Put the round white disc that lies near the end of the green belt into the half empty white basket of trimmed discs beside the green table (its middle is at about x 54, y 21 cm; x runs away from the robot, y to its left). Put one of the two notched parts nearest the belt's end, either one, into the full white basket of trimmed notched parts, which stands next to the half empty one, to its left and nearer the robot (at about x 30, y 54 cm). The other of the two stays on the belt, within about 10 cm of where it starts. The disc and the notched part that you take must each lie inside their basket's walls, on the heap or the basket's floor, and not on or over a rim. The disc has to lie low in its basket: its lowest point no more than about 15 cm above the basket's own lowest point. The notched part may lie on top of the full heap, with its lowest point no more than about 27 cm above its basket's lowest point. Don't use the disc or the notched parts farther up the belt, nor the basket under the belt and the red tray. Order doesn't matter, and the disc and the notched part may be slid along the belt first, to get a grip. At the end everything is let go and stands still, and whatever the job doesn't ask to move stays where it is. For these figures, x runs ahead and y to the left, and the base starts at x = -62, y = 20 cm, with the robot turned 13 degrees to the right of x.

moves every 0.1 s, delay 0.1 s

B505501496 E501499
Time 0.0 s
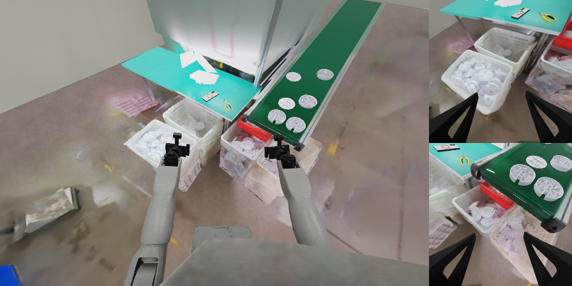C557 R590684361508563577599486501089e580649210 L444681364494563577599513497089e450649213 E500558

R502499500 B510502491
B514503489
B518504486
B519504486
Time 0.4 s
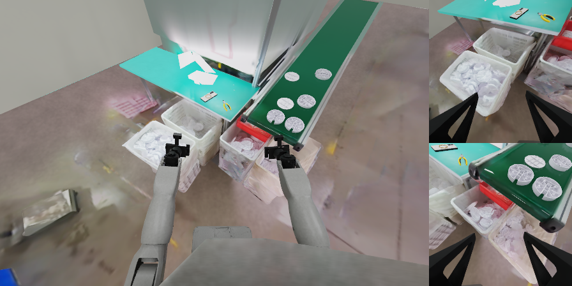C558 R592687360507563577599486502089e584652210 L446685362493563577599513498089e454653211 E500558

B519504486
B519504486
B519504486
B519505486
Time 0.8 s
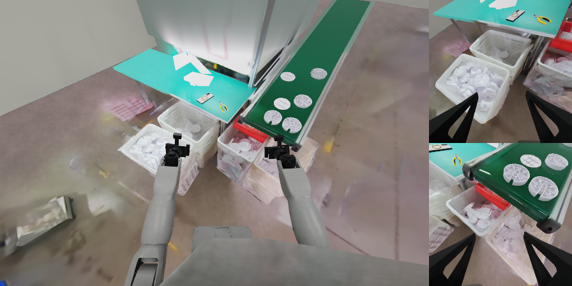C558 R592689357508563577599486501089e582654206 L446687359494563577599513497089e452655209 E500558

B519505486
B519505486
B519504486
B519504486
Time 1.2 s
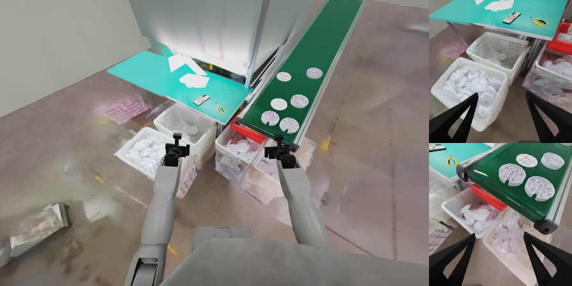C557 R592684362508563577599486501089e582649212 L446681365494563577599513497089e451649214 E500558

B519504486
B519505486
B519505486
B519505486
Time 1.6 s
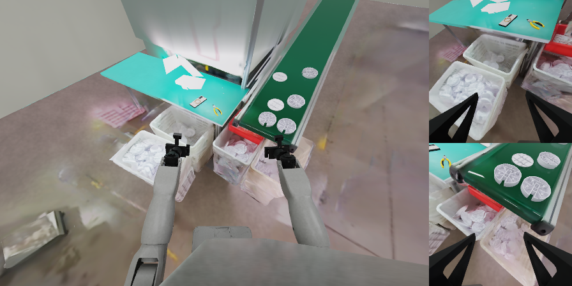C557 R591684361508563577599486501089e582649210 L445681364494563577599513497089e451649213 E500558

B519504486
B519504486
B519504486
B519505486
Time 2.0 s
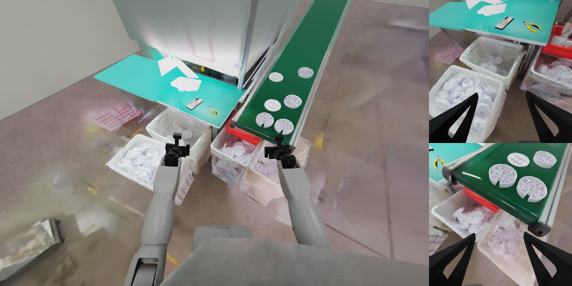C557 R591683361508563577599486501089e581648211 L445680364494563577599513497089e450648213 E500558

B519505486
B519505486
B519504486
B519504486
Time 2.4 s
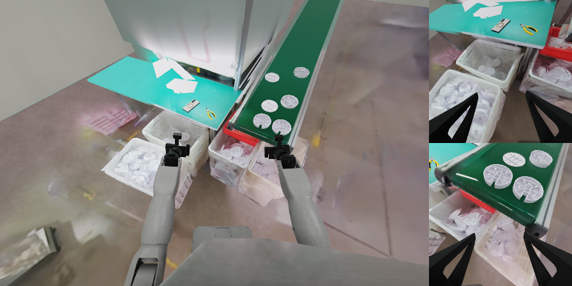C558 R595687358509563577599486500089e584652208 L449684362495563577599513496089e453652211 E500558

B519504486
B518504486
B519505486
B518505486
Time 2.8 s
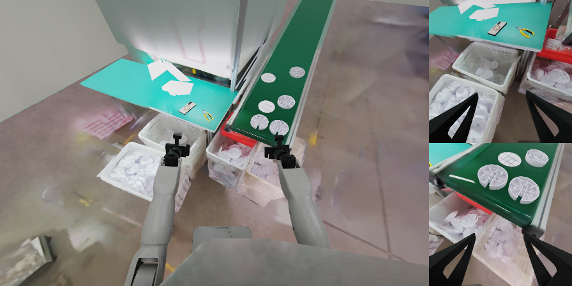C558 R591687358508563577599486501089e581652208 L445685361494563577599513497089e451653210 E500558

B519505486
B519505486
B519504486
B519504486
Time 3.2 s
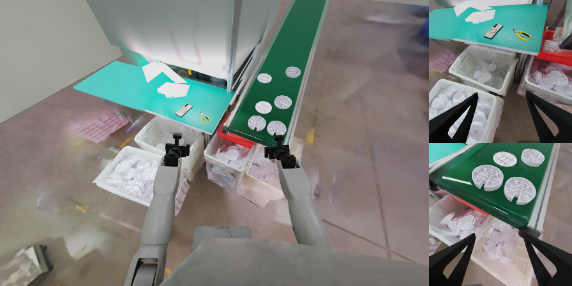C557 R593683361508563577599486501089e584649211 L448681364495563577599513497089e453649214 E500558

B519504486
B519504486
B519504486
B519504486
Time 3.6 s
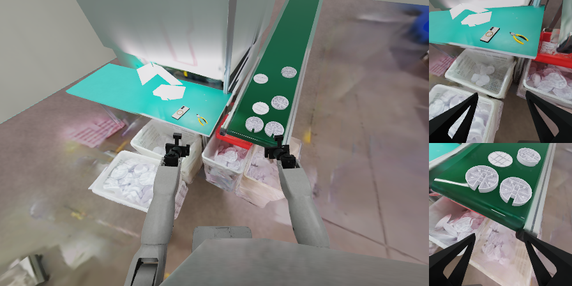C557 R593688360508563577599486502089e584653209 L447685362494563577599513497089e453653211 E500558

B519504486
B519503486
B519503486
B519503486
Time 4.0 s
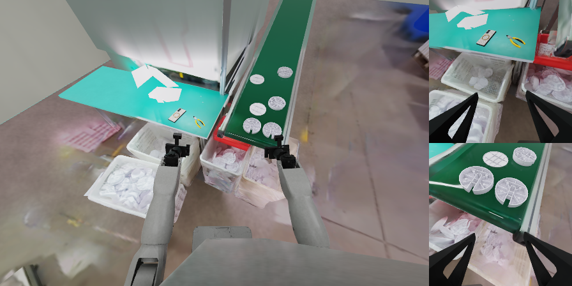C557 R590684362509563577599486501089e579649212 L444682366495563577599513496089e449650215 E500558

B519503486
B519503486
B519503486
B519503486
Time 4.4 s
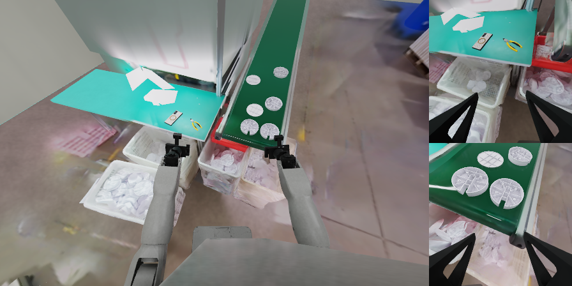C557 R591684361508563577599486501089e581649211 L445682363494563577599513497089e451650212 E500558

B519503486
B519503486
B520503486
B520503486
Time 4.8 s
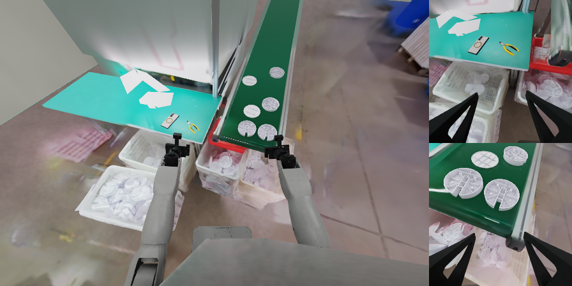C557 R595687361507563577599486502089e587653211 L449685362493563577599513498089e456653211 E500558

B520503486
B519503486
B519503486
B519503486
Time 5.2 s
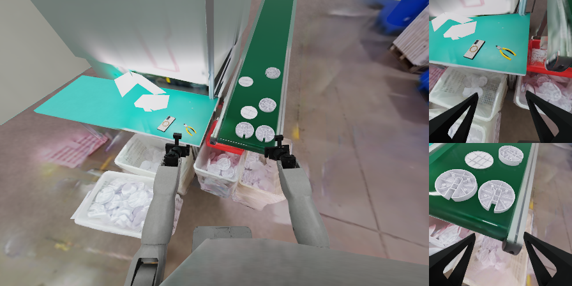C557 R590687364508563577599486502089e581653214 L444685366494563577599513497089e450653215 E500558

B519503486
B519503486
B519503486
B519503486
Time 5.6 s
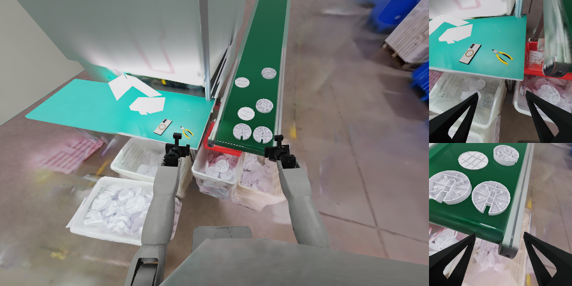C557 R592684360508563577599486501089e582650210 L446682363494563577599513497089e451650212 E500558

B520503486
B520503486
B520504486
B519504486
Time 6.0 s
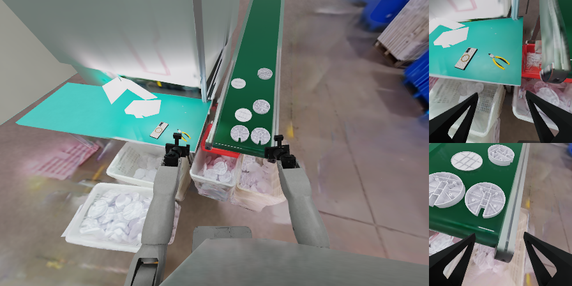C557 R592687360508563577599486501089e583653210 L446685363494563577599513497089e452653212 E500558

B519504486
B519503486
B519503486
B519503486
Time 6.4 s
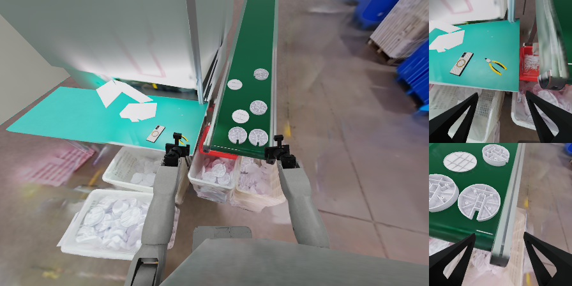C557 R592684362509563577599486500089e581649212 L446681367495563577599513496089e450649216 E500558

B519503486
B520503486
B520503486
B520503486
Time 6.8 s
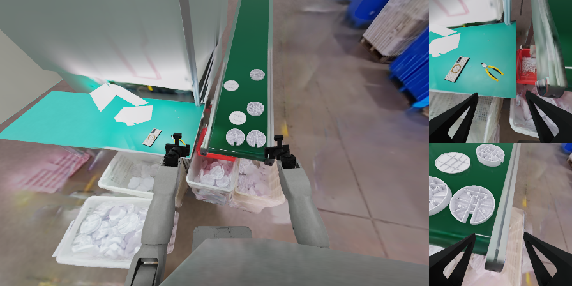C558 R591685362508563577599486501089e581650212 L445682365494563577599513497089e451650214 E500558

B519503486
B519503486
B519504486
B519504486
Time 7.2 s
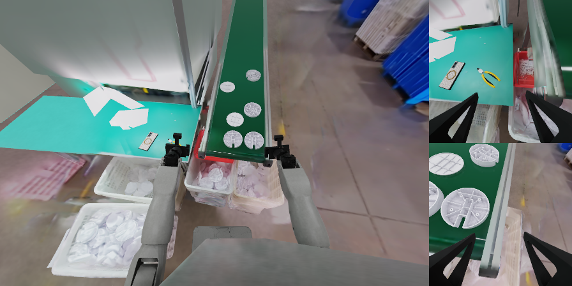C558 R597687359507563577599486502089e589653209 L451685360493563577599513498089e458653209 E500558

B519504486
B519503486
B520503486
B520503486
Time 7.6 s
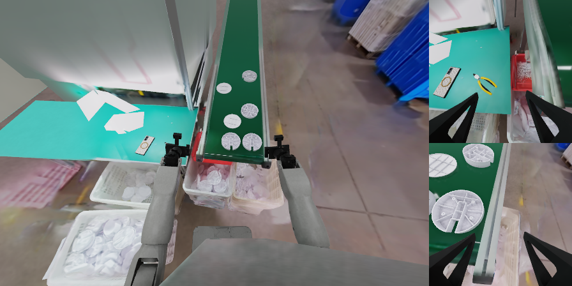C556 R597684365508563577599486502089e588649215 L451682367494563577599513498089e457649216 E500558

B520503486
B520503485
B519504485
B519504486
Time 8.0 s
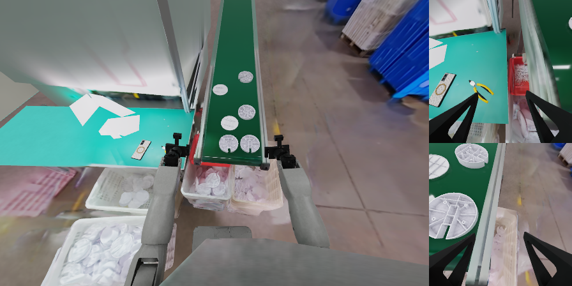C558 R595685359508563577599486501089e586650209 L450683362494563577599513497089e455650211 E500558

B519504486
B519503486
B519503486
B519503486
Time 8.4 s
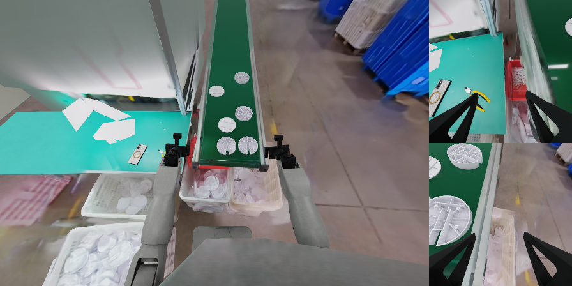C557 R590687360509563577599486501089e580653210 L444685364495563577599513496089e449653213 E500558

B519503486
B519503486
B520504486
B520504486
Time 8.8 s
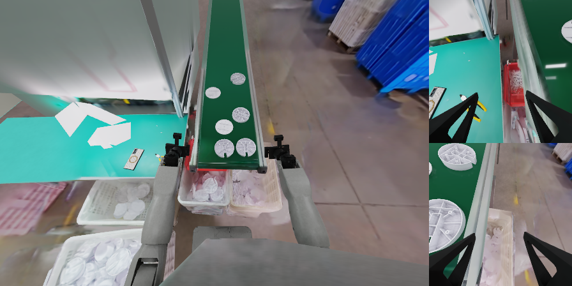C557 R594685362508563577599486502089e585650211 L448683364494563577599513497089e455651213 E500558

B520504486
B519504486
B519503486
B519503486
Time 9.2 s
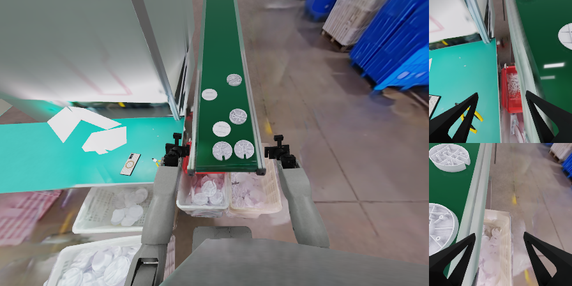C557 R592684365508563577599486502089e583649215 L446682367494563577599513497089e452650217 E500558

B519503486
B519503486
B520504486
B520504486
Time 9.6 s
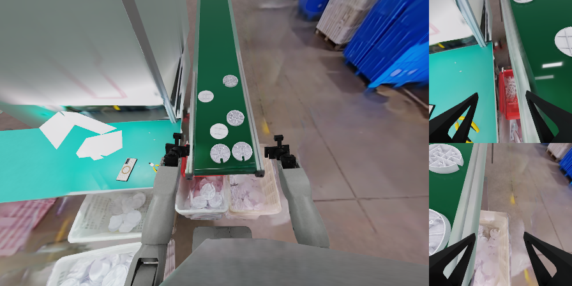C558 R592688360507563577599486502089e584653210 L446686361493563577599513498089e453653210 E500558

B520504486
B519504486
B519503486
B519503486
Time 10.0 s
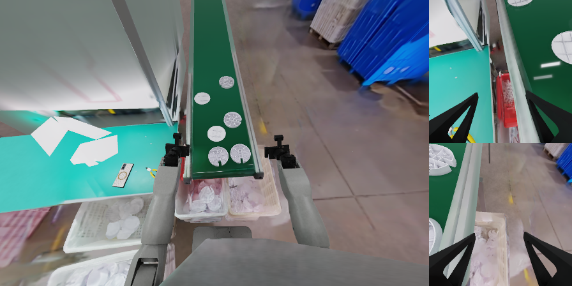C558 R588685360507563577599486502089e580651210 L442683361493563577599513498089e450651211 E500558

B519503486
B519504486
B515503490
B510502495
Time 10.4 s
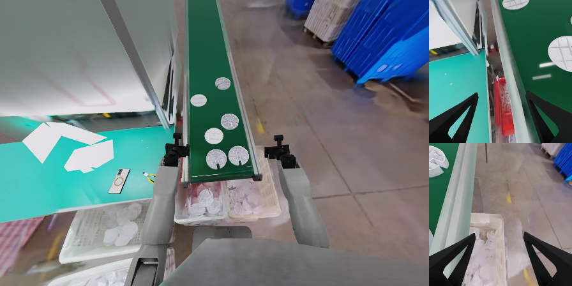C558 R589685361507563577599486503089e582650211 L443683362493563577599513498089e451650211 E500558

B505501498
hold
hold
hold
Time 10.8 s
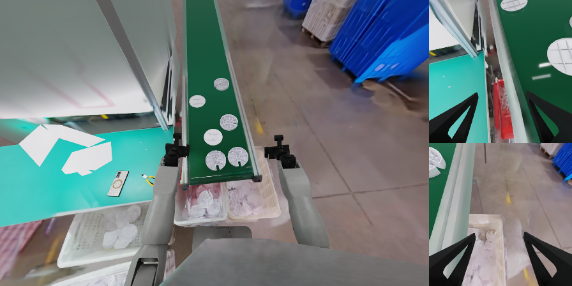C556 R594685360508563577599486501089e584650210 L449683364495563577599513496089e454650213 E500558

L514497495498502499478
L528495489495504499478
L537492487495505499490
L524496492497504499500
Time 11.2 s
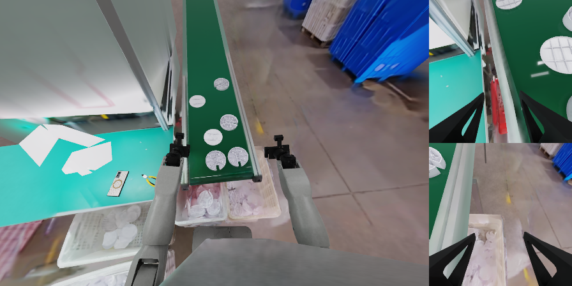C556 R594685360508563577599486501089e584650210 L454681361497566575599512493065e454650212 E500558

L521500491497503499482
L525501488496503499481
L534503485494505499491
L537505486495506498489
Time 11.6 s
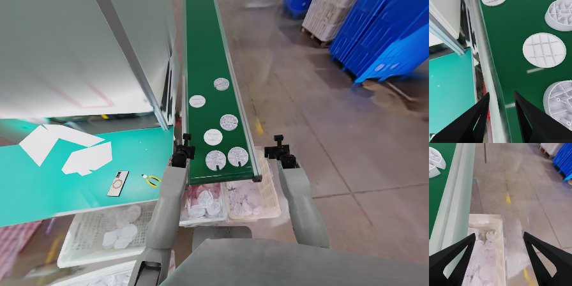C556 R594685360508563577599486501089e584650210 L465681357502570571599510487046e456651210 E500558

L535508487497505498489
L530509488498504498494
L521508490498503499500
L517506493498502499489
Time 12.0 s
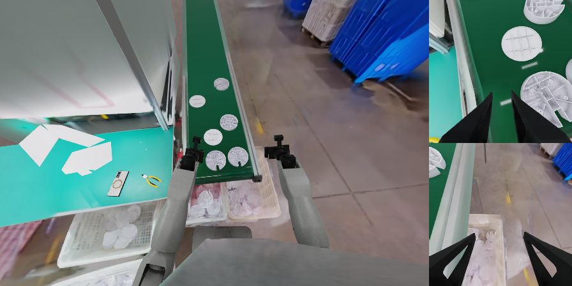C556 R594685360508563577599486501089e584650210 L478684352509573567598507480035e458651208 E500558

L515506494498502499489
L515506494498502499495
L515506494
L511505495499502499500
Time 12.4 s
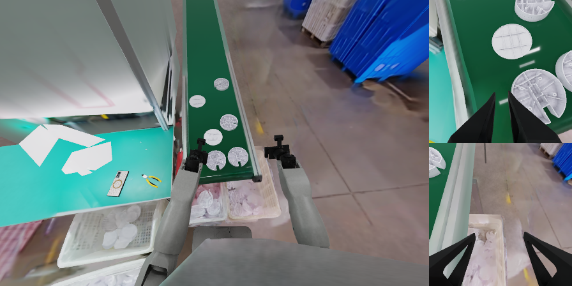C556 R594685360508563577599486501089e584650210 L484685350511574566597506477023e460651207 E500558

L509505496
L507505496
L507504496499501500500
L508504496
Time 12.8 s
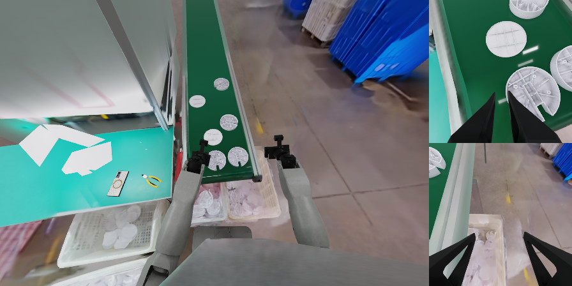C556 R594685360508563577599486501089e584650210 L487686349513575565597505475023e461651207 E500558

L508503497499501500500
L505502498
L502502499
hold
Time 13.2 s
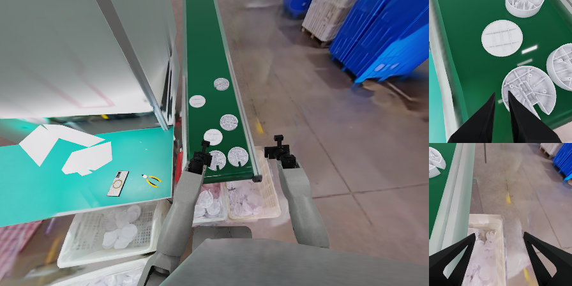C556 R594685360508563577599486501089e584650210 L489687348514575565596505474023e461651207 E500558

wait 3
L502515502497502500500
L502530505495504501500
L501532505495504502500
L497517506
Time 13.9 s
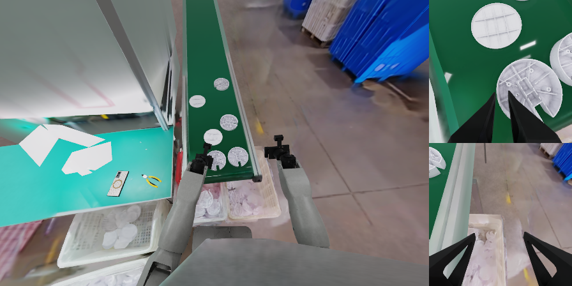C556 R594685360508563577599486501089e584650210 L491696347515579559596503471023e461651208 E500558

L496509505
L498504503500500500477
L499501502500500500477
L498500501500499500491
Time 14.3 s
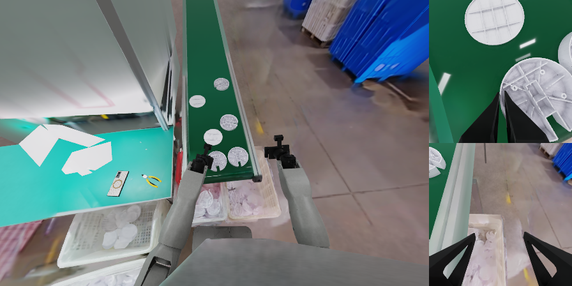C556 R594685360508563577599486501089e584650210 L491699349516579559595503470007e460651211 E500558

hold
L498500501
L497500501
L497476501504500499497
L498452501507500498497
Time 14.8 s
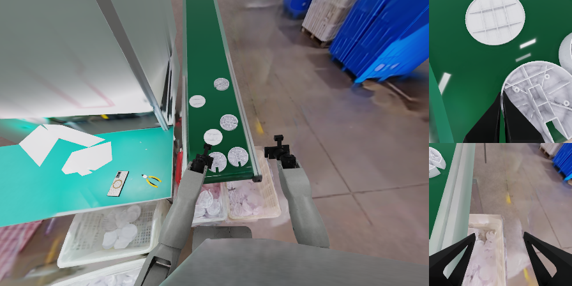C556 R594685360508563577599486501089e584650210 L491699349516579559595504470004e460651211 E500558

L501460502506500498497
L501485500
L501503498
L501502498
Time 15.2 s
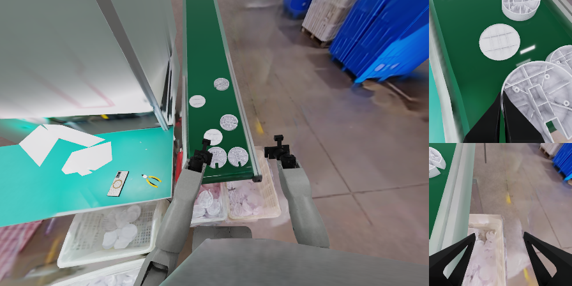C556 R594685360508563577599486501089e584650210 L490686350516575564595504471004e459651209 E500558

hold
hold
hold
hold
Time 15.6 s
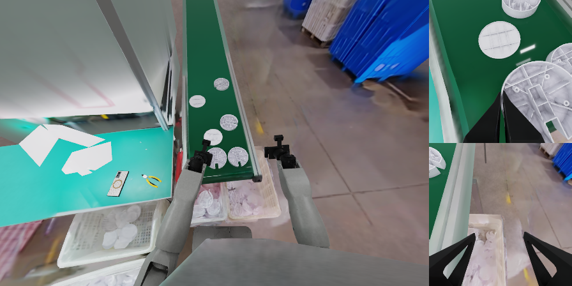C556 R594685360508563577599486501089e584650210 L490687350516575564596504471004e459651208 E500558

L488498492499498500497
L475497483499495500497
L468496478500493500497
L479500483499496500497
L483500482499496499497
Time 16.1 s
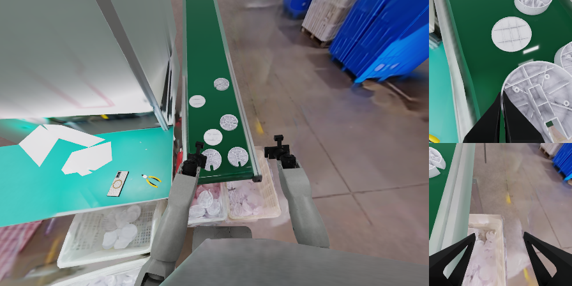C556 R594685360508563577599486501089e584650210 L480686344512576564597504477004e458650202 E500558

L478496481500495498497
L470493480501494499497
L480499484500496500497
L484500483500496499497
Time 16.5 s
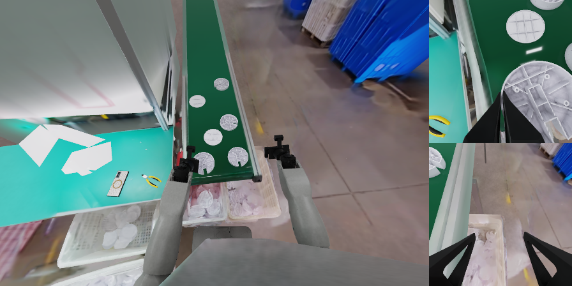C556 R594685360508563577599486501089e584650210 L470685337507576564599504485004e457649194 E500558

L479498481500495498497
L470495479500493499497
L481498484500496500497
L486502482499497499497
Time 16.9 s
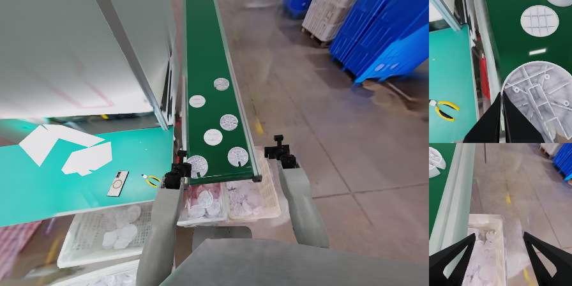C556 R594685360508563577599486501089e584650210 L460684330503576565600503492004e457648187 E500558

L481502479499496498497
L472499477500494499497
L480500484500495500497
L486503482499495499497
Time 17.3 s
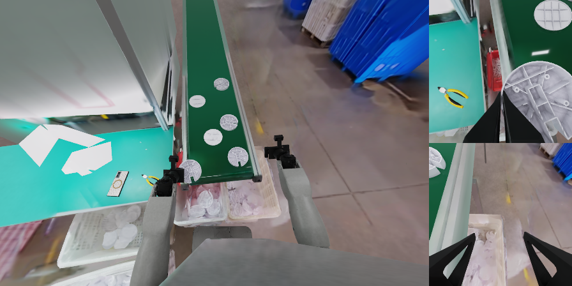C556 R594685360508563577599486501089e584650210 L450685323499577564600502498004e457646180 E500558

L483503479499494498497e503494482
L474501477500492499497e502492479
L482503482500495500497
L483505482500495499497
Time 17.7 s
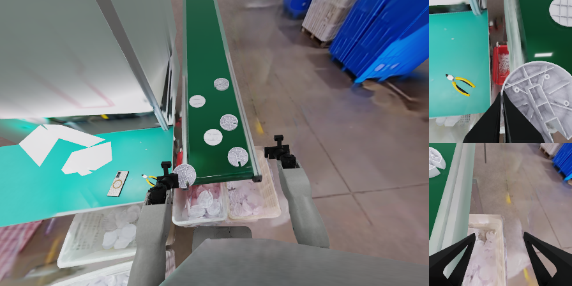C556 R594685360508563577599486501089e584650210 L443686315495578563600501507004e459644173 E500558

L480504479500494499497
L474503476500493499497
L484504482499495499497
L486506481499495499497e496493485
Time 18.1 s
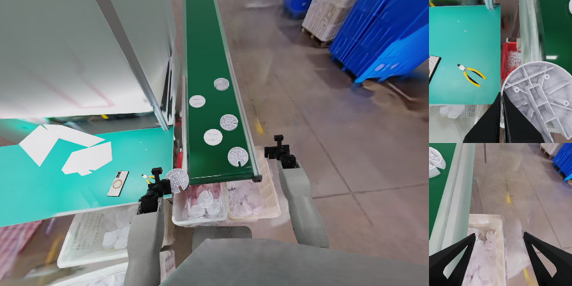C556 R594685360508563577599486501089e584650210 L433687307490578562599501515004e460641167 E500558

L482506479500494499497e494491482
L475505476500494499497
L478505480499495501497
L482504482500495500497
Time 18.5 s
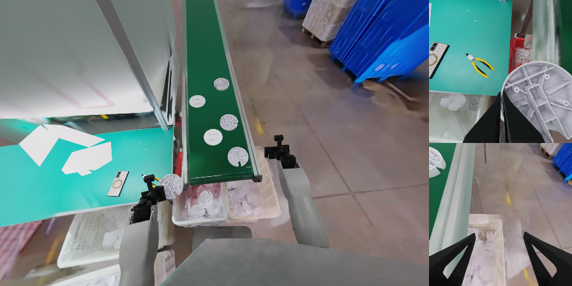C556 R594685360508563577599486501089e584650210 L425690299486579560597499524004e459638161 E500558

L483505480500495498497e496491485
L476506475500493499497e495490483
L482506480499496501497
L482505481499496500497
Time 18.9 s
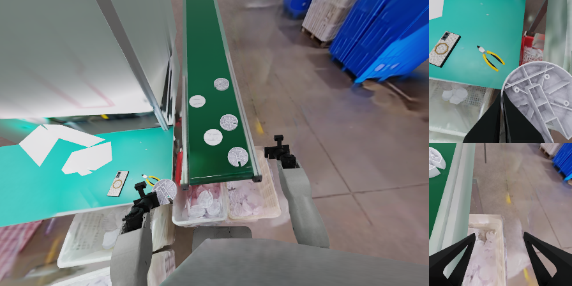C556 R594685360508563577599486501089e584650210 L418692291482579559595497532004e459635156 E500558

L480506479500494499497
L474506475500492499497
L484506481499495499497e494492488
L488507481499496499497e492490487
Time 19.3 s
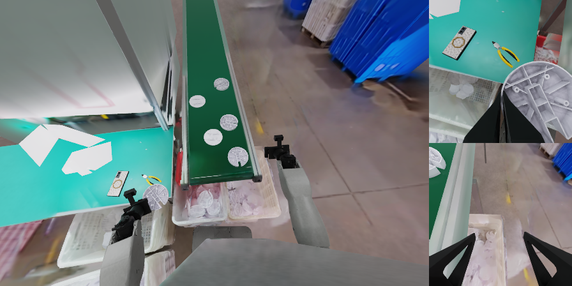C556 R594685360508563577599486501089e584650210 L408693283477579557592498540004e459633152 E500558

L482506478500495499497
L473506472500493500497
L483505480499495500497
L490509480499496499497
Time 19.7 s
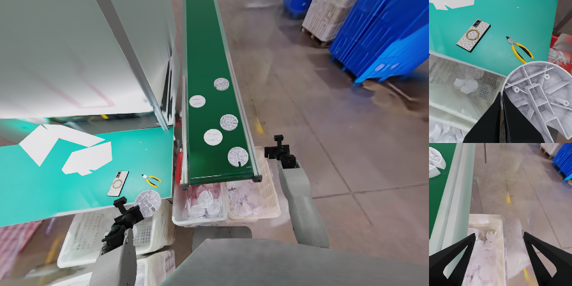C556 R594685360508563577599486501089e584650210 L399695275473579555589498546004e458630148 E500558

L486509477500494498497e500492489
L478508472500493499497e500491488
L484506477499495500497
L485506478499495500497
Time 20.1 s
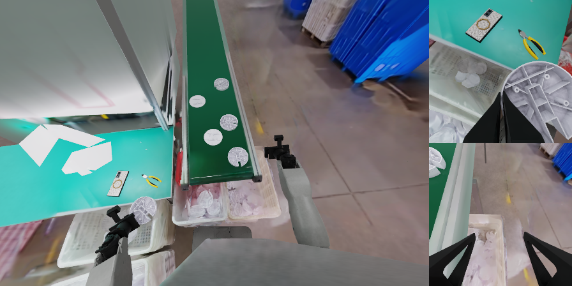C556 R594685360508563577599486501089e584650210 L393698266471580552585496553004e459627145 E500558

L485508476500494499497
L482509472500493499497
L486506479500496500497
L488508477499495499497
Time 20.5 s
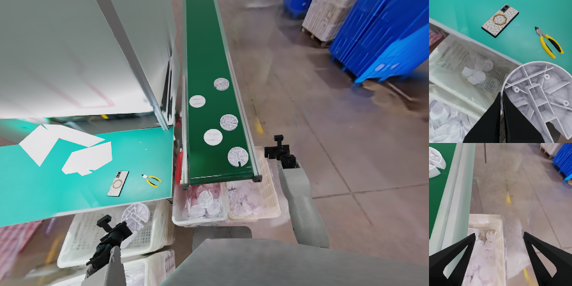C556 R594685360508563577599486501089e584650210 L386700257467580549580497559004e461625143 E500558

L486508474500494498497
L482509470500492499497
L488506478499495500497
L490508477499494499497
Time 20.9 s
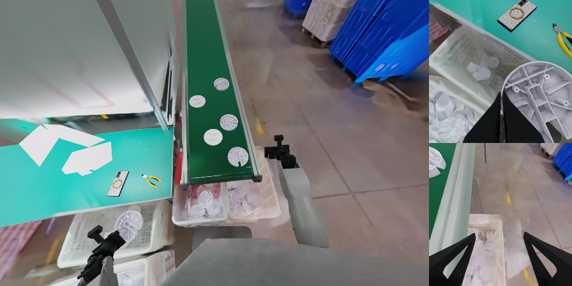C556 R594685360508563577599486501089e584650210 L379703247464581546575496566004e463624141 E500558

L488509473500492498497
L483509469500491499497
L489508478499494500497
L492508478500494499497
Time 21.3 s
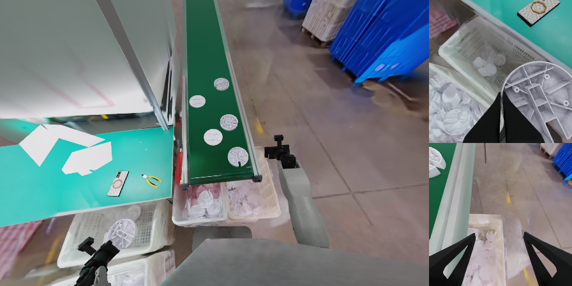C556 R594685360508563577599486501089e584650210 L374706236460582541568496573004e466623140 E500558

L489508474500492499497
L484509468500490499497
L489508478499493499497
L492508479500494499497
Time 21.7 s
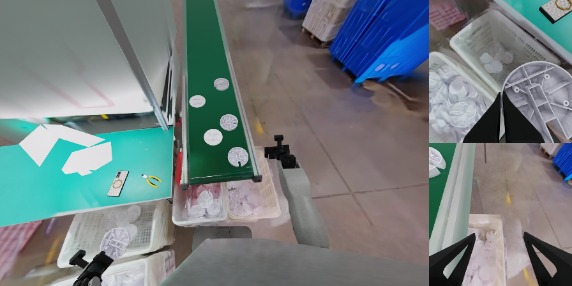C556 R594685360508563577599486501089e584650210 L368710225457583536560496580004e468623140 E500558

L491509475500493499497
L487509468500491499497
L491508476499494499497
L493508478500494499497
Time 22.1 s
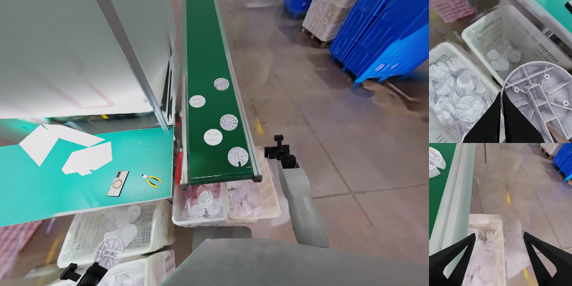C556 R594685360508563577599486501089e584650210 L364713214455584531552497586004e469623140 E500558

L491509475500493499497
L487510469500491500497
L491508477500494500497
L494508478500494499497
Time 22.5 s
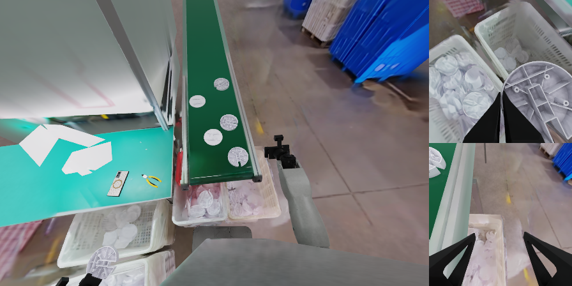C556 R594685360508563577599486501089e584650210 L359716204452584526543497590004e470623140 E500558

L493510474500493499497
L489510468500492499497
L492508476500494499497
L494508479500494499497e502504505
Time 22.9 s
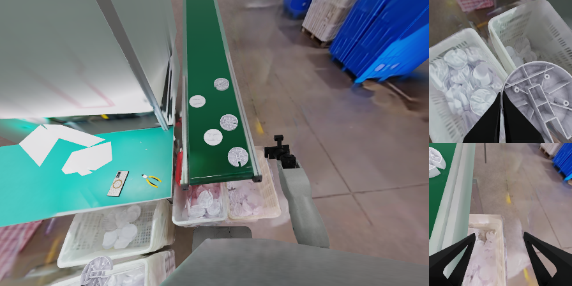C556 R594685360508563577599486501089e584650210 L355719193451585521534497594004e470624141 E500558

L491509474500493500497
L490511470500491499497
L494509479500494499497
L493508479500495499497
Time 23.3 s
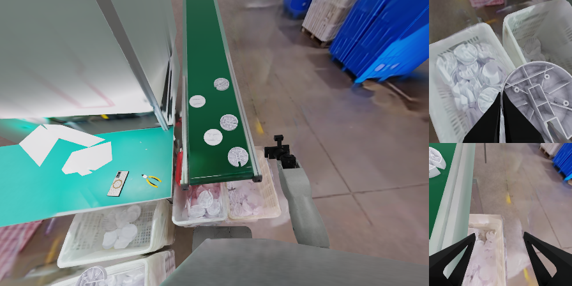C556 R594685360508563577599486501089e584650210 L352723182450585515525497597004e470625143 E500558

L491509473500493499497
L488509470500492500497
L491506478499494500497
L491507480500495500497
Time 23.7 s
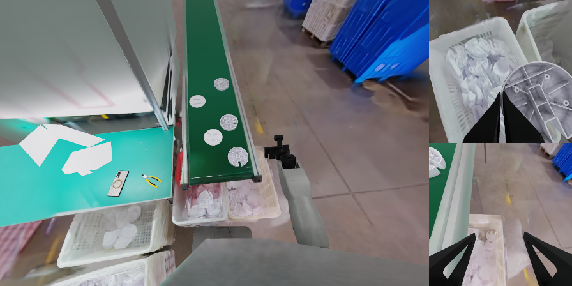C556 R594685360508563577599486501089e584650210 L349726170450586510515498599004e469626143 E500558

L489509477500493500497
L485509471500492500497e490508509
L490506479500495500497
L492508481500495499497
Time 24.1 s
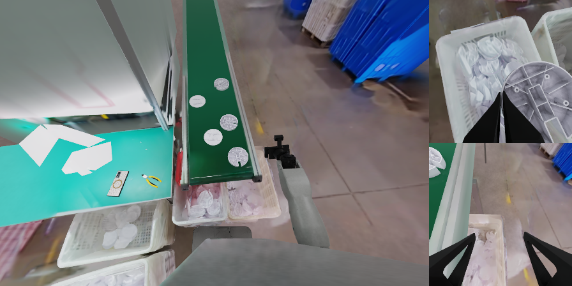C556 R594685360508563577599486501089e584650210 L345729159450586504505498600004e466628145 E500558

L492511477500493499497
L487509473500492499497
L489505480500495500497
L490504485500496500497
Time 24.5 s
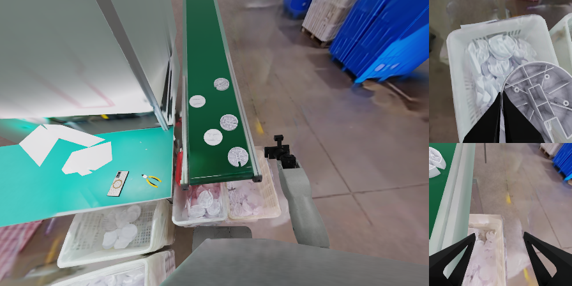C556 R594685360508563577599486501089e584650210 L342733149451587499496499600004e462629147 E500558

L492505485500496500497
L491504487500496500497
L492503490500497500497
L494502493500498501497
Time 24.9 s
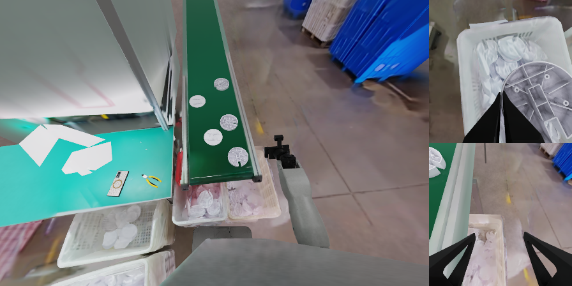C556 R594685360508563577599486501089e584650210 L340735142452588496491500600004e459629148 E500558

L494502495500498501497e496505507
L495502495e496505507
L496503497501498500497
L497503498
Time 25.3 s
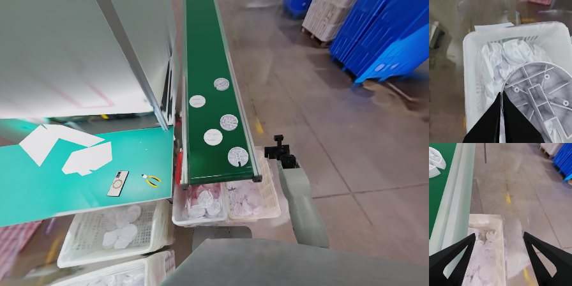C556 R594685360508563577599486501089e584650210 L338735139451587494487500599004e457631149 E500558

L497502496500498500497
L496500497
L497500501
L497500503
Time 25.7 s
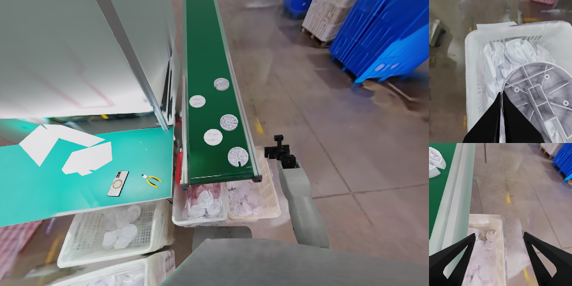C556 R594685360508563577599486501089e584650210 L338736137452587493486500599004e456631150 E500558

L498500502
L498500502
L499499502
hold
hold
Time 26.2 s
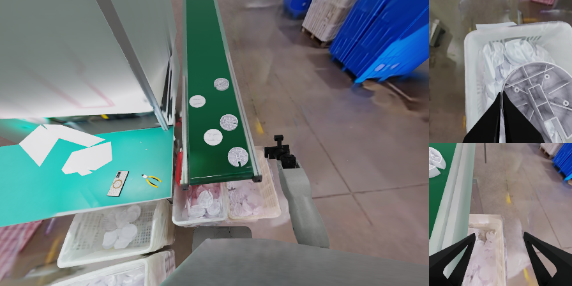C556 R594685360508563577599486501089e584650210 L337736137452587493486500599004e455631151 E500558

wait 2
L497515499500498500497
L494530498500495499497
L490537501500494499497
L487535506501495500497
L485533507501495501497
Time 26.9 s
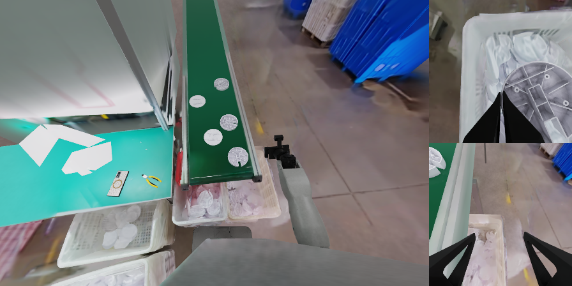C556 R594685360508563577599486501089e584650210 L337748134454588489478501598004e447634157 E500558

L485533505500495501497
L490524505
L494515505
L493509506
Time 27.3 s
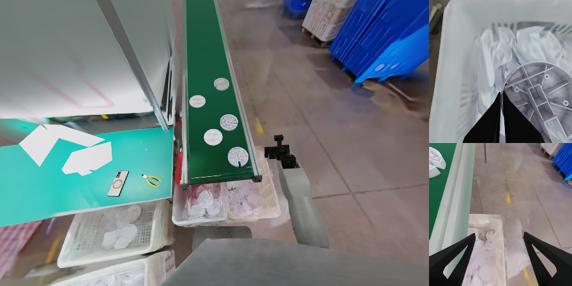C556 R594685360508563577599486501089e584650210 L332760137453588488472499596004e433637168 E500558

L500511498
L500506498499500500517
L498501500500501500517
L497499502500501500513
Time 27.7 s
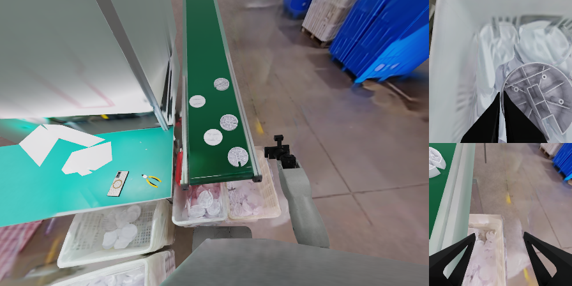C556 R594685360508563577599486501089e584650210 L333763135454588487472500596013e428636171 E500558

L497499502
L498499501
hold
hold
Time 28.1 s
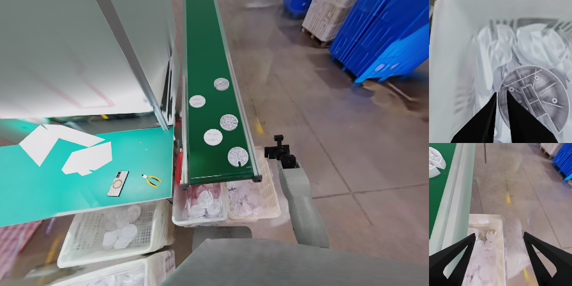C556 R594685360508563577599486501089e584650210 L332763136453588487472499596019e428636171 E500558

L500489501
L500476501
L501464503
L508471492
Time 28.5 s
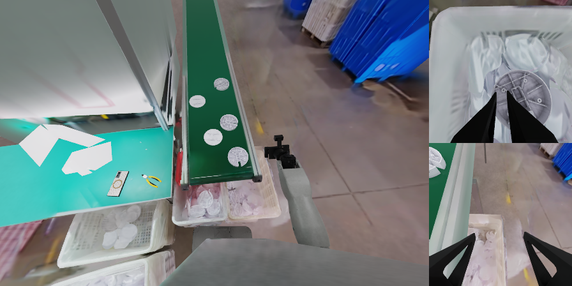C556 R594685360509563577599486501089e584650210 L328755141452587489475499597019e434636167 E500558

L514467499500501500500
L513457512500502500500
L507467515
L504486504
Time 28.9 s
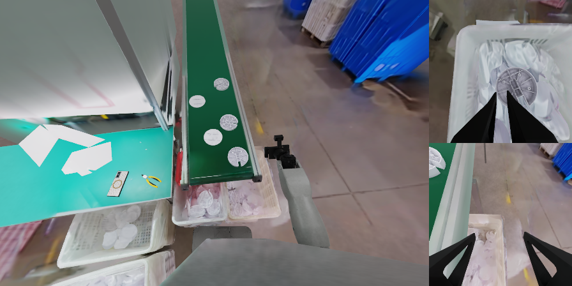C556 R594685360508563577599486501089e584650210 L332742142452587489476499597019e448635158 E500558

L504500497
L501500498
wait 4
L504493512500503500505
L507487526500507500505
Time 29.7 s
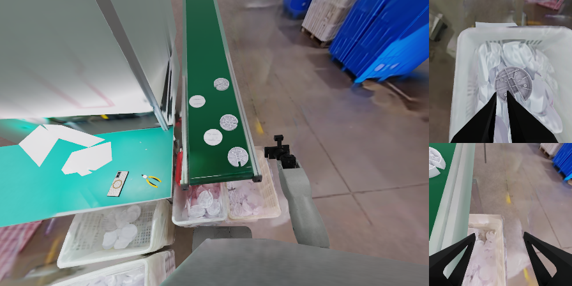C556 R594685360508563577599486501089e584650210 L333740143452587489476499597020e452635157 E500558

L508483535501510501500
L509491521500506500500
L509492518500505500500
L509490524499506500500
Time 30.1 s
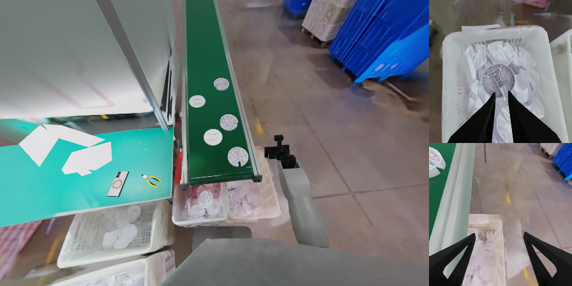C556 R594685360508563577599486501089e584650210 L335734155451587495486498599023e458635155 E500558

L509488534500508500500
L506492525501506500500e507495493
L506492524500506501507e506495492
L507489526500507501507
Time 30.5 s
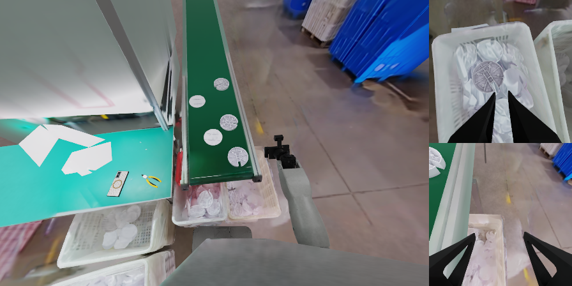C556 R594685360508563577599486501089e584650210 L339731167451587500496497600024e462634154 E500558

L507486527499508501500
L505490521500506501500
L507492524500506500505
L508490528500507500505
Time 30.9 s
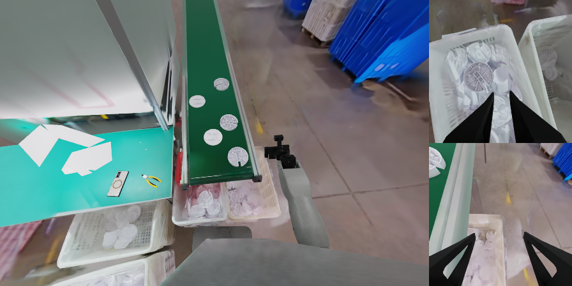C556 R594685360508563577599486501089e584650210 L341727177450586505505498600030e464633152 E500558

L510489533500508501500
L507492524501506501500
L507492523501505500500e500495492
L507490526500507500500e498494491
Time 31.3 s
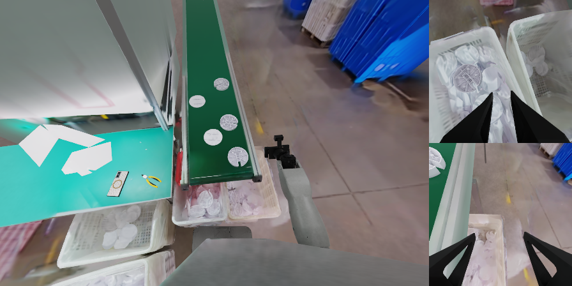C556 R594685360508563577599486501089e584650210 L344723189450586510514497599033e466632151 E500558

L507487531500509501500
L502488523500506502500
L502488526500506501507
L507489531500507501507
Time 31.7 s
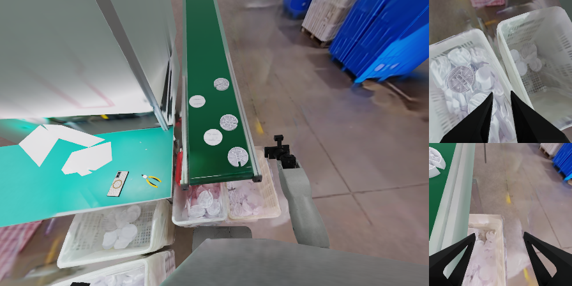C556 R594685360508563577599486501089e584650210 L347720197451586514523497597034e466630149 E500558

L509488536501508501500
L505490526501506501500e492495493
L505491524500506501500e490494492
L505488527500508501500
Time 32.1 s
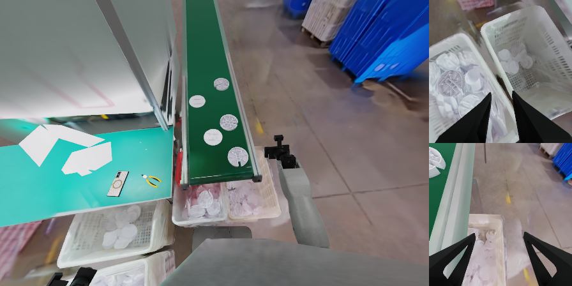C556 R594685360508563577599486501089e584650210 L352717210453586520532496595039e465630149 E500558

L506486530500508501500
L505490524500506501500
L507490525500506501508
L509489529500508501508
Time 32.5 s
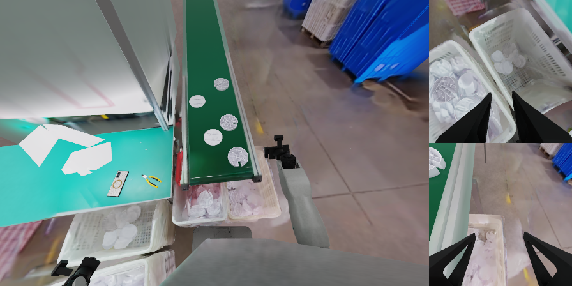C556 R594685360508563577599486501089e584650210 L354713220453585524540496591040e462629147 E500558

L512489535501509501500e489497497
L507490526501506501500
L506490524500506501500
L508489525500507502500
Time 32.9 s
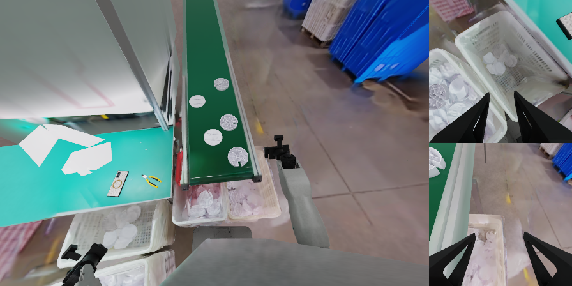C556 R594685360508563577599486501089e584650210 L359709232456585529549496587046e460629147 E500558

L514489532500509501500
L510491525500507501500
L508490524501506501507
L511490528501507501507
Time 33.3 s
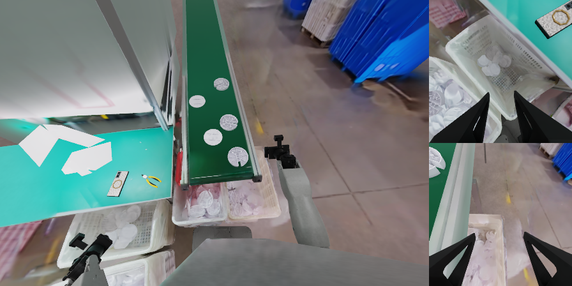C556 R594685360508563577599486501089e584650210 L363706242458584533557496582047e457629147 E500558

L516490534500509501505e484499501
L512491526501507501500e486498499
L508489525501506501500
L510490526500505501500
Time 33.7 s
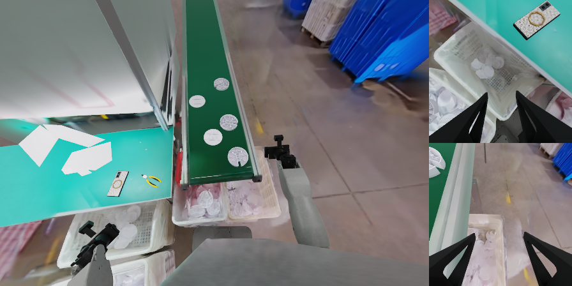C556 R594685360508563577599486501089e584650210 L369703253461584538565496575052e453629148 E500558

L517491532500507501500
L515493526501505500500
L512490526501505501506
L513490527501505501506e488503506
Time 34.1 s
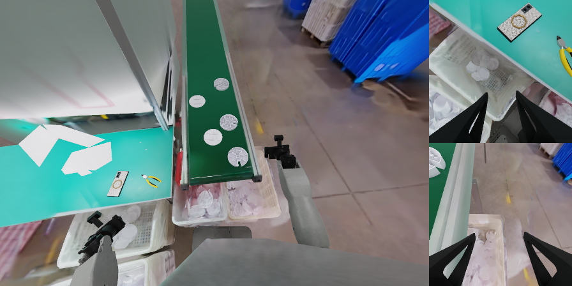C556 R594685360508563577599486501089e584650210 L375701261464584540571497571054e451630150 E500558

L519491533501506501500e486503508
L514492526501504501500
L512491524501504501500
L516491526500505501500
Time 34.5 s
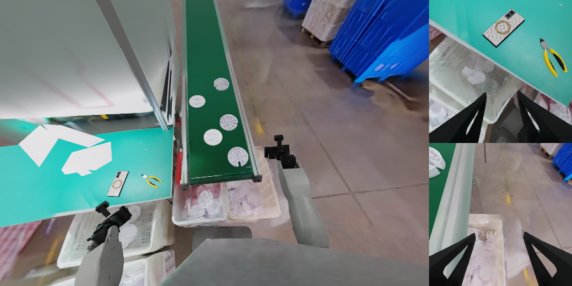C556 R594685360508563577599486501089e584650210 L381698271465583543575497566057e448632153 E500558

L522491531500506500500e484503509
L515492525502504500500e482500506
L512490524502505501506
L513490525501505503506
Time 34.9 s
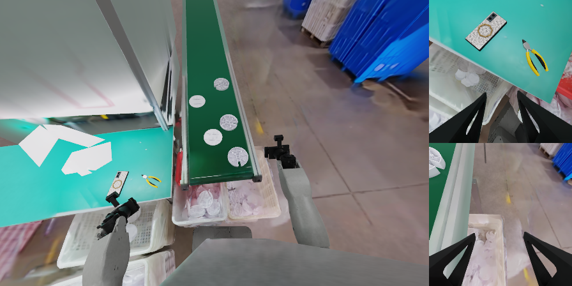C556 R594685360508563577599486501089e584650210 L389696281469584545579496561058e444633156 E500558

L523492530501506501500
L519494525501504500500e482501509
L515492523501503501500e477499509
L516491525501506502500
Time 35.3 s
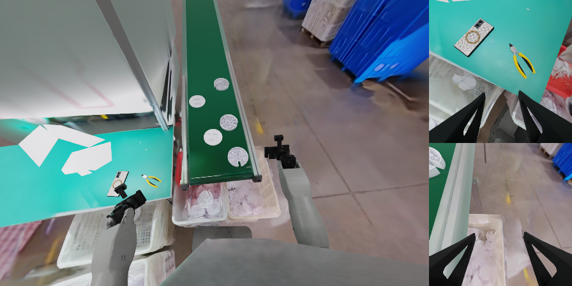C556 R594685360508563577599486501089e584650210 L397695290471583547583497556062e441635161 E500558

L519490528501506502500
L517492523501504500500
L519493523501504500506e482501513
L520494524501504501506e477500515
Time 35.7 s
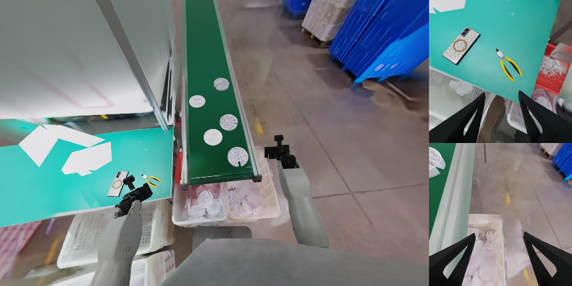C556 R594685360508563577599486501089e584650210 L404692299473583549586498551063e435636165 E500558

L524492528501507501500
L512491522501504501500
L515492522501503501500
L523495524501504501500e486503520
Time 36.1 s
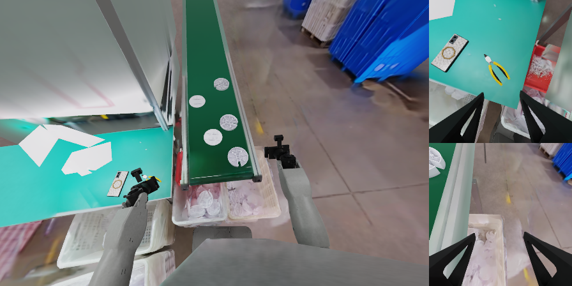C556 R594685360508563577599486501089e584650210 L412690308476582552589498545067e430637171 E500558

L529495527501506500500e483503523
L515493522501505500500
L507489523501503502506
L518493524501504502506
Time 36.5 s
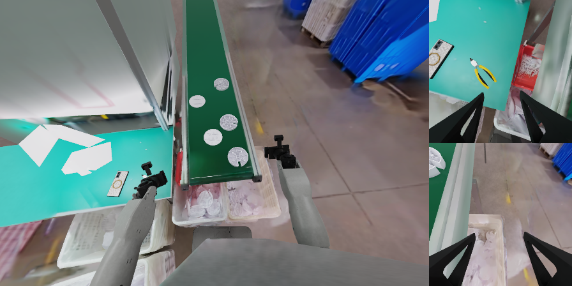C556 R594685360508563577599486501089e584650210 L421688315479582553592497540068e427639178 E500558

L528496527501506500500e492505526
L519494521501504500500e488501521
L513493522501504501500
L513491526501504503500
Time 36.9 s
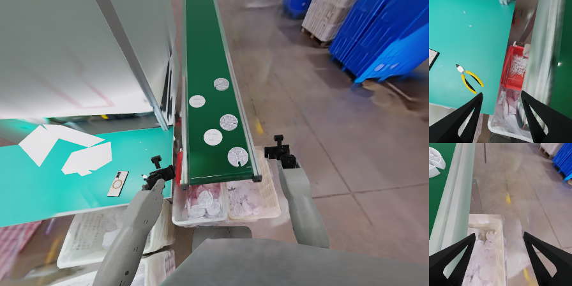C556 R594685360508563577599486501089e584650210 L431687323483582554594497533072e426641187 E500558

L526495528500505501500
L519494521501503500500
L518494521502503500507e495501521
L521495523501505500507e492500525
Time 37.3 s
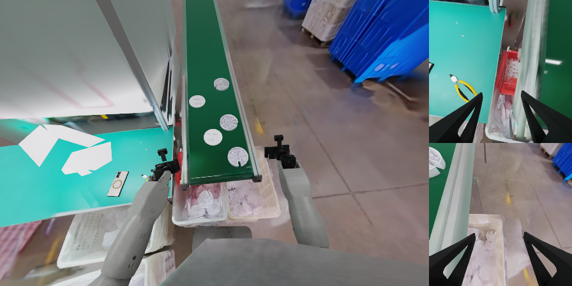C556 R594685360508563577599486501089e584650210 L438685332484582556596499528073e426643196 E500558

L526497526500507500500
L513491523502503501500
L516492523501503501500
L524497522500505500500e500501527
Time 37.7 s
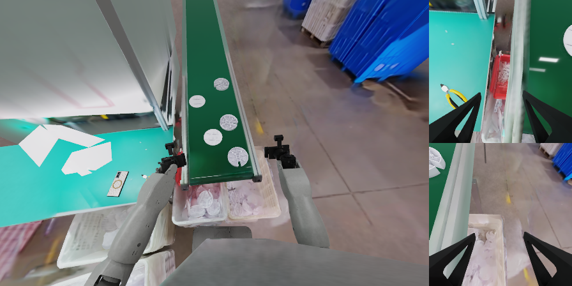C556 R594685360508563577599486501089e584650210 L446684341487581557598500522078e425643205 E500558

L532499525499506500500e501501531
L518495521501503500500
L513492523499500500505
L519496524495499500505
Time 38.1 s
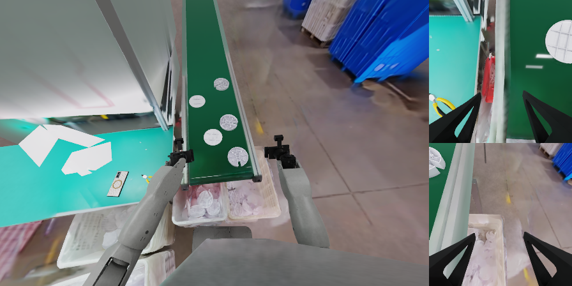C556 R594685360508563577599486501089e584650210 L456684348491582556599500516079e427644215 E500558

L530500525493500498500e528506537
L531496520497501496500e516502528
L524494520497500498500
L519497523495498500500
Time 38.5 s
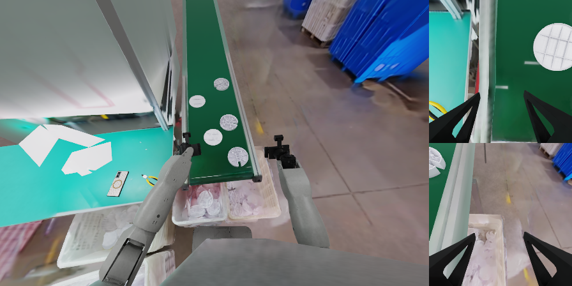C556 R594685360509563577599486501089e584650210 L466684356493587550599499516082e436646227 E500558

L527501525493499499500
L531497520496500496500e522499526
L527496520496500498505
L523499522494499499505
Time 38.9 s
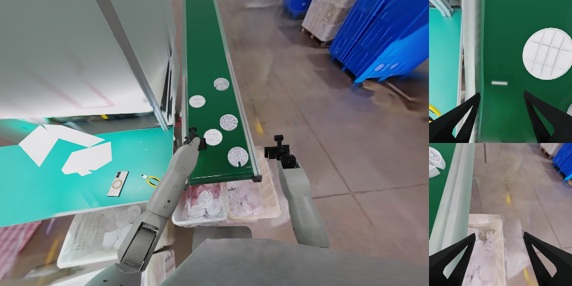C556 R594685360508563577599486501089e584649210 L475685364494590543598498517083e445645238 E500558

L528501522491499499500
R500495500 L522491518495499499500
R499496500 L527487521496500498500
L529494523493500498500
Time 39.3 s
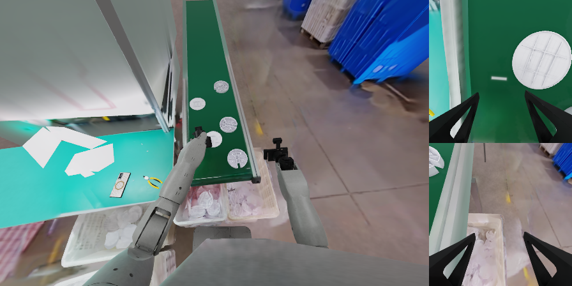C558 R591692359508563577599486501089e581651209 L477694369494594535598499520085e451644247 E500558

R499504499 L528500523491499499500
R500503499 L523491519496500499500
L522489524499500499505
R501502501 L520496530499500499505
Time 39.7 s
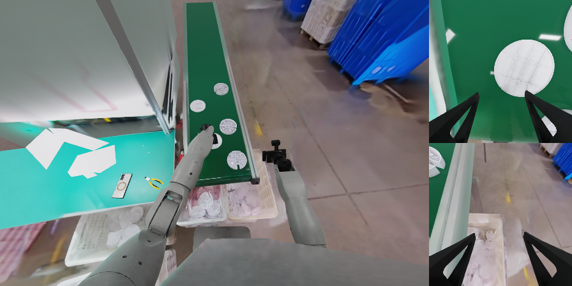C557 R593690360508563577599486501089e582644211 L490693379495596526598499520086e463633261 E500558

R500504500 L516503530497499500500
R500503499 L512498524
L506493524502500500500e498482525
L505494523503501500500e494483522
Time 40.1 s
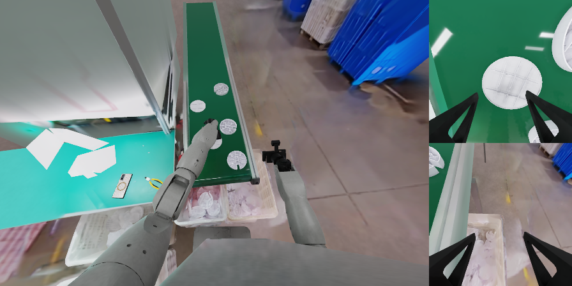C558 R592697359508563577599486502089e582650209 L493701385495597523598500521089e467631270 E500558

L499497521502500501500
L491497519502498502500
L497496515
L501497511
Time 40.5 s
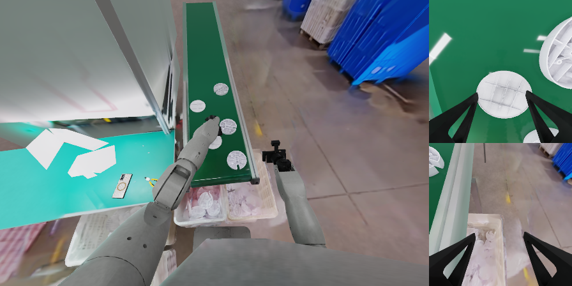C558 R592697359508563577599486502089e582650209 L494701392495597526598499521089e466626277 E500558

L500498509502500501500e495491510
L502498509e495491510
L500498509
L496496512
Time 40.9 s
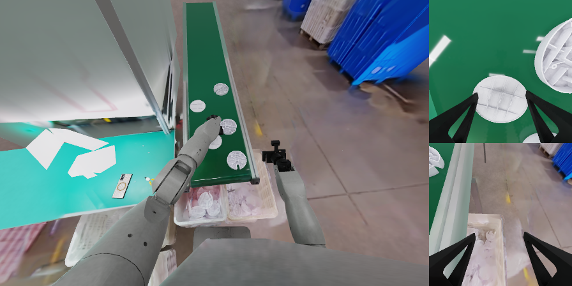C558 R592697359508563577599486502089e582650209 L496702395495596527598499520089e466623280 E500558

L498495509
L500496504
L501498501e496500500
L501498501
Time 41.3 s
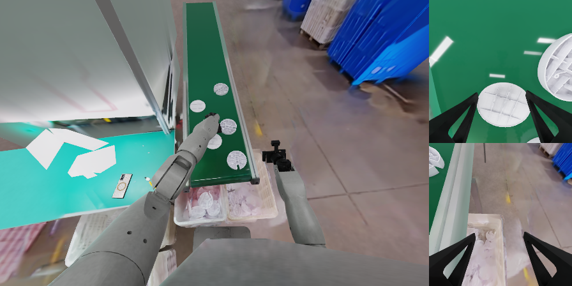C558 R592697359508563577599486502089e582650209 L493701398494596527598500521089e466621283 E500558

L500498501
L500497501
L500498501
hold
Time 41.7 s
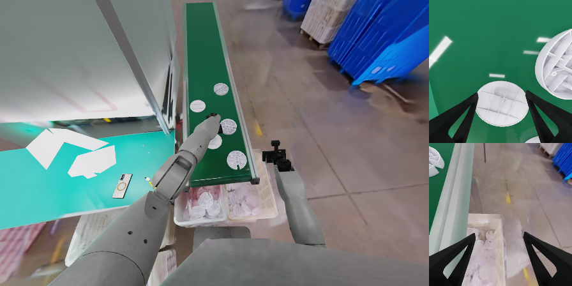C558 R592697359508563577599486502089e582650209 L495701397494596527598500521089e467620283 E500558

hold
L496501514504501501500
L492504528508501501500
L490505523505500502500
L494505513
L502506503
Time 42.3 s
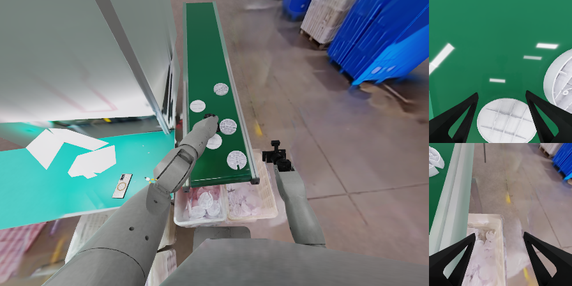C558 R592697359508563577599486502089e582650209 L490705405493594534598500521089e469615288 E500558

L509504498
L507504494
L503506491
L502507487
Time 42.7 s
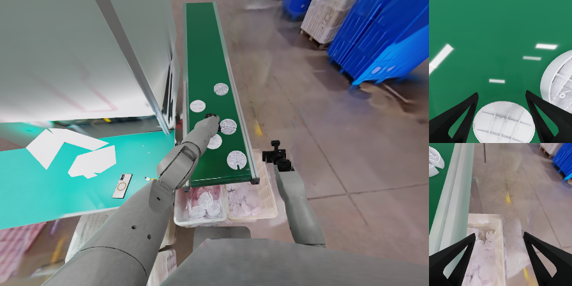C558 R592697359508563577599486502089e582650209 L493705405494594534598499520089e471614289 E500558

L500507486
L497506483500501500500
L497505480500503500500
L497506478499504500500e474516482
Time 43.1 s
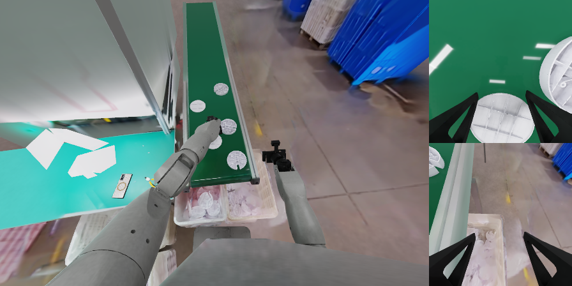C558 R592697359508563577599486502089e582650209 L495706401494593536598500518089e467620284 E500558

L496507477499503501500e475513484
L495505479499504501500
L494506478499504501500
L496506477499504501500
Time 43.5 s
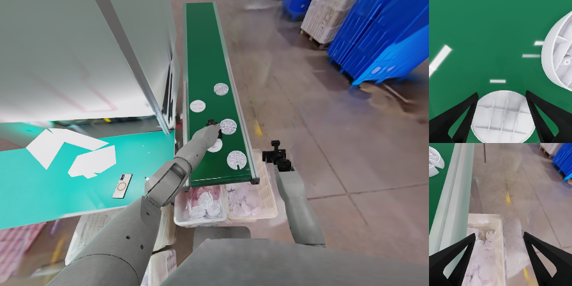C558 R592697359508563577599486502089e582650209 L495707393495593536599500513089e458626277 E500558

L498506476499504501500
L499505477499504500500
L498505477499504500500
L497505477499504501500
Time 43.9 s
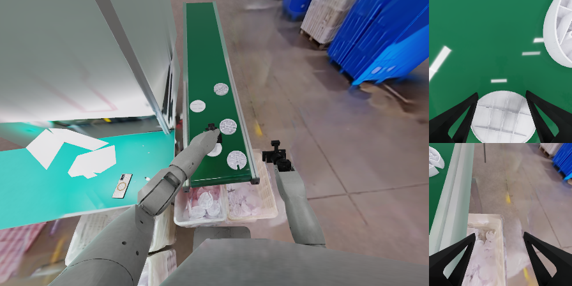C558 R592697359508563577599486502089e582650209 L495709385497593536600500508089e452630271 E500558

L497505477499504501500e480503488
L498505477498504501500e479502490
L495504479499503501500
L495503480500503501500
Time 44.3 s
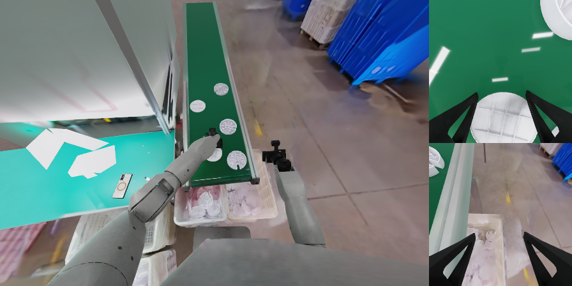C558 R592697359508563577599486502089e582650209 L495710377499593535600501502089e445633266 E500558

L496504478499504501500
L498504477499504501500
L498504478499504501500e480499491
L498505478499504501500e479497493
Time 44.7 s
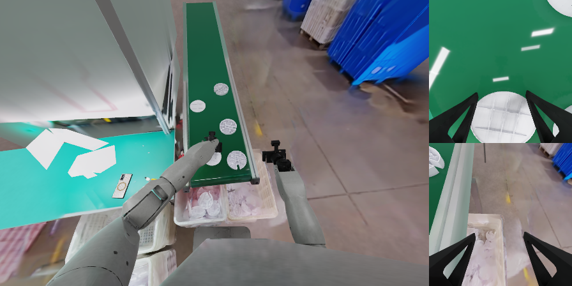C558 R592697359508563577599486502089e582650209 L495711369500594535600501497089e440634261 E500558

L495503480500504501500
L495501481500503501500
L496504478499503501500
L498505476499504501500
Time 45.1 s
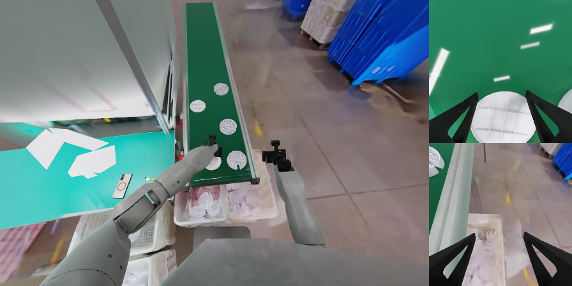C558 R592697359508563577599486502089e582650209 L495711362501594535600502492089e433634257 E500558

L500505476499504500500e481495494
L498505477499504501500e480493496
L495503480499504501500
L495501482500504501500
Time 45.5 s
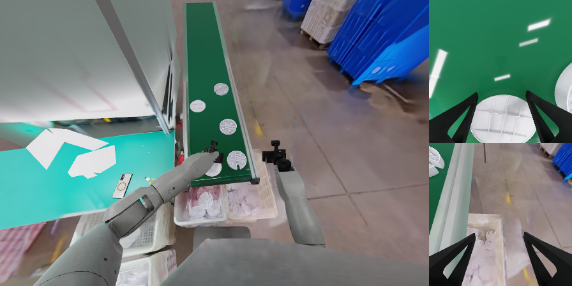C558 R592697359508563577599486502089e582650209 L496713353503594535599503486090e427634254 E500558

L496503479500504501500
L499504476499504501500
L499504476499504500500e485494495
L499503478499504500500e483493497
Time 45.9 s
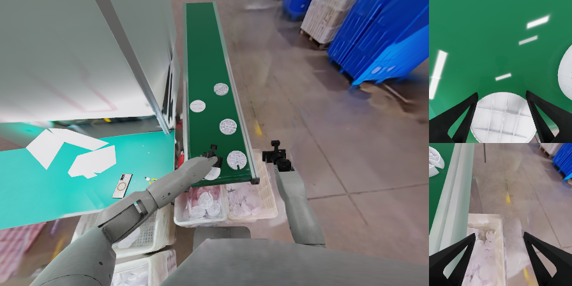C558 R592697359508563577599486502089e582650209 L496714346504594535598504481090e422633251 E500558

L496503479499504501500
L496502481500504501500
L497503479499504501500
L498504479499503501500
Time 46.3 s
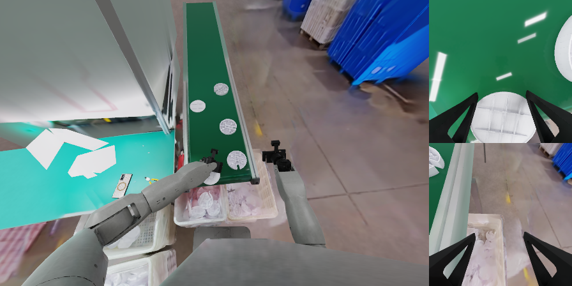C558 R592697359508563577599486502089e582650209 L495714338505594535597504475090e417632249 E500558

L499503482499503501500
L499502485e490493500
L498502487499502500500e490492502
L498499492
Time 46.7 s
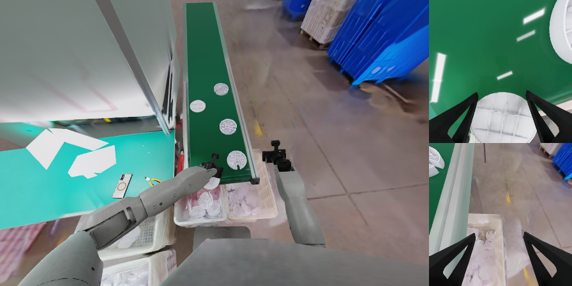C558 R592697359508563577599486502089e582650209 L496715331506594534596504471090e414631247 E500558

L497494500
L499482502
L501470504
L502477503
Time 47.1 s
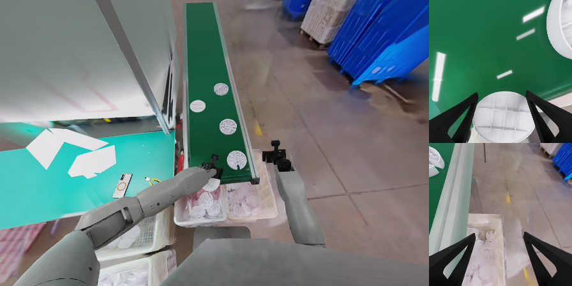C558 R592697359508563577599486502089e582650209 L496712330506594533596504471090e412630247 E500558

L500491503e496493506
Le497495505
L496501499
L497498502
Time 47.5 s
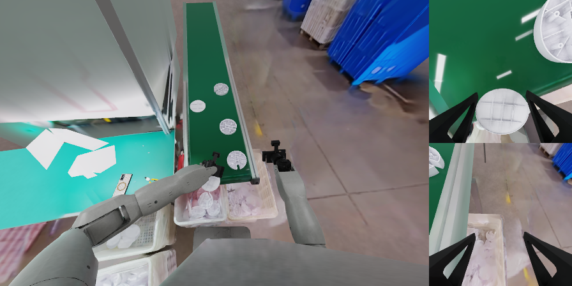C558 R592697359508563577599486502089e582650209 L497708331507594533595504470090e410628249 E500558

L498499501
hold
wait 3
L498497496506504505493
L497496492511508509493
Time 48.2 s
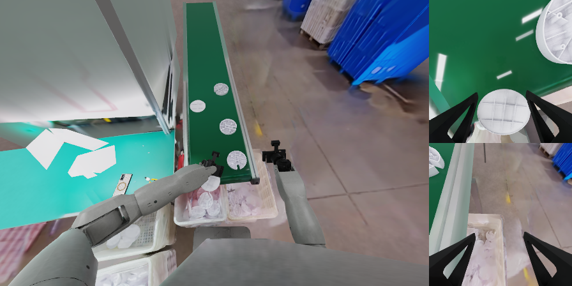C558 R592697359508563577599486502089e582650209 L496707331505594535595506470088e410628248 E500558

L497496488512510510489
L498495487512510509492
L496494490513509510489
L496494490512509510493
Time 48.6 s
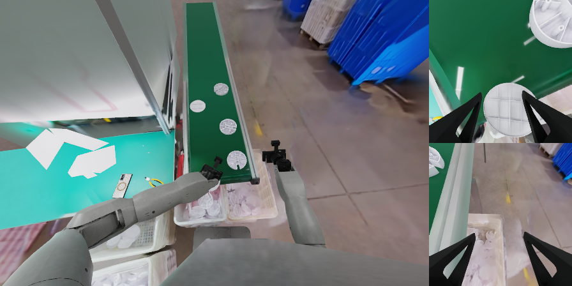C558 R592697359508563577599486502089e582650209 L494707327498586551588526460073e407627247 E500558

L497495490512509509489
L498495489512510509492e496502486
L497494490512509510489e497504483
L497497487512509510493
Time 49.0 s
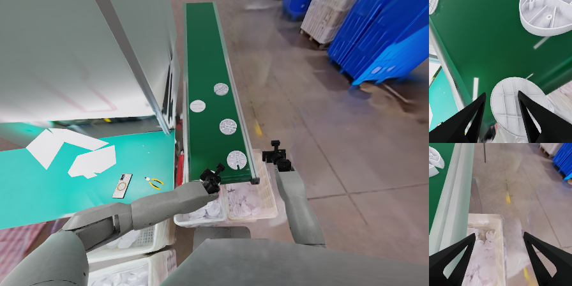C558 R592697359508563577599486502089e582650209 L493704325494574567577546456058e404626244 E500558

L499502481510510510489
L498500484511510510493e497504481
L497496491513509509489e499506477
L496499487512508510493
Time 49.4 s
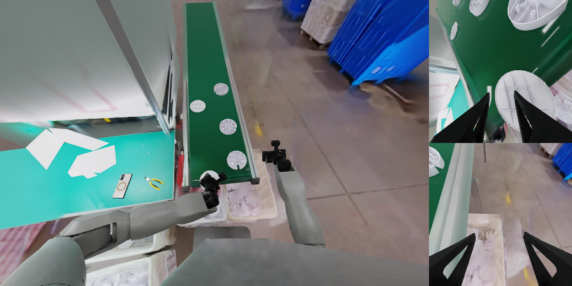C558 R592697359508563577599486502089e582650209 L492703321495559581563565456044e403627239 E500558

L498506478510509510500
L496505481511509511500e498503480
L495501487513509511500e499504476
L495504483512509510500
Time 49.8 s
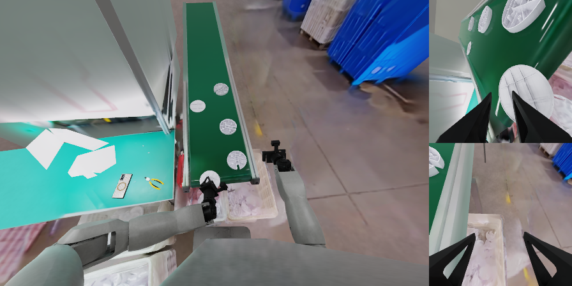C558 R592697359508563577599486502089e582650209 L492702315499543591547580463038e402629232 E500558

L497510477510509510500
L496507481511509510500e500503480
L497504485512509510500e501504478
L497507481511509510500
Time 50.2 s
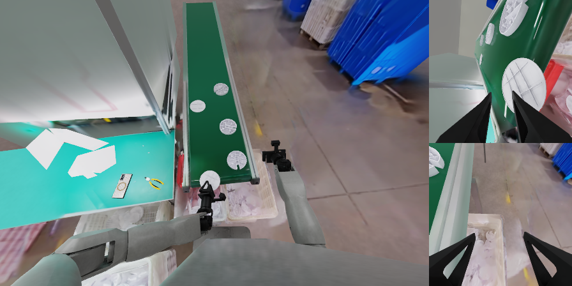C558 R592697359508563577599486502089e582650209 L491704309507525597529592474038e402630225 E500558

L497509479511509510500
L498507481512509510500e504505474
L498507483510508509500
L499508483507506508500
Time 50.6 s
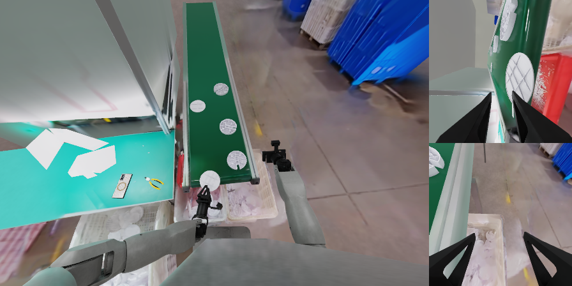C558 R592697359508563577599486502089e582650209 L488706303517509598511599489038e402632218 E500558

L501506485506505506500e505503480
L501500494504503503500e506504481
L503503492502503502500
L503504489504504503500
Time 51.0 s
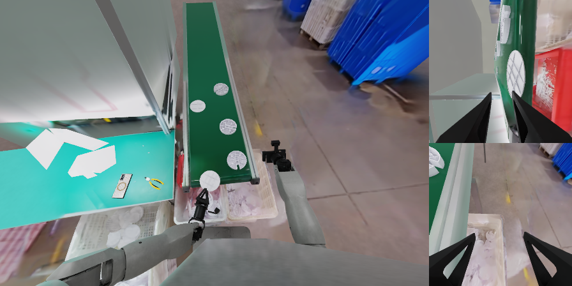C558 R592697359508563577599486502089e582650209 L487708300523503597503600497038e403633211 E500558

L502502490506504504500e506503485
L501502492505504504500e507503481
L502503490503503503500
L504504490
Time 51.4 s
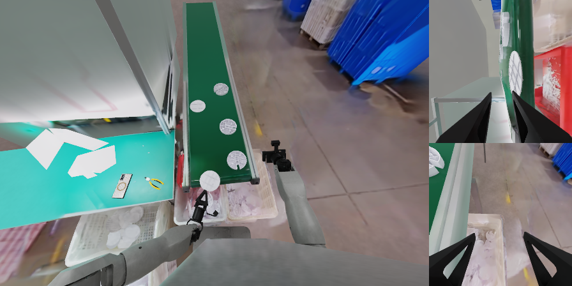C558 R592697359508563577599486502089e582650209 L487708297529496596497600505038e405634207 E500558

L503501496e503500494
L503498500e503501495
L502498501
L502499499
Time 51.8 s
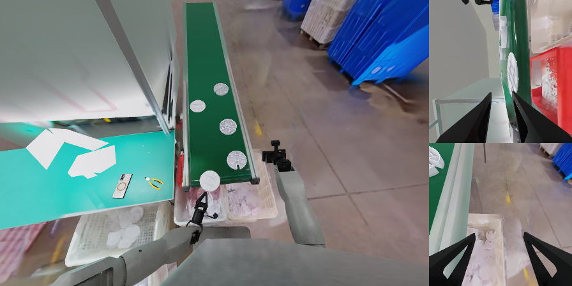C558 R592697359508563577599486502089e582650209 L487709296530496595496600505038e405634205 E500558

L503499498
L503499499
L502499499
hold
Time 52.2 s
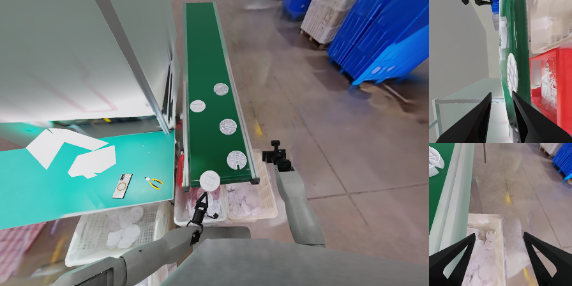C558 R592697359508563577599486502089e582650209 L488709295530496595496600505038e406634205 E500558

hold
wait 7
L502512504
L505526509499499499500
L509521520e531515497
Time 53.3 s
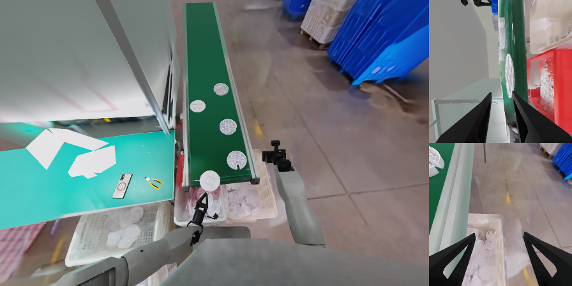C558 R592697359508563577599486502089e582650209 L488713295530497595496600504038e408635205 E500558

L515504531e528513499
L511495525
L508498513
L503498506500500501462
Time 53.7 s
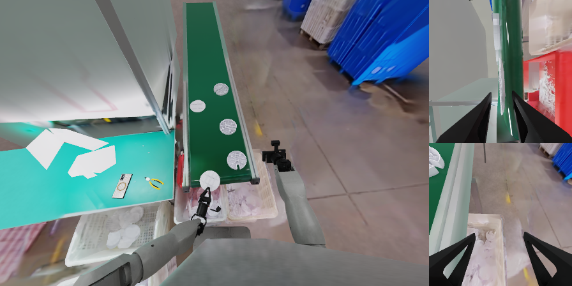C558 R592697359508563577599486502089e582650209 L492716305529497596498600504038e417640206 E500558

L500499501500500501462e504500494
L499499500501501500478e503500493
L498500499500500500494
L501500498500500500494
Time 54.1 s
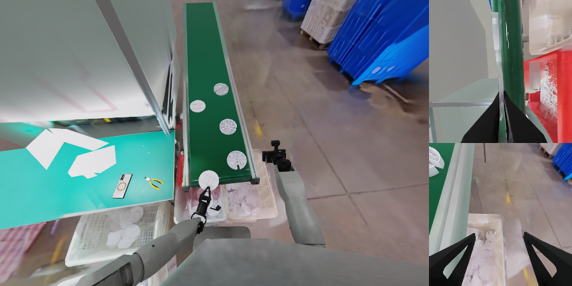C558 R592697359508563577599486502089e582650209 L491717306529497596496600505007e418641205 E500558

L501499500500500500494
L501475500
L501450500
L499458499
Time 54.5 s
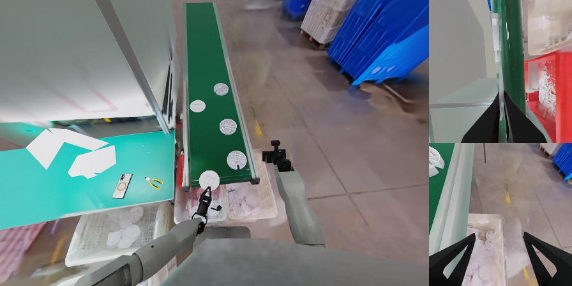C558 R592697359508563577599486502089e582650209 L494712306529499596497600502007e416640204 E500558

L492485501e491494492
L491503501e501499493
L499499498
L503497498
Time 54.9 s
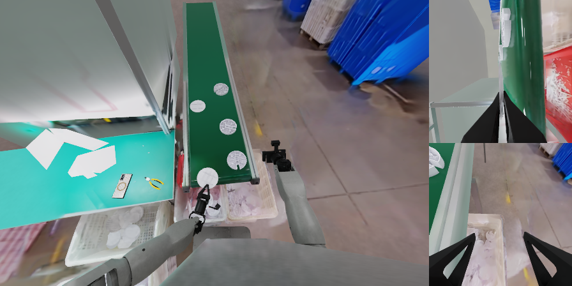C558 R592697359508563577599486502089e582650209 L490706306529498596495600503007e410637202 E500558

L502496500
L500496501
L500497501
L499498501
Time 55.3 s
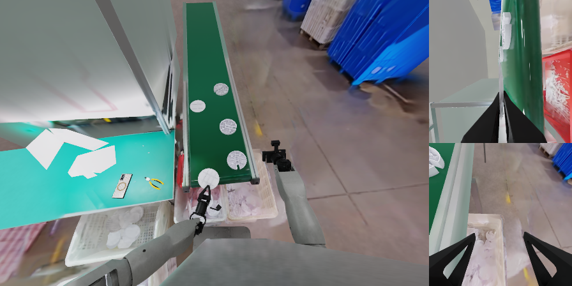C558 R592697359508563577599486502089e582650209 L492706305529498596496600504007e410637202 E500558

hold
hold
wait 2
L486496494497495498494
L473493489494491496494
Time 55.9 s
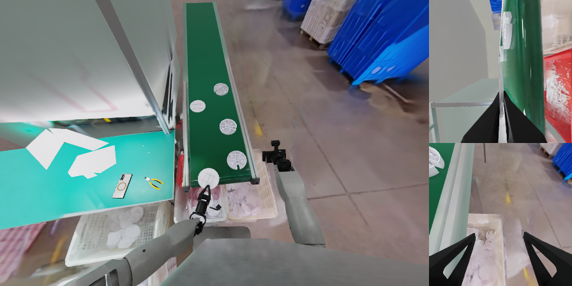C558 R592697359508563577599486502089e582650209 L491705306528497596497600504007e410636201 E500558

L469493483492490496494
L464496480492491497494e487485465
L462496481492490497494e490486463
L464495480492489496494e491485464
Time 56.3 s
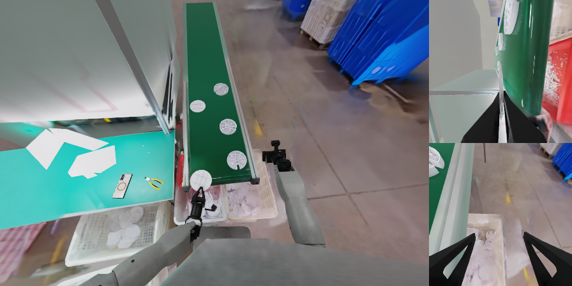C558 R592697359508563577599486502089e582650209 L479702302515504599503600495007e406633192 E500558

L470494476492490495494
L469496477492491495494
L467494482492491496494
L465494484492490497494e494483470
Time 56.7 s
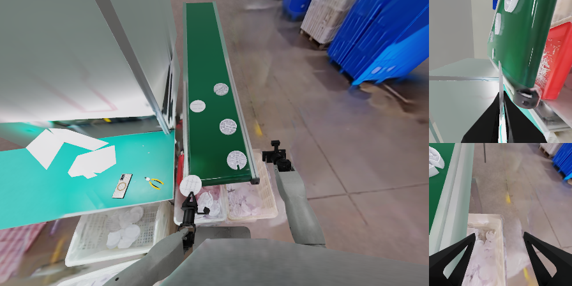C558 R592697359508563577599486502089e582650209 L467700294501514599513598485007e403627180 E500558

L465494483493490496494e498484467
L467495481493490496494
L473501474491490495494
L472501476491490495494
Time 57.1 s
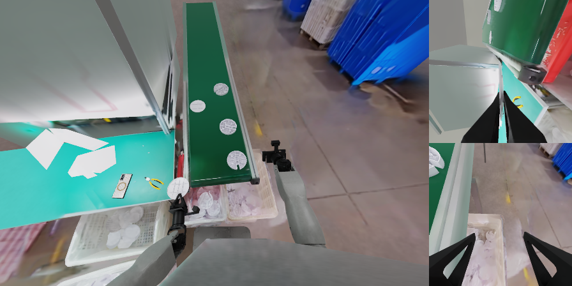C558 R592697359508563577599486502089e582650209 L452697289488523596521596479007e400621170 E500558

L468498483493490496494e501485474
L468499483493491496494e501485475
L469501480493490496494
L475504477492491495494
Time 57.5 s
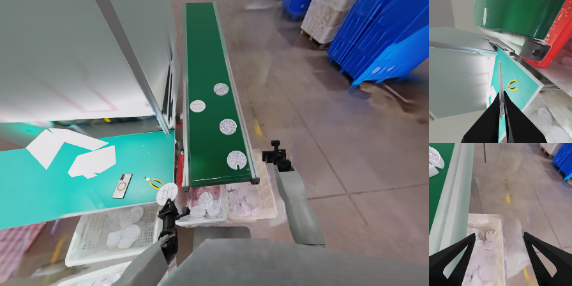C558 R592697359508563577599486502089e582650209 L438696284475533591529592474007e399616162 E500558

L473506477492491495494
L468505480492490496494
L468504481493490496494
L482503487495495497494
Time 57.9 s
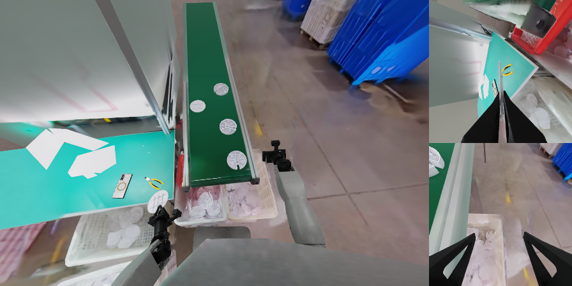C558 R592697359508563577599486502089e582650209 L426699276466544583540587470007e399611156 E500558

L483506486495495497494
L477508483494492496494
L468507483493490496494
L481505487495495498494e492489499
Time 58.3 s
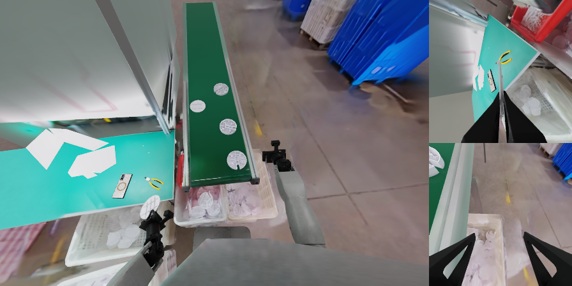C558 R592697359508563577599486502089e582650209 L416701270460552575547582469007e398607153 E500558

L484507485495495497494e492490500
L477510483494492496494
L467508483493490497494
L480506488495494498494
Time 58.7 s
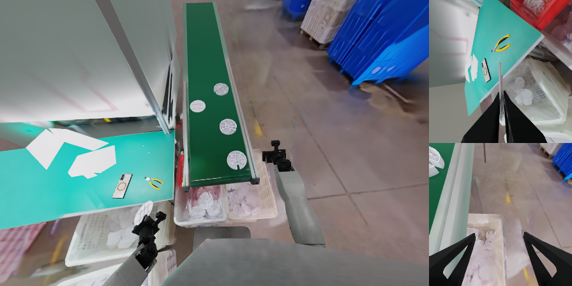C558 R592697359508563577599486502089e582650209 L407704265455559567555577469007e397604151 E500558

L482508485495495497494e493491500
L476511482494492495494e492490500
L468512480493491496494
L476505489496495499494
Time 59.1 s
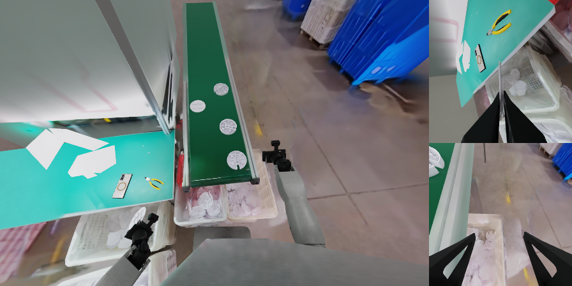C558 R592697359508563577599486502089e582650209 L398709258452567556563571470007e396602150 E500558

L481507488495494498494
L478512484493492495494
L470513483493490495494e495495502
L469517483492490497494
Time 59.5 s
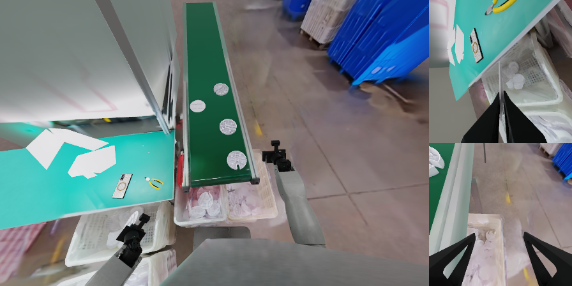C558 R592697359508563577599486502089e582650209 L388712254450573547570566472007e395601149 E500558

L473521484492490496494
L476520488493491496494
L477520496495492497494
L481526497495493497494
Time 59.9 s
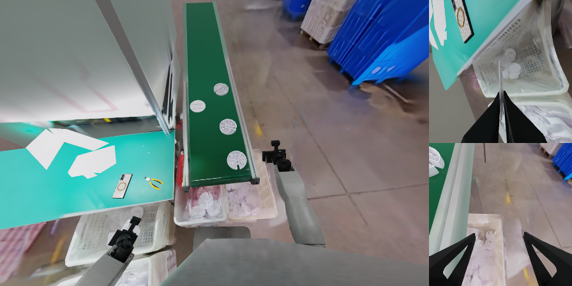C558 R592697359508563577599486502089e582650209 L377721247449580532576559475007e394602151 E500558

L482530496495492497494
L489521497497495498494
L492522501498496498494e500511515
L492528502497495497494e501516521
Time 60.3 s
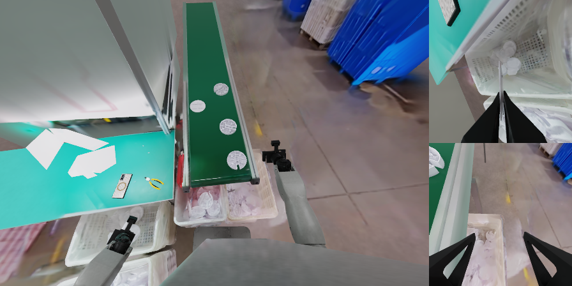C558 R592697359508563577599486502089e582650209 L370731245448583522580556478007e396609157 E500558

L489534501495493497494
L488519507498495499494
L491520509498496498494
L493528504497495497494
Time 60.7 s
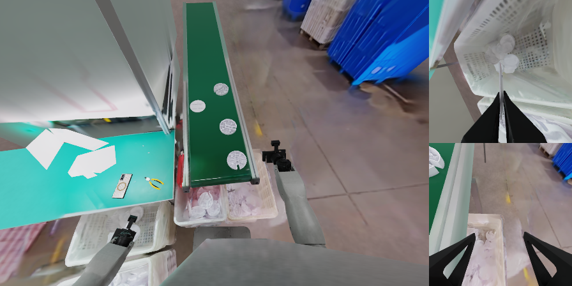C558 R592697359508563577599486502089e582650209 L366742245450585515583552482007e398616164 E500558

L491536499495493497494
L495523503498495498494
L495522508
L492528507
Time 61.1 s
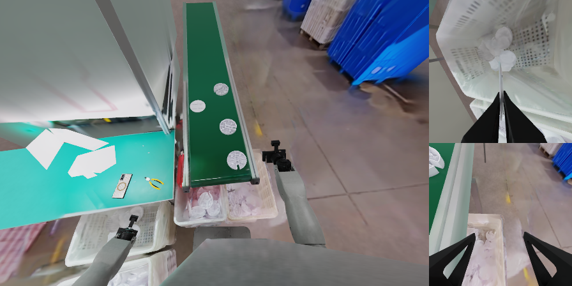C558 R592697359508563577599486502089e582650209 L363754244452587508586549485007e402623172 E500558

L488535500
L495523504
L496522506
L494528508
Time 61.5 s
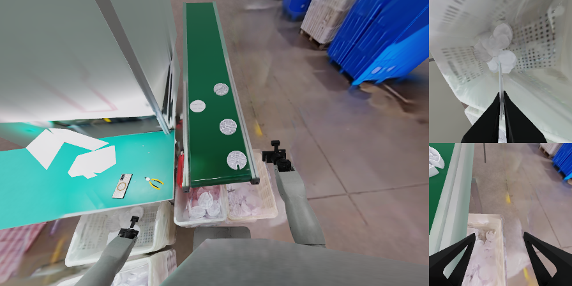C558 R592697359508563577599486502089e582650209 L359765243452587507586549485007e406629180 E500558

L490534505
L495522506
L497520507
L498514507
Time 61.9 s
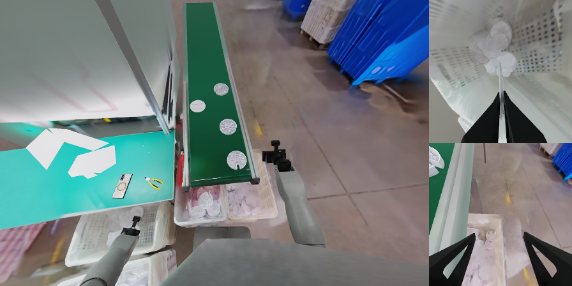C558 R592697359508563577599486502089e582650209 L357777244452587508586549486007e411636192 E500558

L493517501
L497514506
L497516504
L500515508
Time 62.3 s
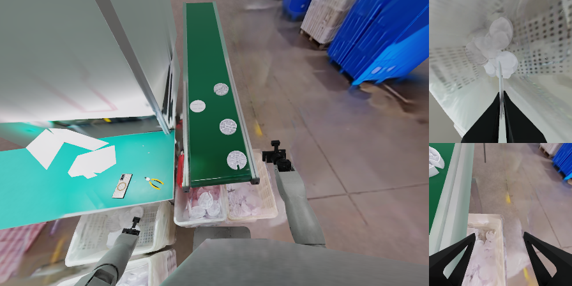C558 R592697359508563577599486502089e582650209 L353783243451587507586549486007e417640203 E500558

L500511508
L500516508
L498515507
L497520506
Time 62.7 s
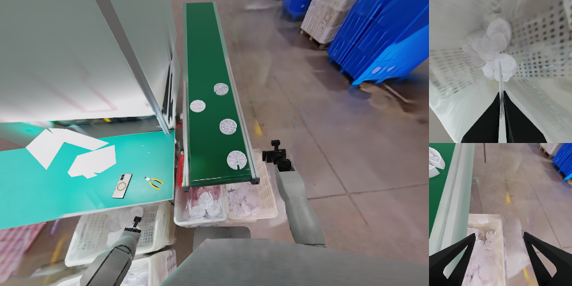C557 R593690361508563577599486501089e582645211 L353782248451587508586549485007e424638221 E500558

R501504500 L497521505
R500504499 L496523500499501499494e488524482
L493522499499500500494e488524483
L490516496
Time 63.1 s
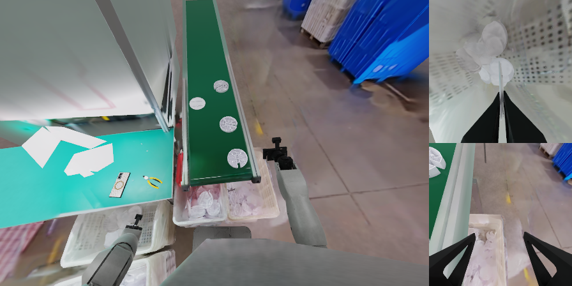C558 R589691360508563577599486501089e580652210 L352790249453588509586548485007e422645221 E500558

L489521493
R500497499 L493517506e501520513
R500496501 L500522514e488523482
L497523506
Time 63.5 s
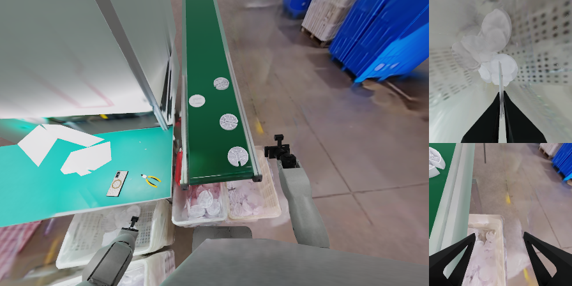C557 R588683360509563577599486501089e578651210 L346787249452587508586549486007e419643224 E500558

L491527496
L482520490
R500497500 L490514498
R500496500 L497515512
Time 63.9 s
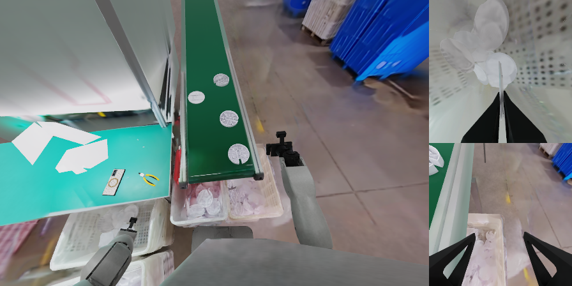C557 R596677359509563577599486500089e586652209 L350787246451587506586549485006e425644224 E500558

R500495500 L495517510
R500496501 L495513504500500500535
L497507501500500500535
R499498498 L498502501500500500526
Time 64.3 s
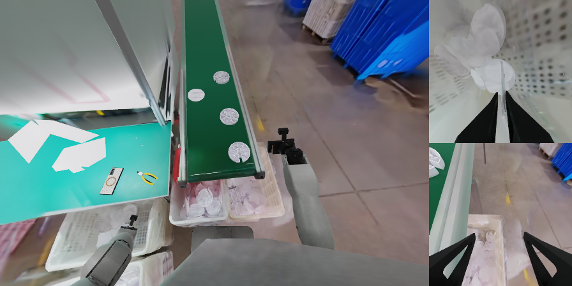C557 R588670359509563577599486500089e578650209 L342785250452587508586549485024e416642224 E500558

R499497499 L497500501500501500506e500501502
R500497500 L495500496e502501506
L498501495e503502507
L502503495
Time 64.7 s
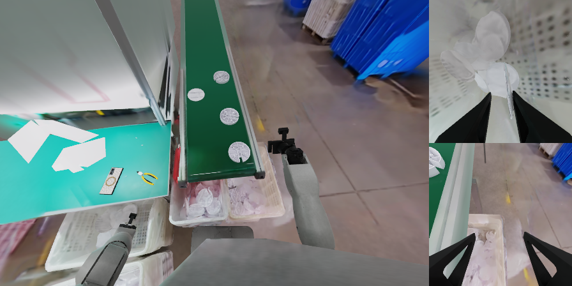C557 R587669359509563577599486500089e578650209 L338783252451587509585550484039e415642223 E500558

L515513494499499495526
L519517495498499493526e502508503
R500502500 L516516498499500494514
R500502500 L508510499499500497500
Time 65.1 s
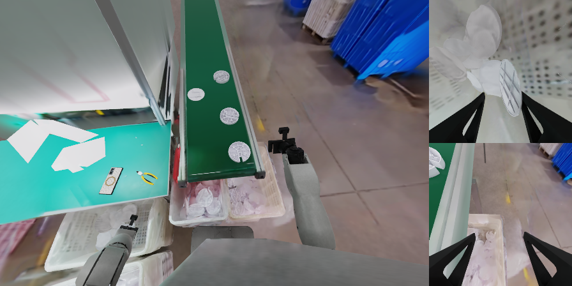C557 R588668358509563577599486500089e578650209 L343786249456590508588544484064e416642223 E500558

L505508501500500497526
L506508503500500497526
L506508502500500497514
L506507500499500497500e498505496
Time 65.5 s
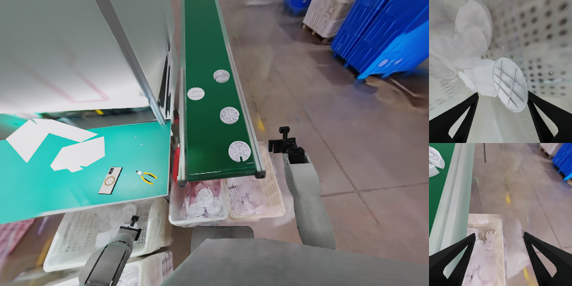C558 R591667361508563577599486502089e584651212 L351788247460591506590541486089e422643225 E500558

L507507499e498505495
L504506502499500497500e497505496
L503506501
L499504500
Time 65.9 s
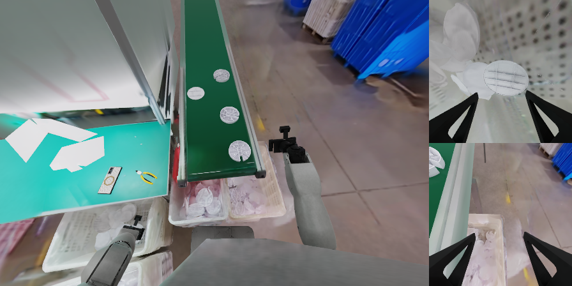C558 R591666361508563577599486502089e584651212 L356790247464593506592536485089e423644224 E500558

L498503498e499502500
L499502501
L499501503
L499500503
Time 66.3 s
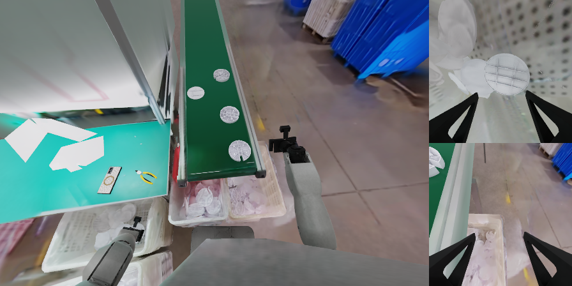C558 R591666361508563577599486502089e584651212 L355790245464593504592536485089e423644225 E500558

L499500504
L499501502
Le497501496
hold
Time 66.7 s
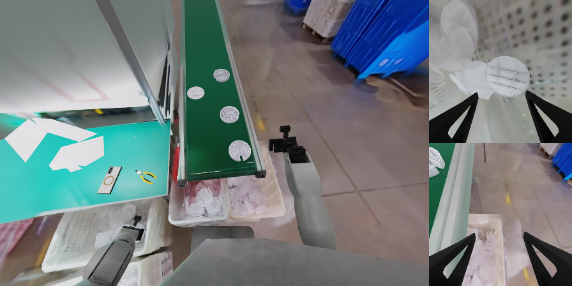C558 R591665361508563577599486502089e584651212 L355790247464593505592536485089e423643225 E500558

hold
L498500499
L499501499
L498501496e501501503
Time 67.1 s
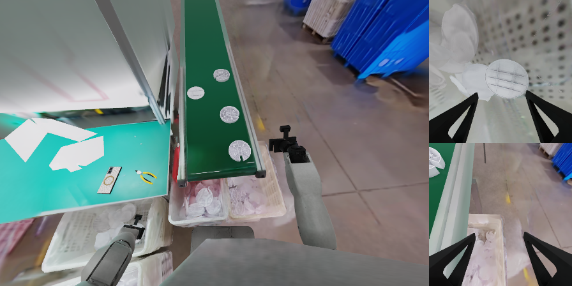C558 R591665361508563577599486502089e584651213 L356790248464593506592536485089e423643224 E500558

L499502494
L504503502
L505503503
L502502504
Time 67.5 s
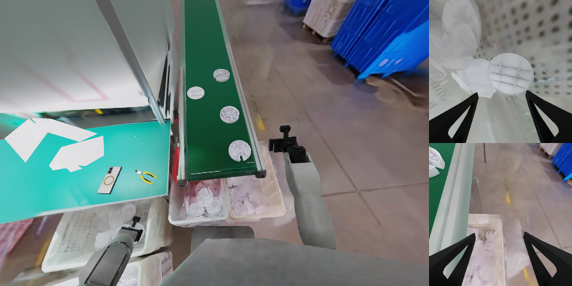C558 R591665361508563577599486502089e584651213 L354789246463593505592537485089e422643223 E500558

hold
L498500500
hold
L499501497e500501503
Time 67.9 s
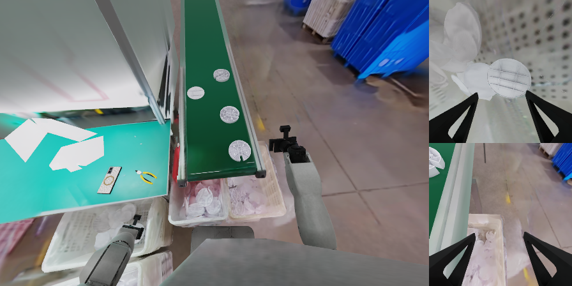C558 R591665361508563577599486502089e584651213 L355789249464593506592537485089e422643224 E500558

L497501494e501500508
L501502497e500500506
L504503499e500500504
L506504498e499500503
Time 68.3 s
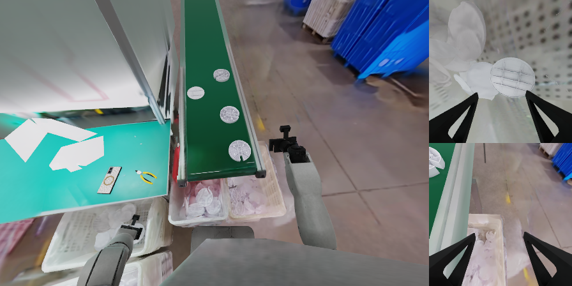C558 R591665361508563577599486502089e584651213 L353789248463593506591538485089e423643224 E500558

L503503500e497499503
Le495499503
L495499499
L491497503
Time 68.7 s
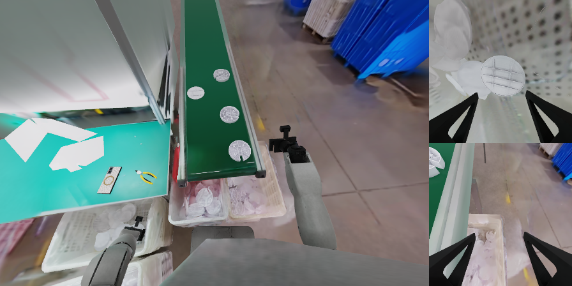C558 R591665361508563577599486502089e584651213 L358791246465594505592535485089e424644224 E500558

L491497503e496500503
L494499498e497500500
L497500499e497501494
L494498499501499501500e495501489
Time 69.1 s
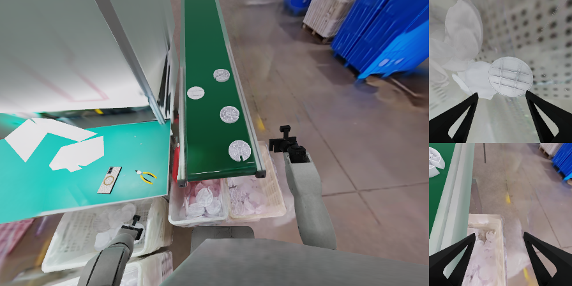C558 R591665361508563577599486502089e584651213 L353789247463593505592537485089e423643223 E500558

L489495499e494501484
L488494496500499502500e493500480
L485491496500499502500e491499477
L484488496500498502500e490499473
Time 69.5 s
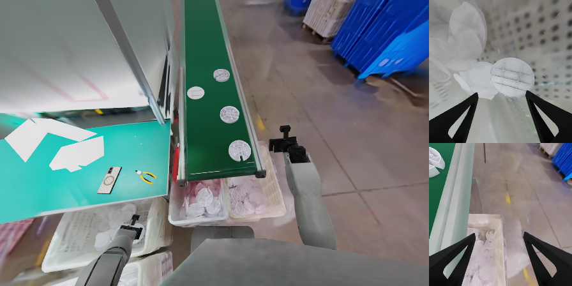C558 R591665361508563577599486502089e584651213 L352787248463593506592538487089e421643217 E500558

L485486497500498503500e490498471
L487485497e489496470
L488484497501499502500e489495469
L488481497e488494468
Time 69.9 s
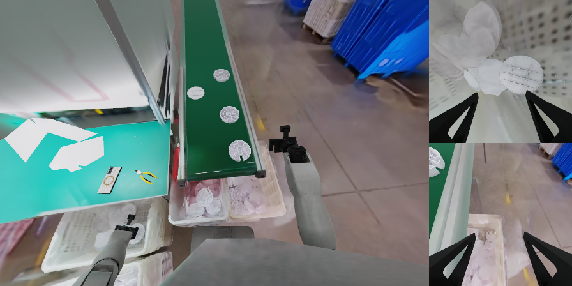C558 R591665361508563577599486502089e584651213 L347782248460591506591541490089e417642207 E500558

L489478497501499502500e487492466
L493476498e487490466
L496475498e487489467
L498474498e487488468
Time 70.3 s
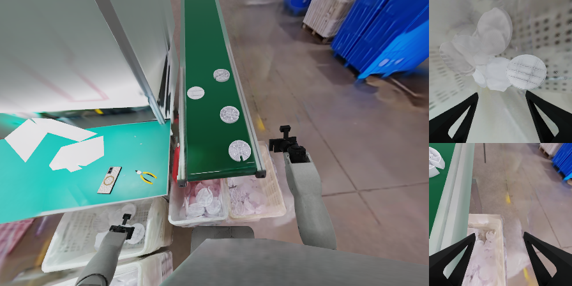C558 R591665361508563577599486502089e584651213 L345773248458591506590542492089e413638194 E500558

L501473499e487487469
L504472499e487486470
L507472499499501500500e488485471
L510472499499502499500e488484473
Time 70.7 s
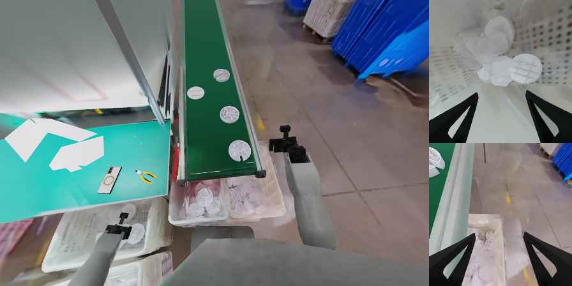C558 R591665361508563577599486502089e584651213 L346762249459591506590542492089e408633183 E500558

L511473499e489484474
L512474499499502499500e489484476
L514475498499503498500e490485478
L515476499499503498500e491485480
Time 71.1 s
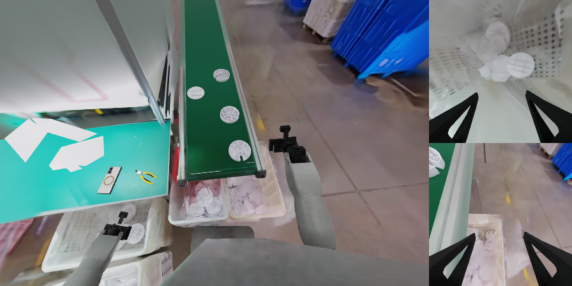C558 R591665361508563577599486502089e584651213 L352751249460592506591540489089e404626173 E500558

L515479497e492486483
L515482497499502499500e493488486
L513484498499502499500e494490488
L509487498499502499500e495492491
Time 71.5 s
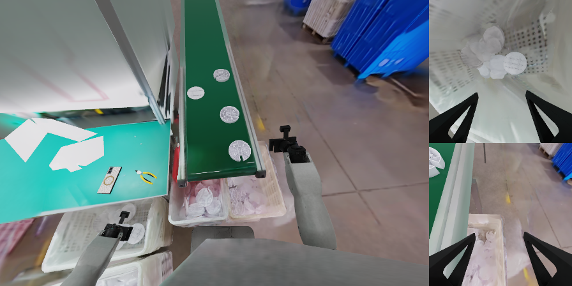C558 R591665361508563577599486502089e584651213 L359743249463593506592538487089e401621167 E500558

L506490499e496494494
L503494500e497497496
L501497500e499499498
hold
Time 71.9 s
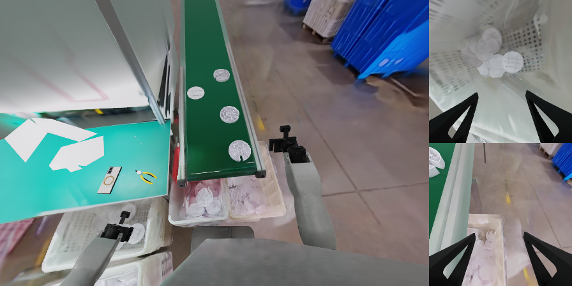C558 R591665361508563577599486502089e584651213 L361740248464593506592537485089e400619165 E500558

hold
hold
hold
hold
hold
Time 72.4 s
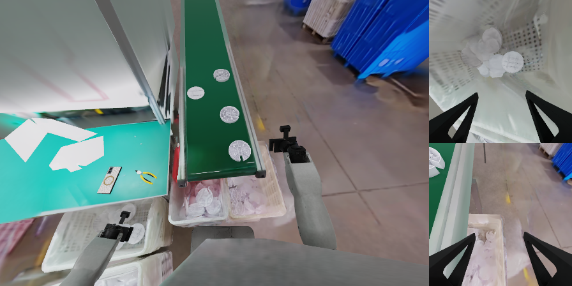C558 R591665361508563577599486502089e584651213 L361739248464593506592537485089e400618164 E500558

hold
hold
hold
hold
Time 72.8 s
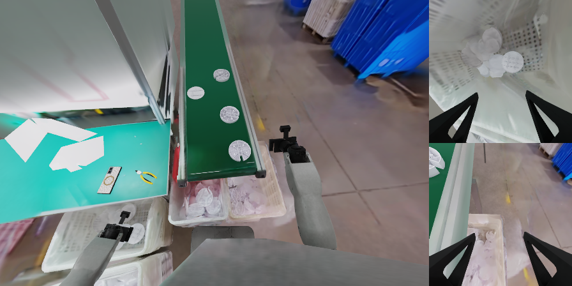C558 R591665361508563577599486502089e584651213 L361739248464593506592537485089e400618164 E500558

hold
hold
hold
hold
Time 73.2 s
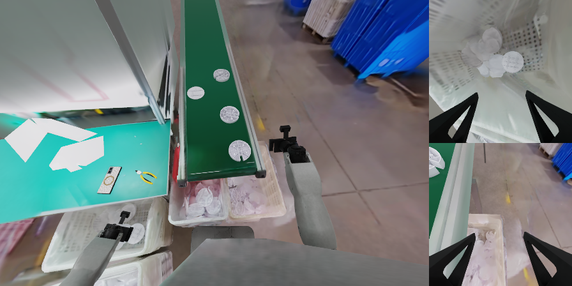C558 R591665361508563577599486502089e584651213 L361739248464593506592537485089e400618164 E500558

hold
hold
hold
hold
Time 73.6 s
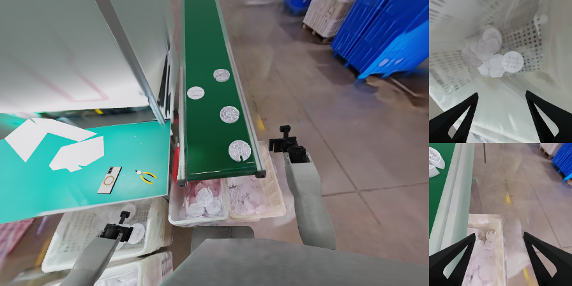C558 R591665361508563577599486502089e584651213 L361739248464593506592537485089e400618164 E500558

done
